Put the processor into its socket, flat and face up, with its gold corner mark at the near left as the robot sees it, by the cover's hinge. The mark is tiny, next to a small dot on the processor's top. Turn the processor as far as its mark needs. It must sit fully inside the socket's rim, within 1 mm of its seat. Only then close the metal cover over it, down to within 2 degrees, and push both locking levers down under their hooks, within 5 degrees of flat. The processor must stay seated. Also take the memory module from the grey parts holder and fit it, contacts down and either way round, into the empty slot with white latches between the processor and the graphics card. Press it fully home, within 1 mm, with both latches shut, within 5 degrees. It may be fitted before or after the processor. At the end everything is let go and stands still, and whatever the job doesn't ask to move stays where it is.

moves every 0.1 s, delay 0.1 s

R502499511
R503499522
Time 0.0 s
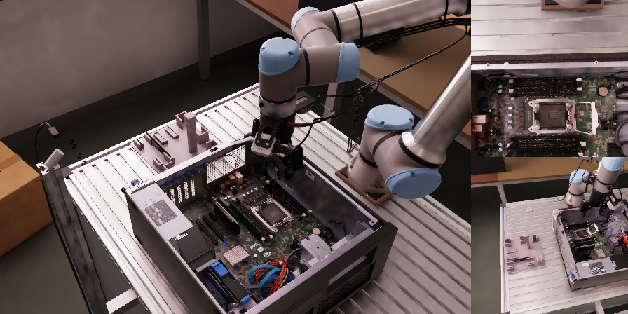C543 R522705455503600502557500418088

R507498544
R509497562
R512496581500499501500
R515495593
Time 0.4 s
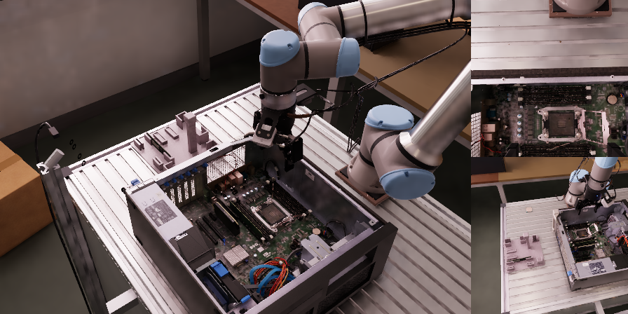C543 R523704466503600502557500418088

R517494602
R518494606499499501500
R519498608
R519501609
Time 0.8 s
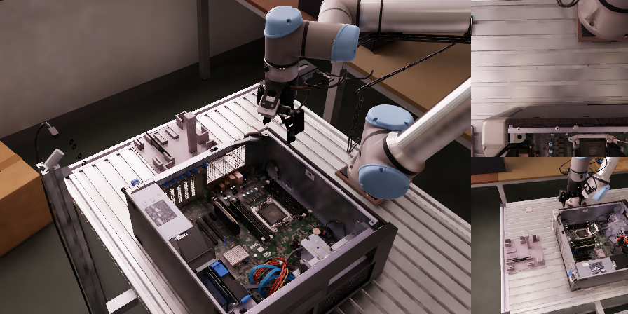C543 R527703491503600502558500419088

R519510608
R519517608499499501500
R518526606
R518533605
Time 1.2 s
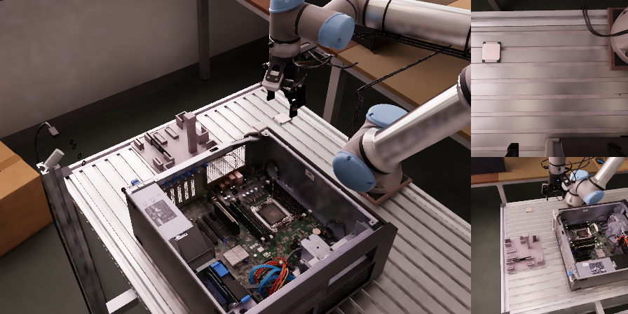C543 R531706517502600501558500419088

R518538604499499501500
R518541603
R517540596
R516538590500499501500
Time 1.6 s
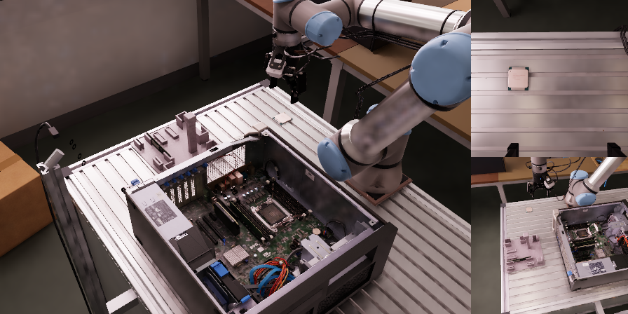C543 R535715542501600500559499419088

R513531573
R511525559
R507517539
R504510524
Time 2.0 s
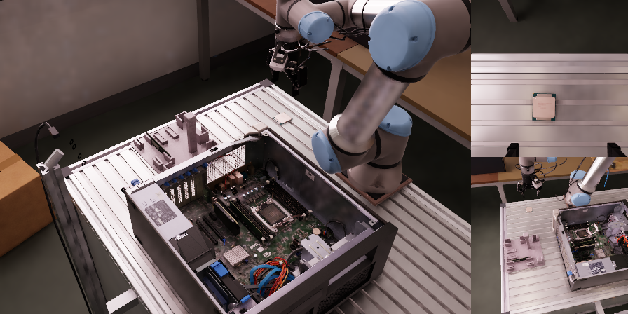C543 R538722559501600500559499420088

R502504514
R501501507
R500500504
R500499502
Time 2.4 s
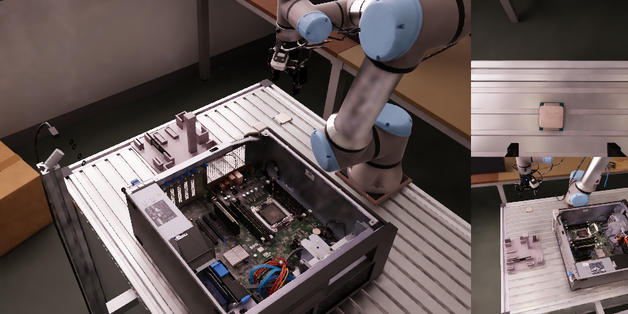C543 R538723562501600500560500420088

hold
hold
hold
hold
R500504500499491501461
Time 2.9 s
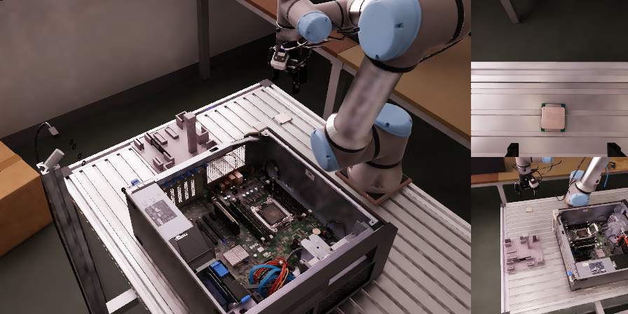C543 R538723562500600500560500420088

R500508500499481501461
R500516502499463500461
R501523503500448500490
R501529504500435500470
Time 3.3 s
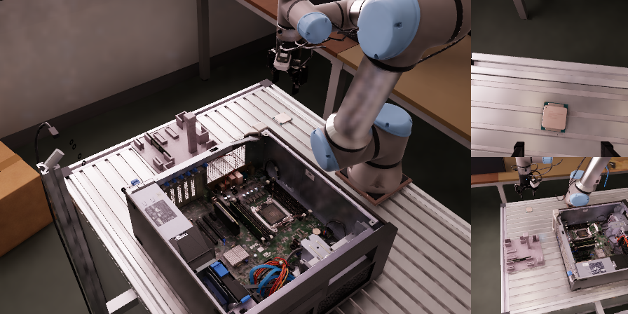C543 R538725563500600500574500433063

R501532504500427500486
R501534504500423500500
R501534504500421500500
R502535504500423500500
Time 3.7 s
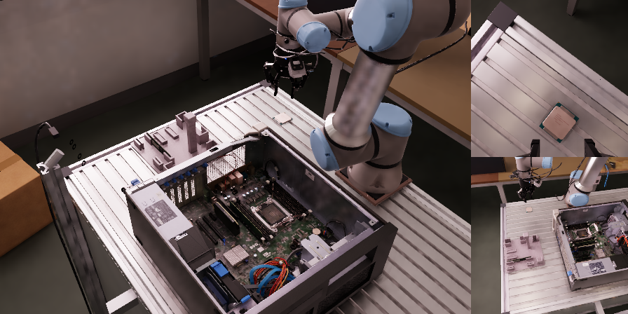C543 R538732564500600500599500488048

R502536504500426500500
R501536503500440500500
R501536502500453500500
R501528500500469500500
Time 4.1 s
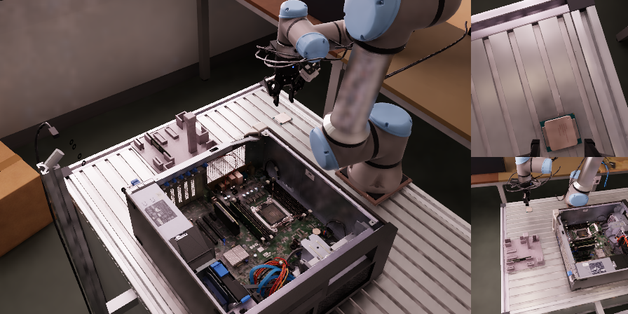C543 R538741565499600500590500544048

R501519499500482500500
R501512499500491500500
R501507499499496499500
R501504499
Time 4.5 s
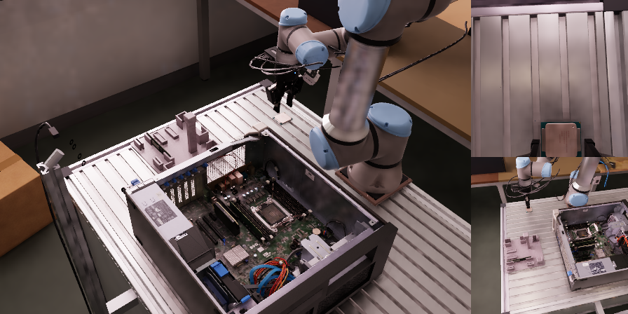C543 R538745565499600500582500557048

R501503499
hold
hold
hold
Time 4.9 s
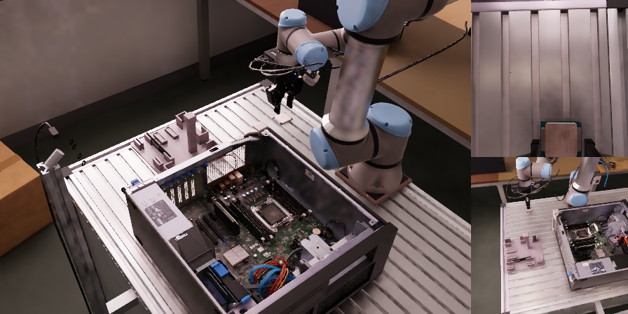C543 R539746565500600499582500558048

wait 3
R500506500
R501514499501499501500
R501520499
R501524498
R501522499
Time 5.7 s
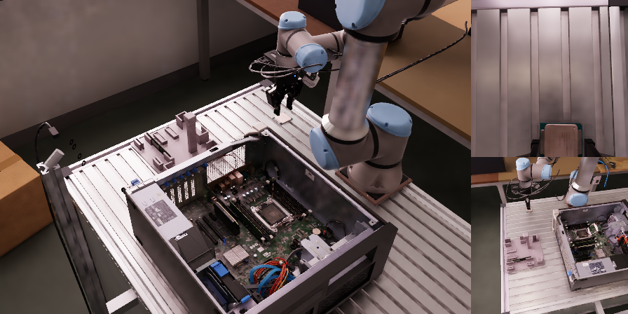C543 R539749565500600500581500558048

R501518499
R501515499
R501513499
R501509499
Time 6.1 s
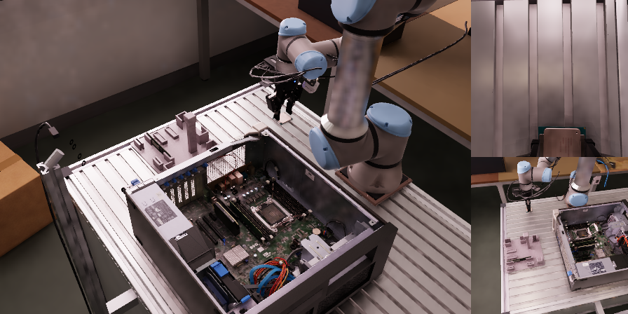C543 R539753565500600500581500558048

R500506499
R500504499
R500503499
R500502499
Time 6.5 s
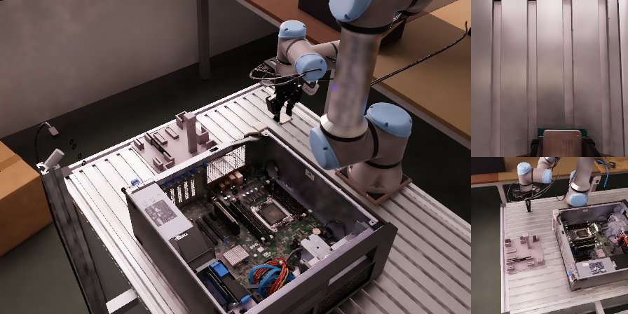C543 R539754565499600500581500558048

hold
hold
hold
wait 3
R500500500500500500460
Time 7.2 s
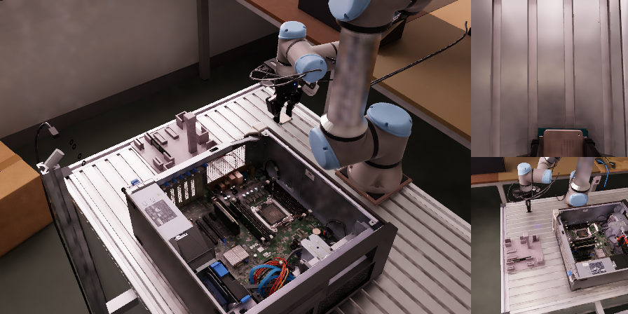C543 R539755565499600500581500558048

R500500500500500500460
R500500500500500500460
hold
R500500500500500500461
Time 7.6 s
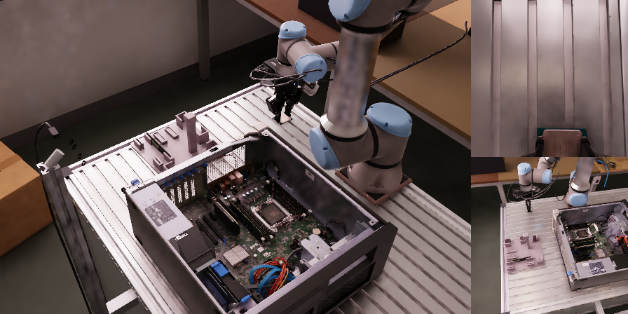C543 R539754565499600500581500558039

R500500500500500500461
R500500501500500500461
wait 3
R500489501
R500478501
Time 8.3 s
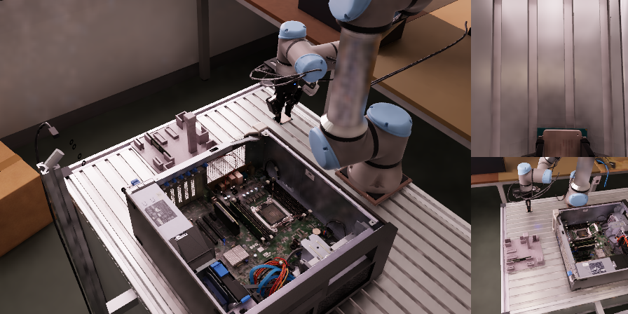C543 R539754565499600500581501558039

R498459492500504499490
R497442485500509499490
R494429466500518500490
R492420451500526500490
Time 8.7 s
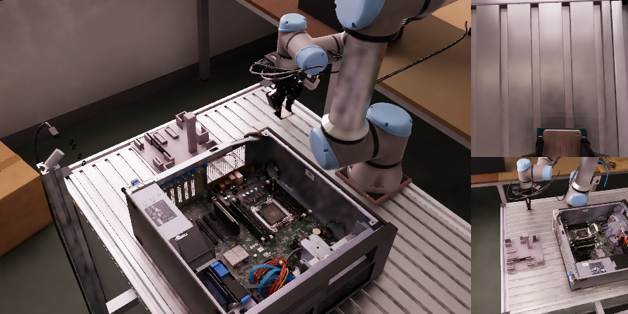C543 R538744563500600499584500555039

R491415438501533500490
R490413430501537500490
R490414424501539500490
R489415420500540500490
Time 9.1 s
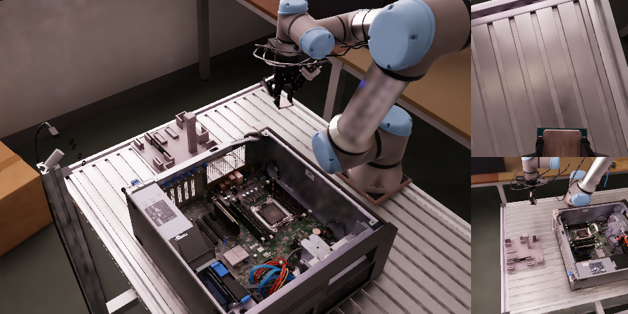C543 R536724548500600500596500530039

R488425412500541500490
R488435406500542500490
R487453398500543500490
R486468392501542500490
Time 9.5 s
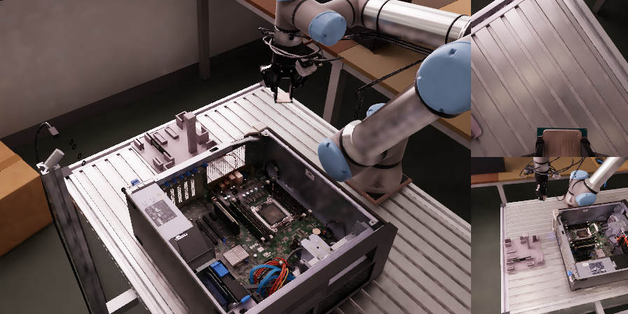C543 R532707527500600499600500495039

R486481388501542500490
R485489386501541500490
R485494385501541500490
R485497383500541500490
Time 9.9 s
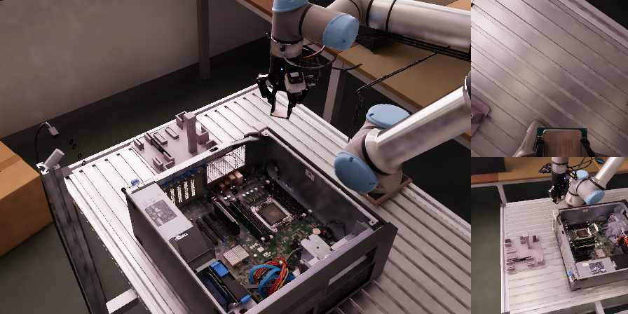C543 R528702501500600500593500462039

R484501381500542500490
R484504379500542500490
R486523393500537501490
R488541406500532501490
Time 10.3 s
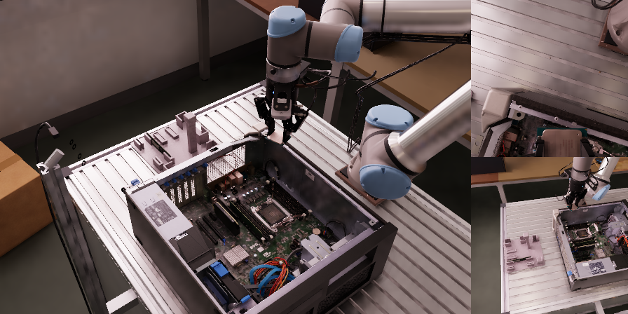C543 R525703475501600500576499435039

R492560432500523501490
R496573456500515500490
R499568476500508500490
R501560488500504500490
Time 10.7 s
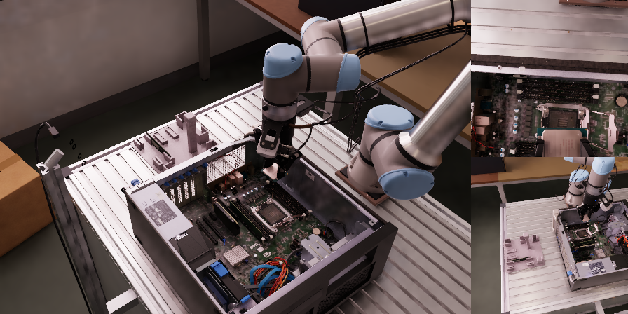C543 R522715460500600500563500423039

R501542494
R501526497
R501514499
R501507499
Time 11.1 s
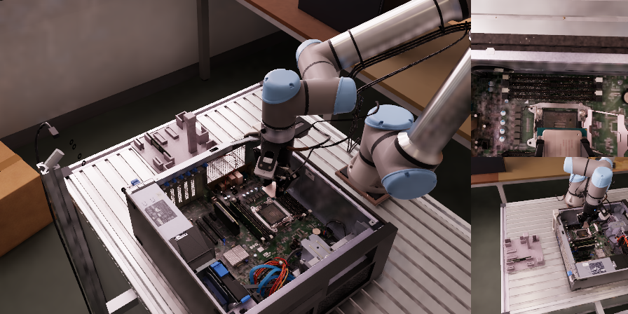C543 R522727458500600500561500421039

R501503500
hold
hold
hold
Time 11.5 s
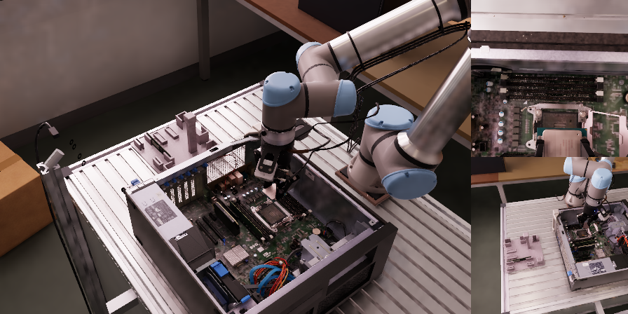C543 R523728458500600500561500421039

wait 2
R500511499
R500523499500501500490
R500535499
R500543499500502500490
R500543500
R500541500
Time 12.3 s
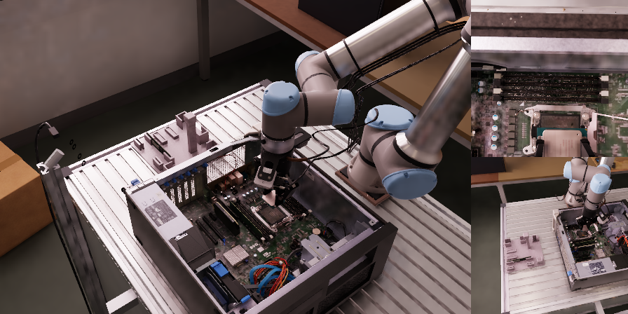C543 R522735458500600500561500421039

R501533500
R501526500
R501520500
R500516500
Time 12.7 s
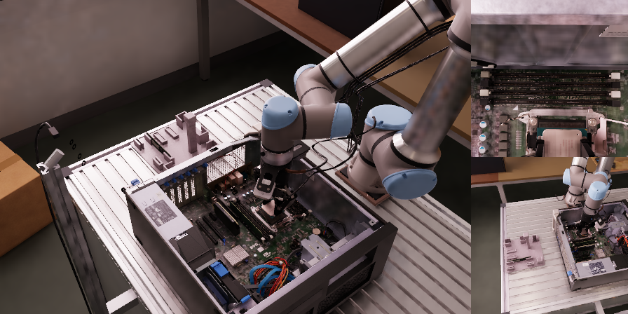C543 R523744458500600500560500420039

R500511500
R500507500
R500504500
R500502500
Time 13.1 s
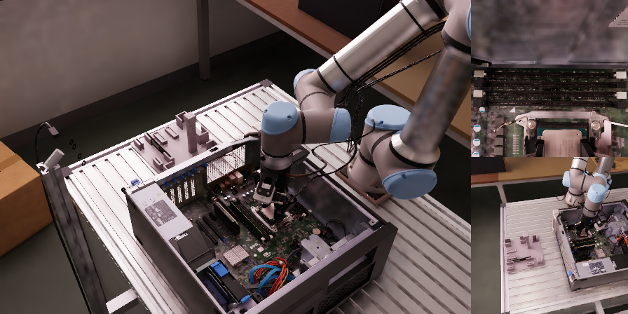C543 R523746458500600500560500420039

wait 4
R500501500
R501502500
R501503500
R501504500
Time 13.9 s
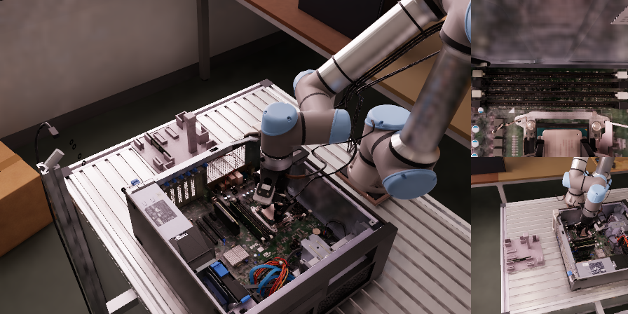C543 R523747458500600500560500420039

R501503500
R501502500
hold
hold
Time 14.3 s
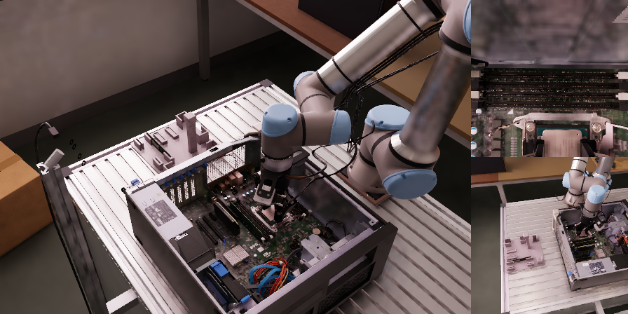C543 R523748458500600500560500420039

hold
R500500500500500499514
R500500500500500499509
R500500500500500499509
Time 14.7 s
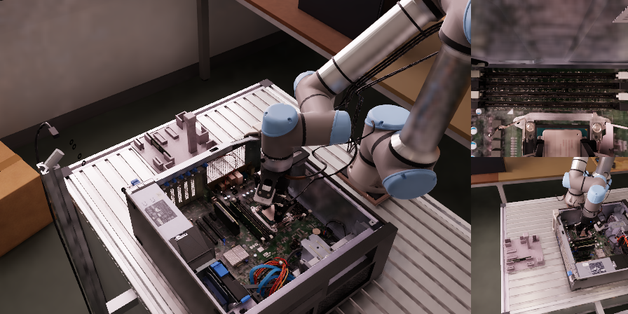C543 R523748458500600500560500420039

R500500500500500499509
R500500500500500500509
hold
hold
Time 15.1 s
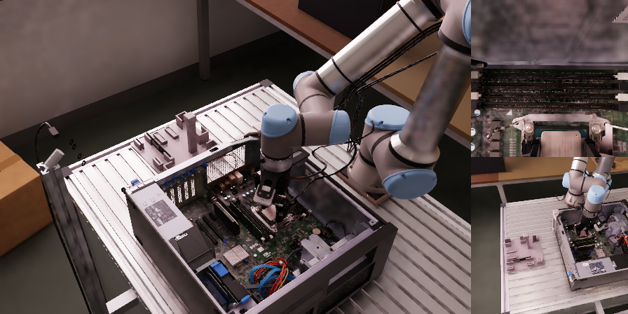C543 R523748458501600500560500420048

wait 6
R501493500
R501486500
R503471497500500499479
R505458495500501499479
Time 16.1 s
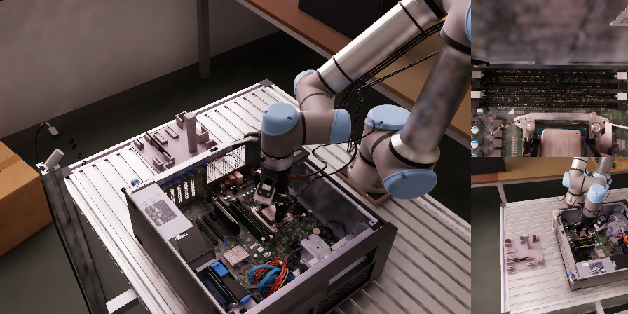C543 R523746458500600500560500420048

R511449486500501499479
R517443478
R526455467500500500488
R533468457
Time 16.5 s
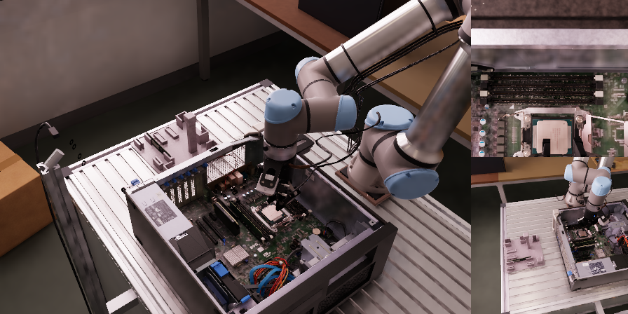C543 R526734454500600500559500420027

R533484457
R531496460
R522501472
R514502482
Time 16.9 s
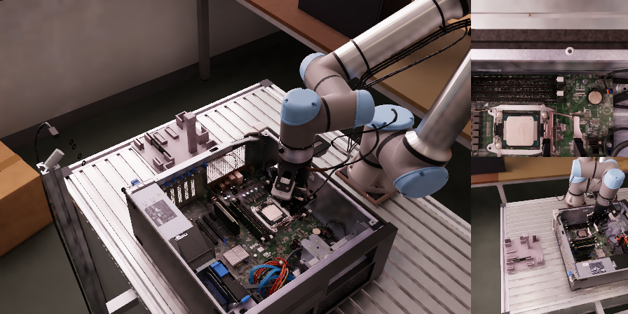C543 R533730444500600500560500420027

R508502490
R505503495
R503502498
R502502499
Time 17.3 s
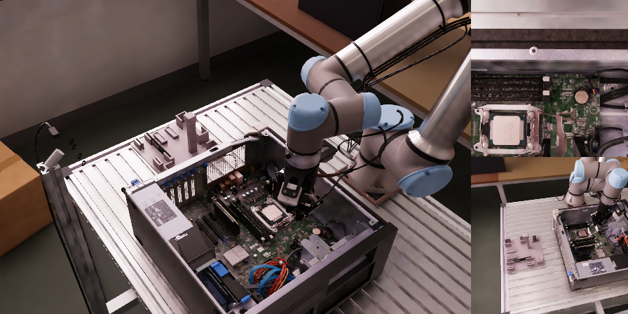C543 R535730442500600500560500420027

R501502499
R501501500
hold
hold
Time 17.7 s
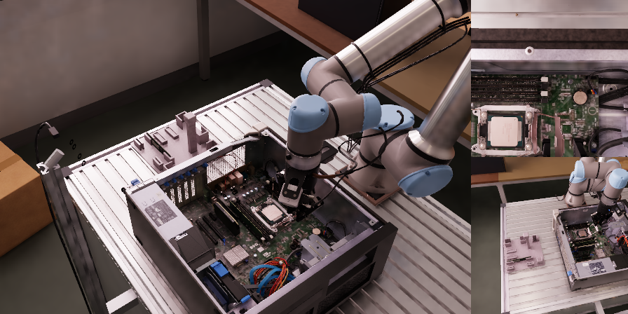C543 R535730442500600500560500420027

hold
R499508500
R499516500
R498521500
R498524501
R496518504
R494512507
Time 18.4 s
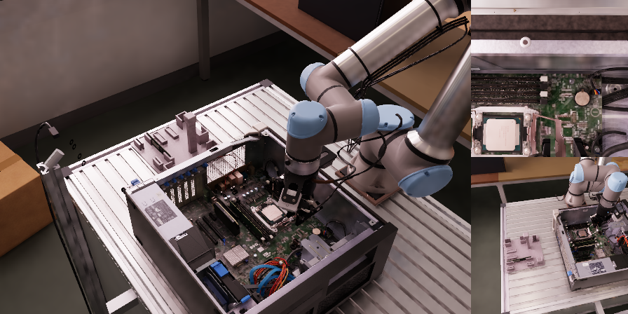C543 R535735442500600500560500420027

R490503513
R487497517
R484493521
R482490523
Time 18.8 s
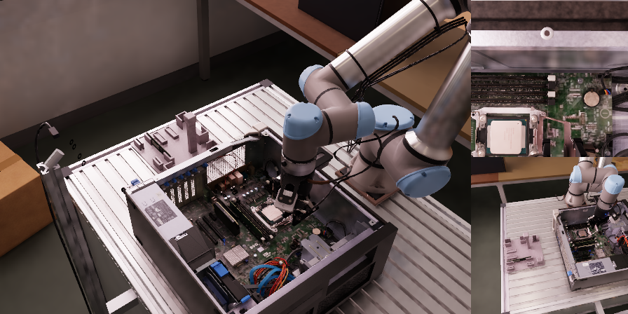C543 R533737445501600500560500420027

R480489526
R478490527
R478496528
R477502529
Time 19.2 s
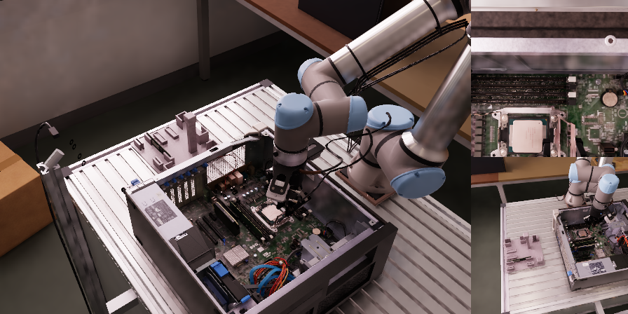C543 R528735451501600500560499420027

R479509527
R480514525
R483518522
R485521520
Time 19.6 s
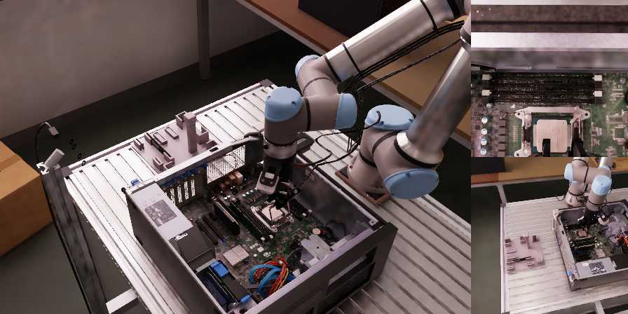C543 R523737457500600500560500420027

R488520517
R489518514
R490512513
R491506512
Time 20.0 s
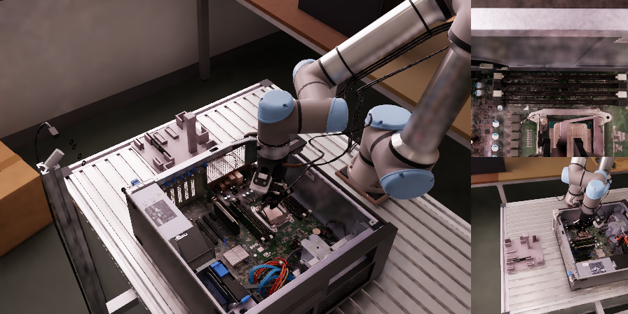C543 R520741461500600500560500420027

R492493509
R493481506
R490472500500500500473
R486465495500500501473
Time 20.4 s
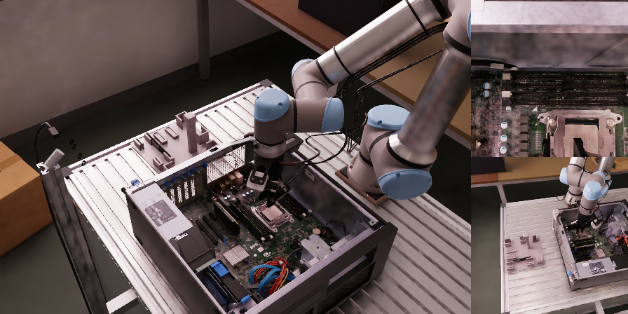C543 R519740463501600500560499420027

R482472489500500500473
R478479483
R482487485500500500483
R487493489
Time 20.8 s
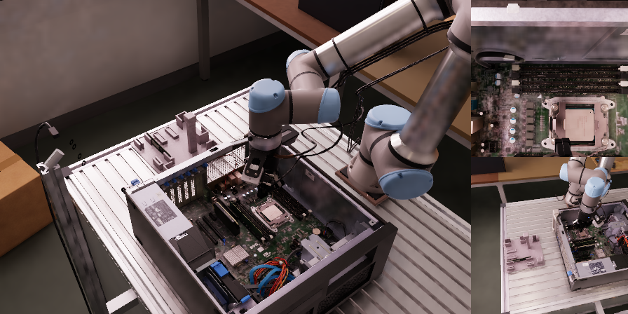C543 R515734460501600500560499420000

R492496493
R495498497
R497499499
hold
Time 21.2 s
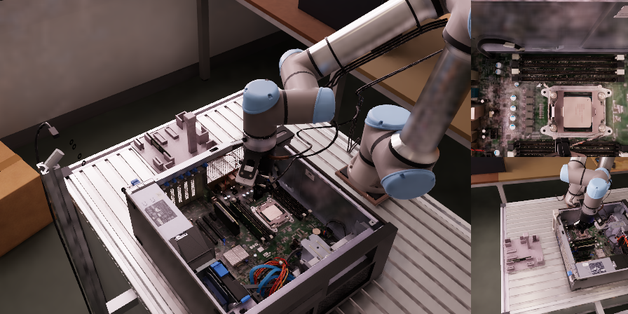C543 R513733458501600500560499420000

hold
hold
hold
hold
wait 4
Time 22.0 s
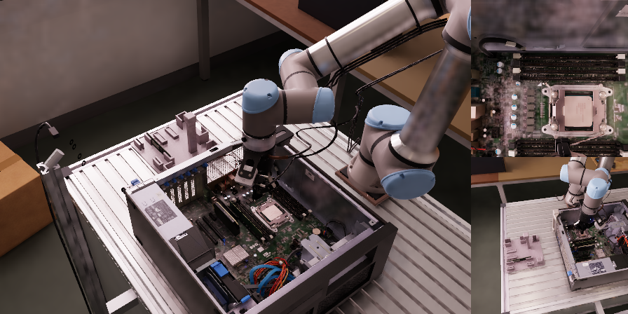C543 R513733459501600500560500420000

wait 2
R498509502
R497518504
R495526507
R493532510
R494532509
R495531508
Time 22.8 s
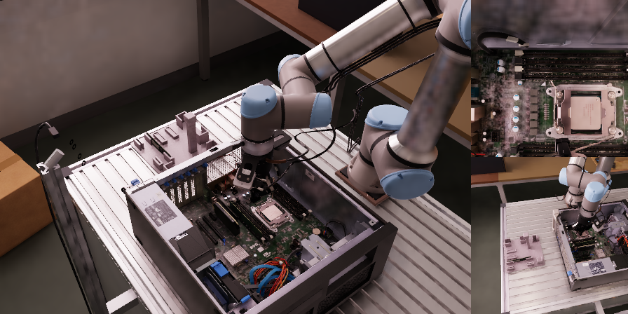C543 R511739461500600500560500420001

R497527505
R499523503
R499517502
R500513501
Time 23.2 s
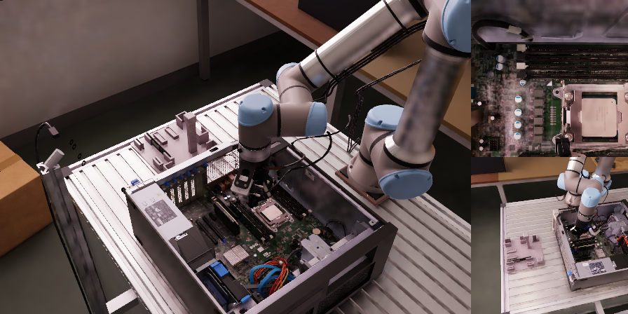C543 R510745462500600500560500420001

R500509501
R500506501
R500503500
R500502500
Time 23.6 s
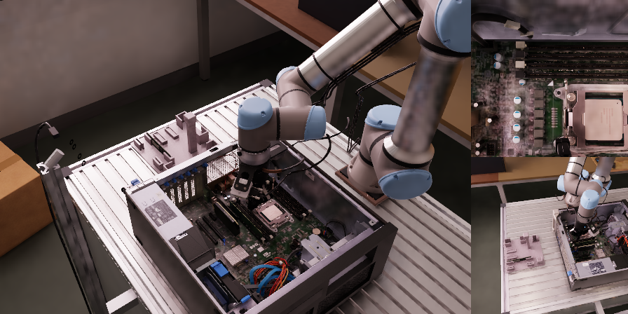C543 R510747462500600500560500420001

R500491502
R500481504
R503469516502500498500
R504459527503500497500
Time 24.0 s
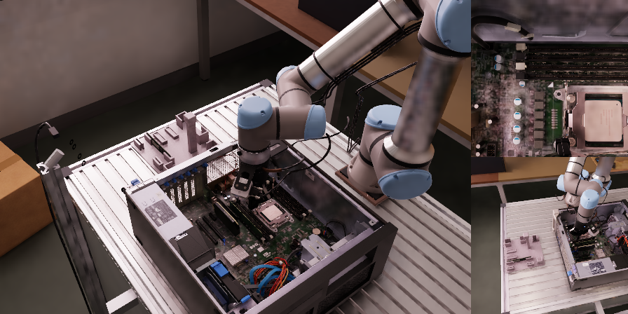C543 R510745463501600500560499420001

R511460538505500495500
R518463545506500493500
R526471543507500492500
R533478539507500492500
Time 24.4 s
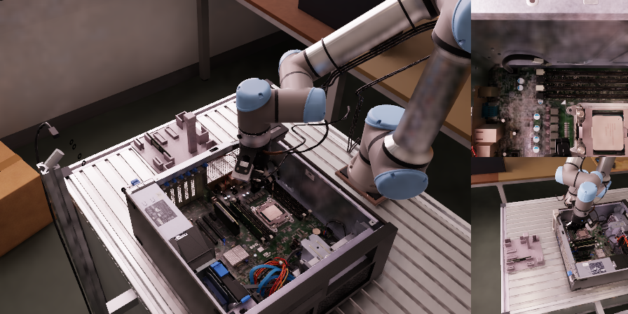C543 R513736472506600504560500420001

R532485524505500494500
R529490510503500496500
R526494495502500497500
R523496485
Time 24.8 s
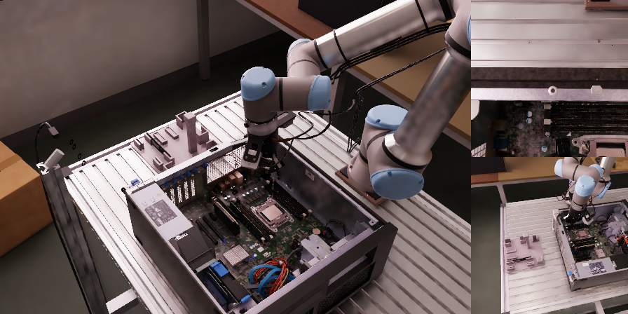C543 R521732477511599508560500420001

R523499476
R525501470
R526507466
R527513464
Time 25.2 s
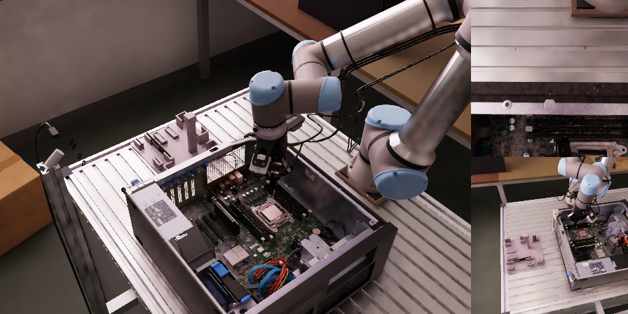C543 R526732471512599509560500420001

R525520466
R523525469
R519528475
R516530480
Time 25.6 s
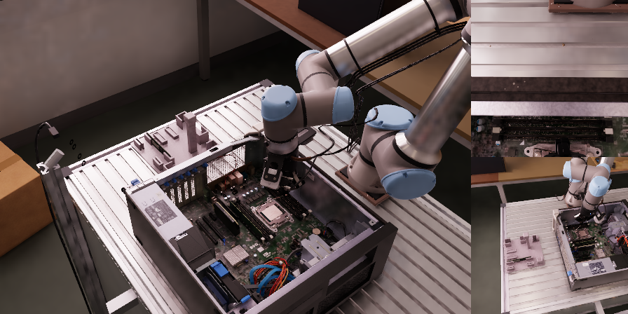C543 R532737463512599509560500420001

R512528485
R509526489
R506522492
R504519495
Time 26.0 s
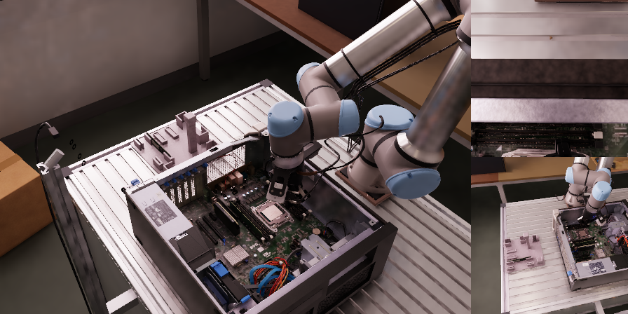C543 R535744460511599509560500420000

R503513497
R502508498
R501504499
R501502499
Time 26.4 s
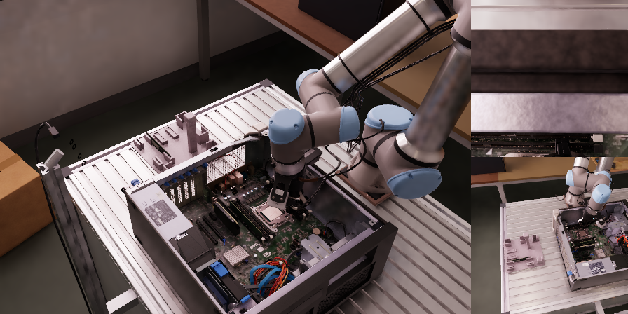C543 R535747459511599509560500420000

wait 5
R499490500499500501500
R499480500
R495463500498500503500
R489448500497500504500
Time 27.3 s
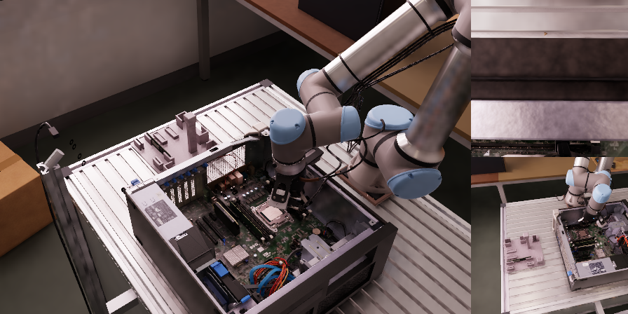C543 R536745459511599508560500420000

R483428500496500506500
R478413499495500507500
R471402502495498507500
R466396505494496508500
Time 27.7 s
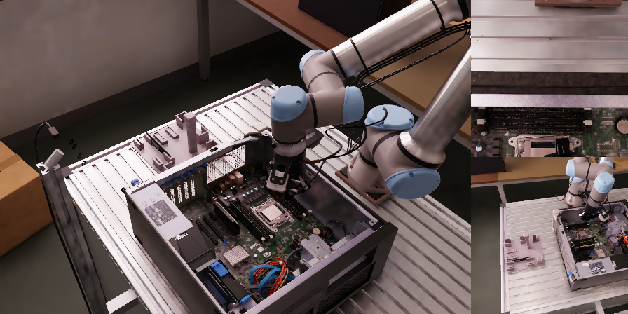C543 R531728459507600505560500420000

R452408520495486506500
R439422533495476505500
R427446549497465504522
R418466560498457502522
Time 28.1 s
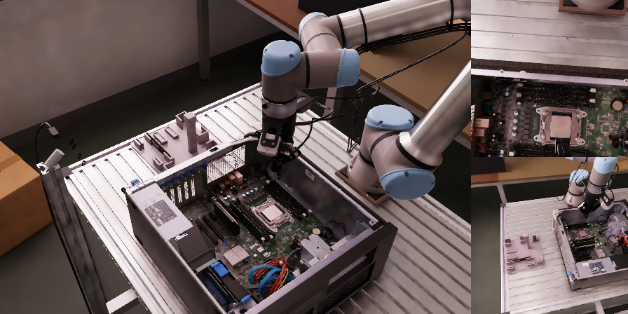C543 R519707463502600501570499429000

R413481567499452502522
R410490572500450501522
R409498573500448501512
R408503574500447501500
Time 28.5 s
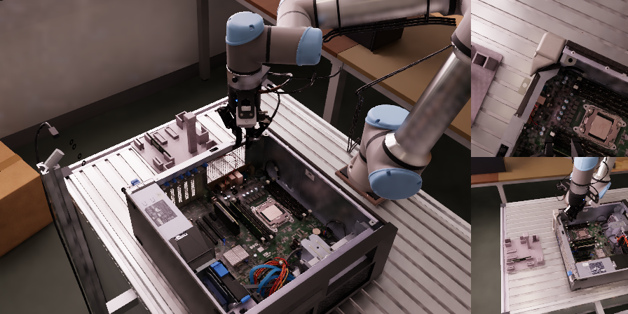C543 R498702479501600500592500462022

R408511572500447500500
R407518570500446500500
R407527567500447500500
R408533565500447500500
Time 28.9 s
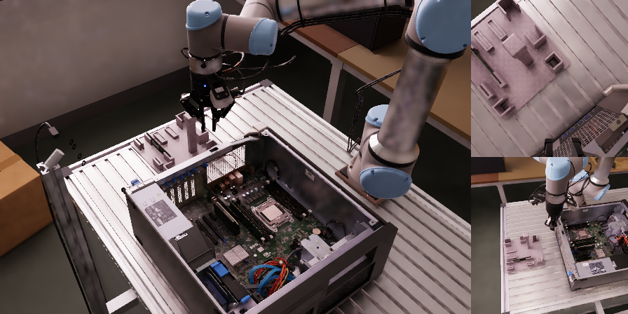C543 R476705496501600500600499506022

R413536560500450500500
R419536555500453501500
R434530545500462501500
R447525537500469501500
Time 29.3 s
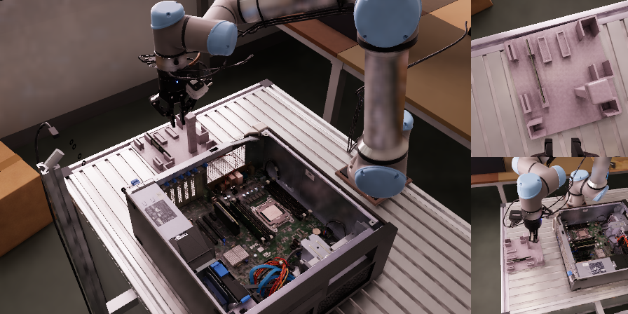C543 R456714509501600500589499545022

R464516525500480500500
R477509516500488500500
R487504509500493500500
R493502505500497500500
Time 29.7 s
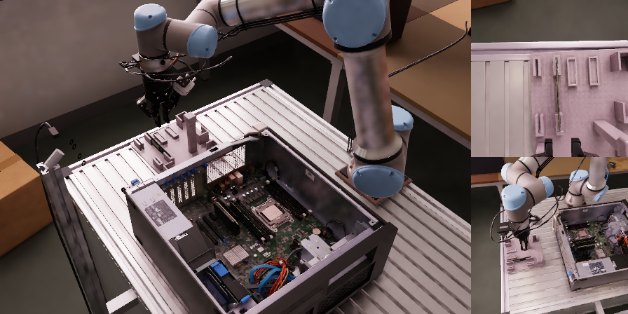C543 R448718515501600500581500559022

R497500503
R498500503
R499499502
hold
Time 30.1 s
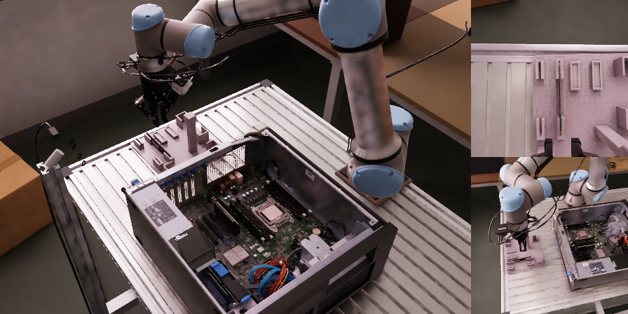C543 R447718515501600500580500560022

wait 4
R497509505
R494518511500499500500
R489532519
R485544526500498500500
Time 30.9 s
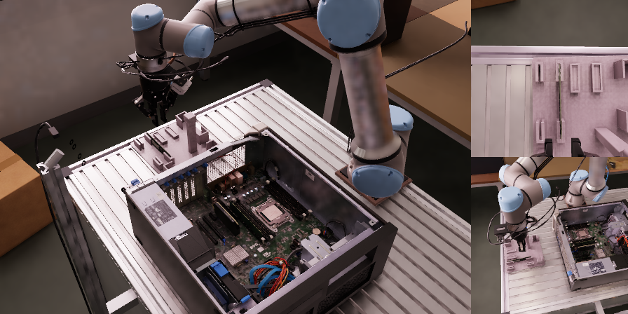C543 R446720517500600500580500560022

R485552526
R486556524
R490553517
R494548511
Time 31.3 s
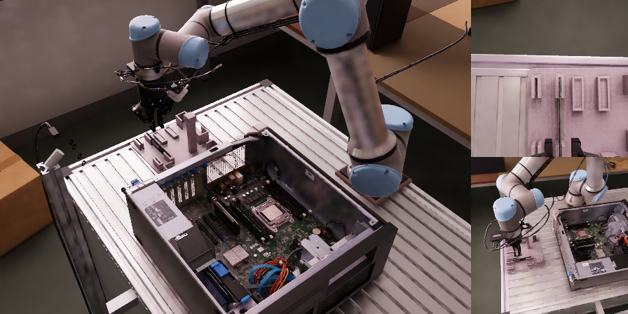C543 R442732523500600500579500561022

R497535506
R499523503
R500513501
R500507500
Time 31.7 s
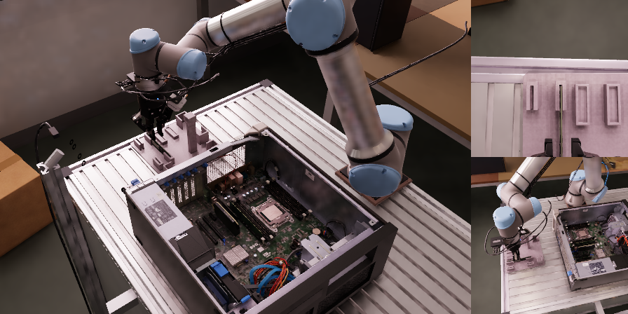C543 R441740525500600500579500561022

R501504500
R501501499
hold
R500498499
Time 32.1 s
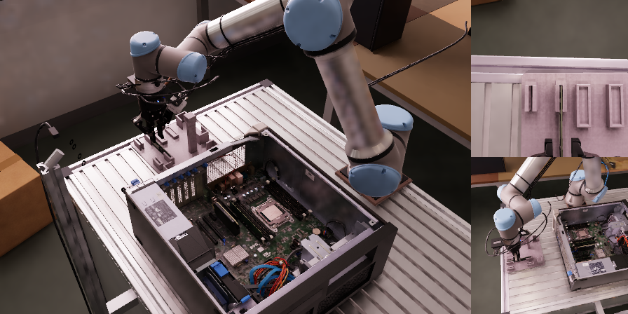C543 R441741525501600500579500562022

R500498500
R500497500
R500497500
R499497500
R499497500
R499498500
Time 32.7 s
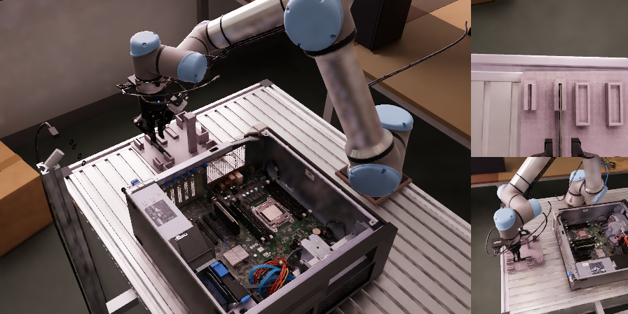C543 R442741525501600500579500562022

hold
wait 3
R499509501
R499516501
R500521501
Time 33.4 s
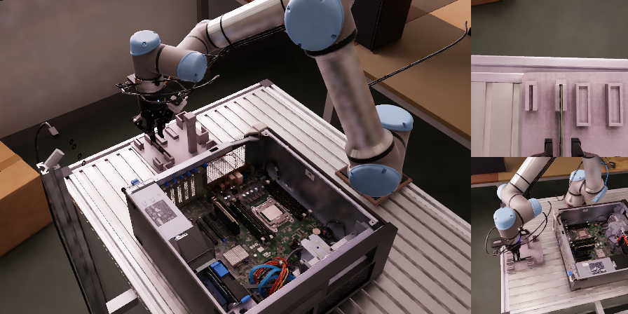C543 R441741525500600500579500562022

R502526500
R502526500
R502525500
R502519500
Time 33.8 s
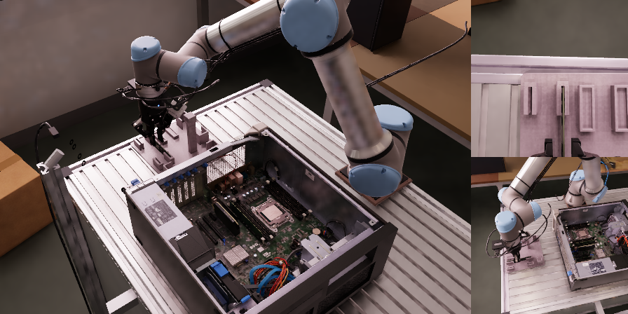C543 R441746525500600500579500562022

R502514500
R502509500
R502506500
R502504500500500500478
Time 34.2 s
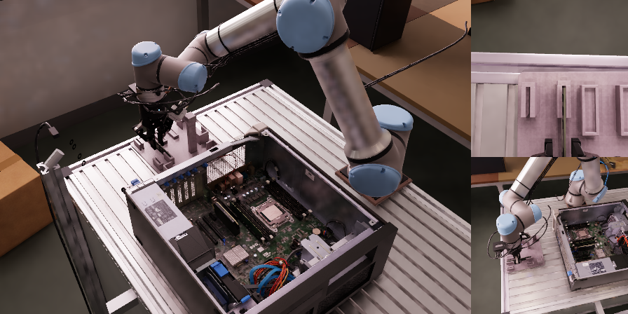C543 R441749525500600500579500562022

R501502500500499500478
R501501500500499500478
hold
R500499500500500500488
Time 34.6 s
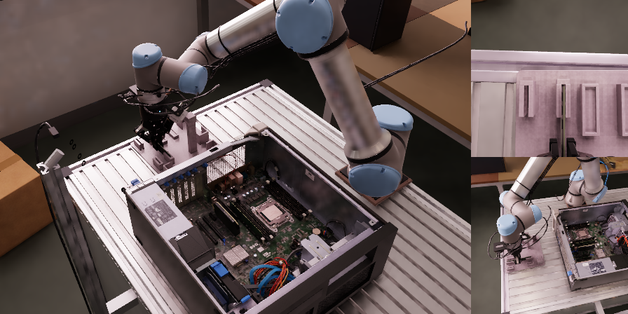C543 R441750525500600500578500562003

hold
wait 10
R499489500
R499478500
R500466500
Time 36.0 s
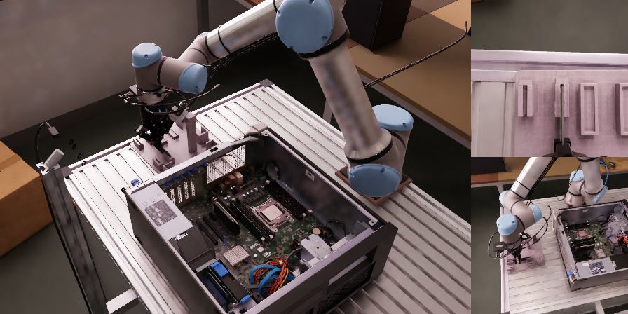C543 R441748525500600500579500562003

R500457500
R501440499
R503426498
R517418483
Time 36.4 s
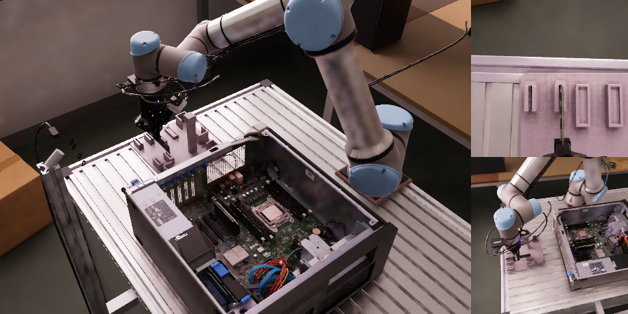C543 R441737525500600500579500562003

R530414468
R545417452
R555421440
R565430432
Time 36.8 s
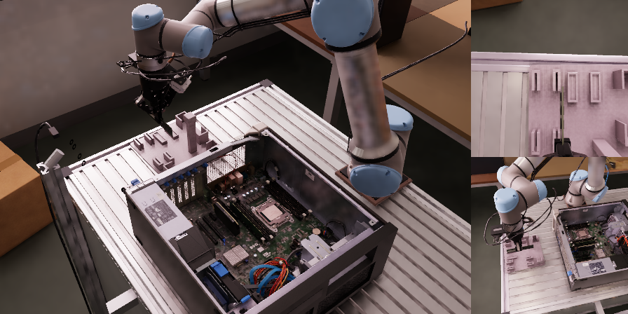C543 R448716517500600500579500562003

R570437427
R575450422
R579461418
R582475415
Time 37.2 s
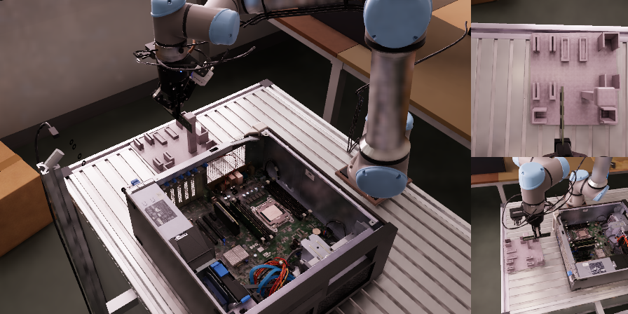C543 R465701499500600500579500562003

R583485413
R584493413
R585498412
R585505413
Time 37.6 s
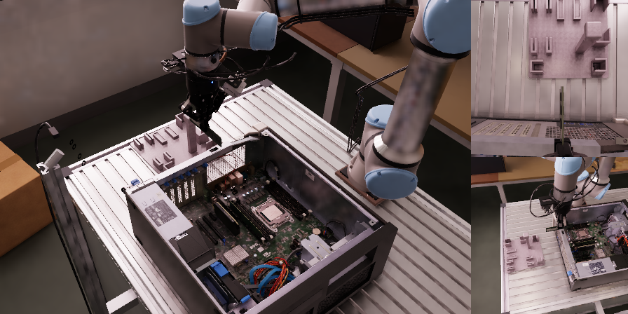C543 R482697480500600500579500562003

R584511414
R572532428
R559552441
R540569461
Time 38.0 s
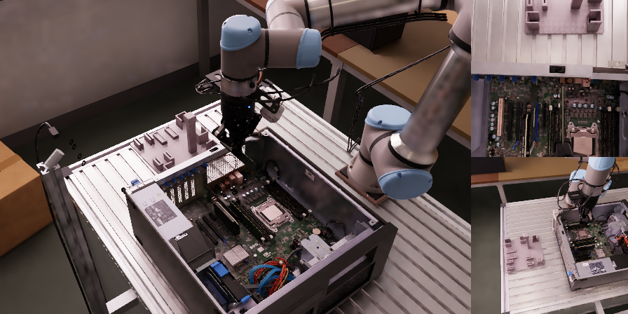C543 R503701458500600500579500562003

R525581476
R514575488
R508566494
R505547498
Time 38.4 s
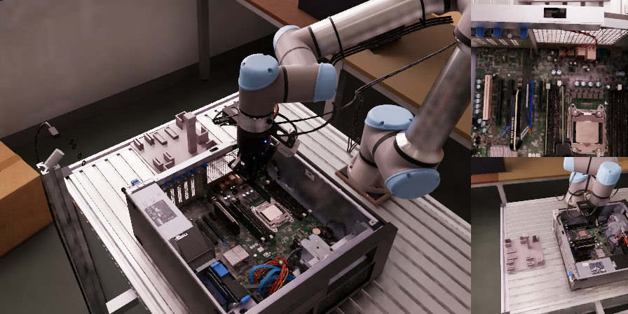C543 R509718452500600500579500562003

R503530499
R502517500
R501510500
R501506500
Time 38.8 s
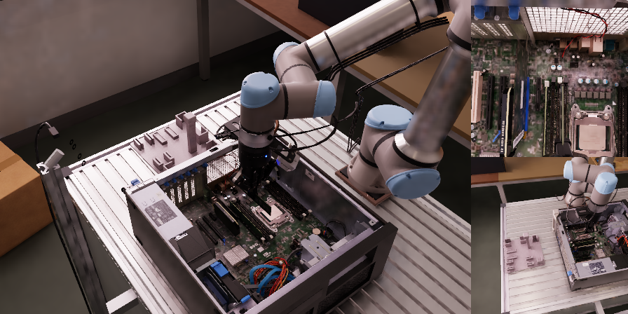C543 R509725452500600500579500562003

R501504500
R501503500
hold
hold
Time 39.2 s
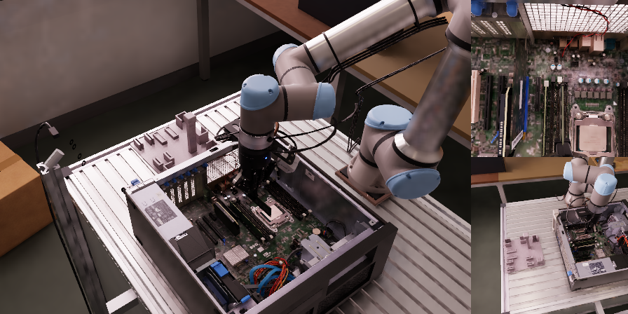C543 R509726452500600500579500562003

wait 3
R500509500500502500498
R500519499500503500498
R499528499500503500498
R499534499500503500498
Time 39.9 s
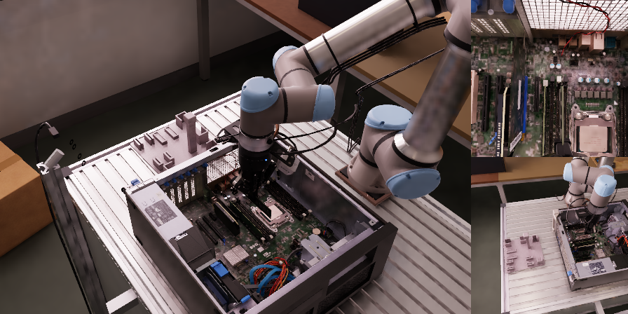C543 R509729452500600500579500561003

R499533500
R500530500
R500524500
R500518500
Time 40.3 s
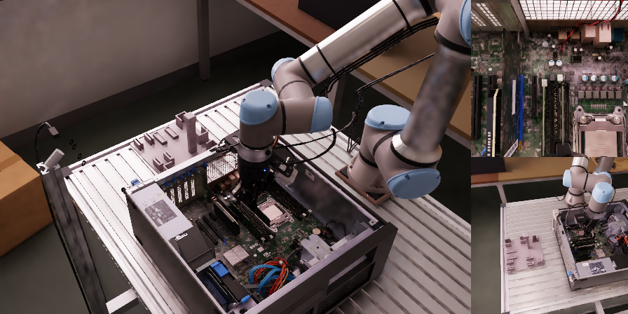C543 R509736452500600500580500559003

R500515500
R500512500
R500509500
R500506500
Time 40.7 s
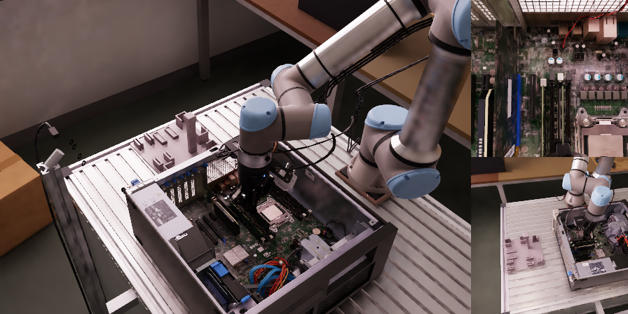C543 R509740452500600500581500559003

R500503500
hold
hold
hold
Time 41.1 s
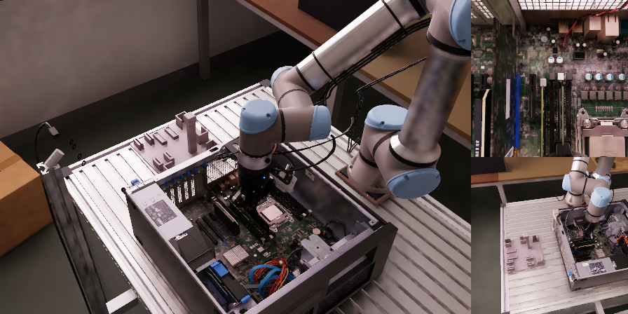C543 R509741452500600500581500559003

hold
R500501500
R500503500
R500504500
R500506500
R500506500
R500507500
R500507500
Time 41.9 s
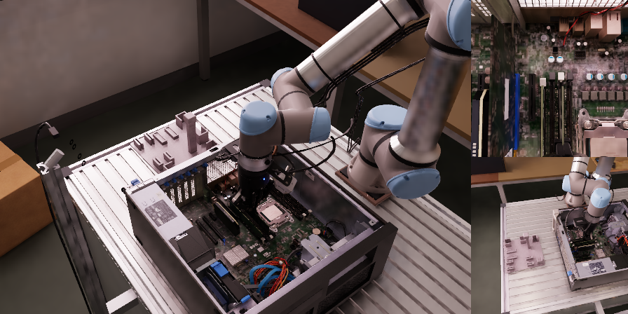C543 R509742452500600500581500559003

R500508500
R500508500
R500508500
R500506500
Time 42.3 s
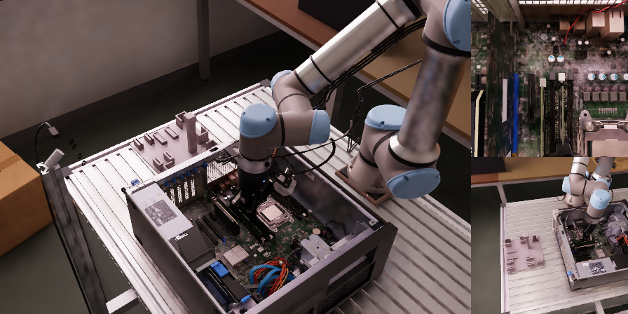C543 R509744452500600500581500559003

R500505500
R500503500
hold
hold
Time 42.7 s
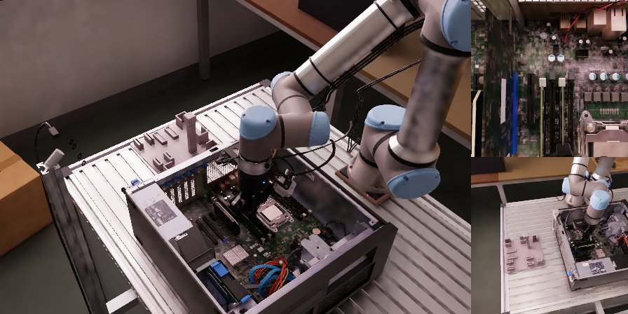C543 R509744452500600500581500559003

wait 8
R500502500500500500514
R500502500500500500511
R500502500500500500511
R500502500500500500511
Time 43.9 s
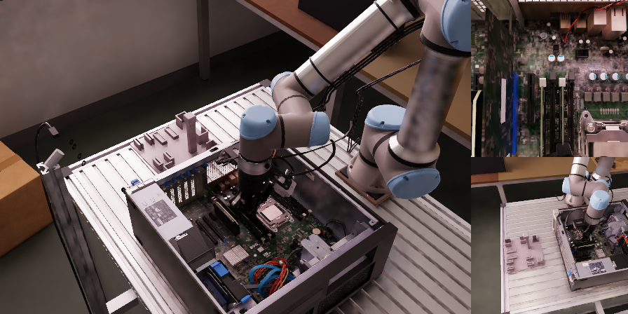C543 R509745452500600500581500559009

hold
hold
hold
hold
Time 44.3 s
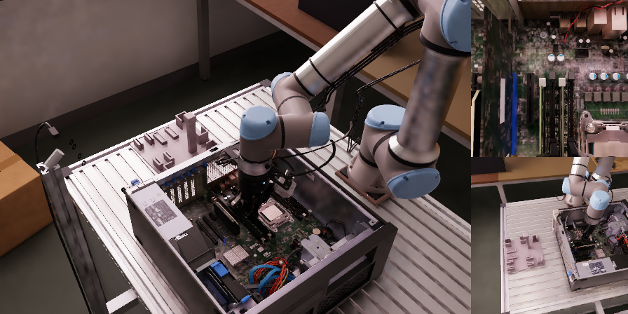C543 R509745452500600500581500559014

hold
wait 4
R500490500
R500481500
R500466500
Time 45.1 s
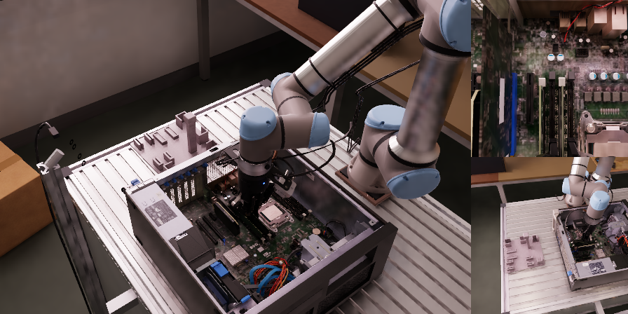C543 R510744452500600500581500559014

R499454500
R502437496500500500540
R505424492500500500540
R510418486500500500540
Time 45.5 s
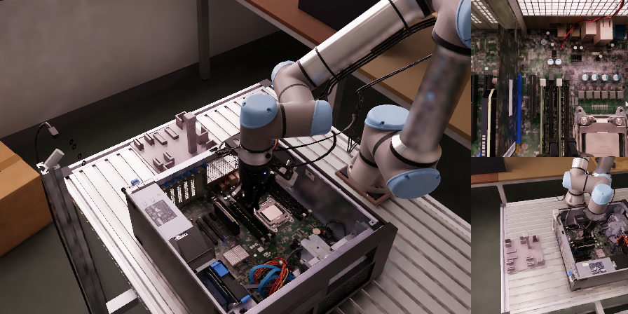C543 R510733452500600500581500559014

R515415481500500500540
R515426481500500500540
R514437483500500501540
R510457488500500501535
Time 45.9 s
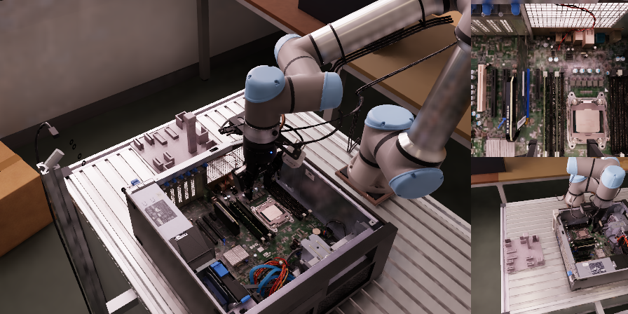C543 R513714448501600500581499559054

R506473492500500501534
R503485496500500500529
R501492498500500500516
R500495499
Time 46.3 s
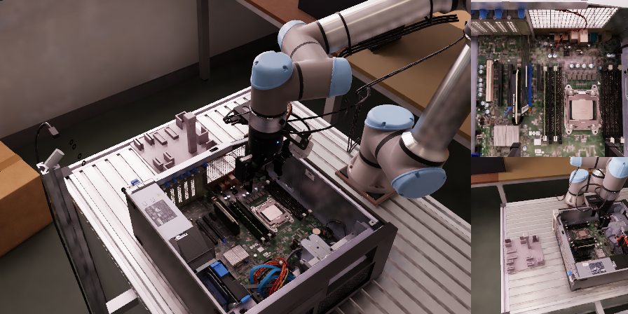C543 R515708446501600500581499559088

R499497499
R499498499
hold
hold
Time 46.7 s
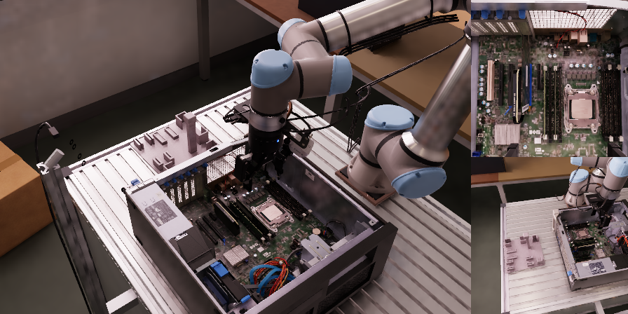C543 R515707446500600500581500559088

hold
hold
hold
hold
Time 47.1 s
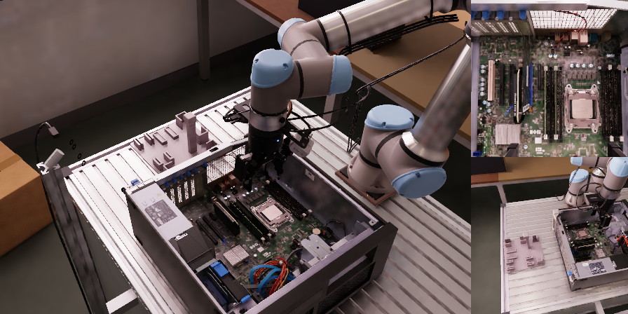C543 R514707445500600500581500559088

hold
hold
hold
hold
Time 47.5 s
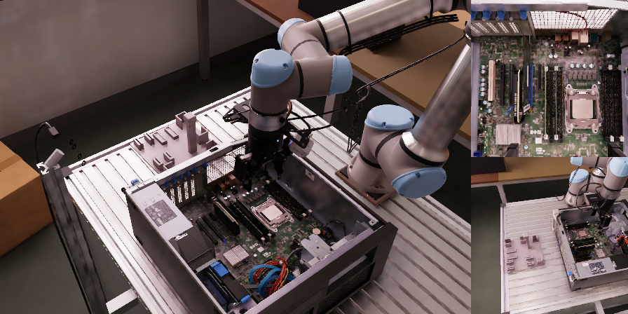C543 R514707445500600500581500559088

hold
hold
hold
hold
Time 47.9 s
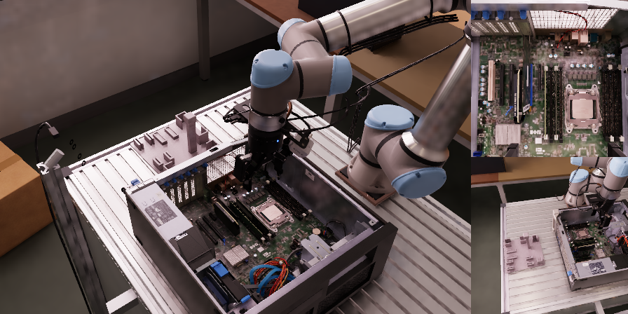C543 R514707445500600500581500559088

done
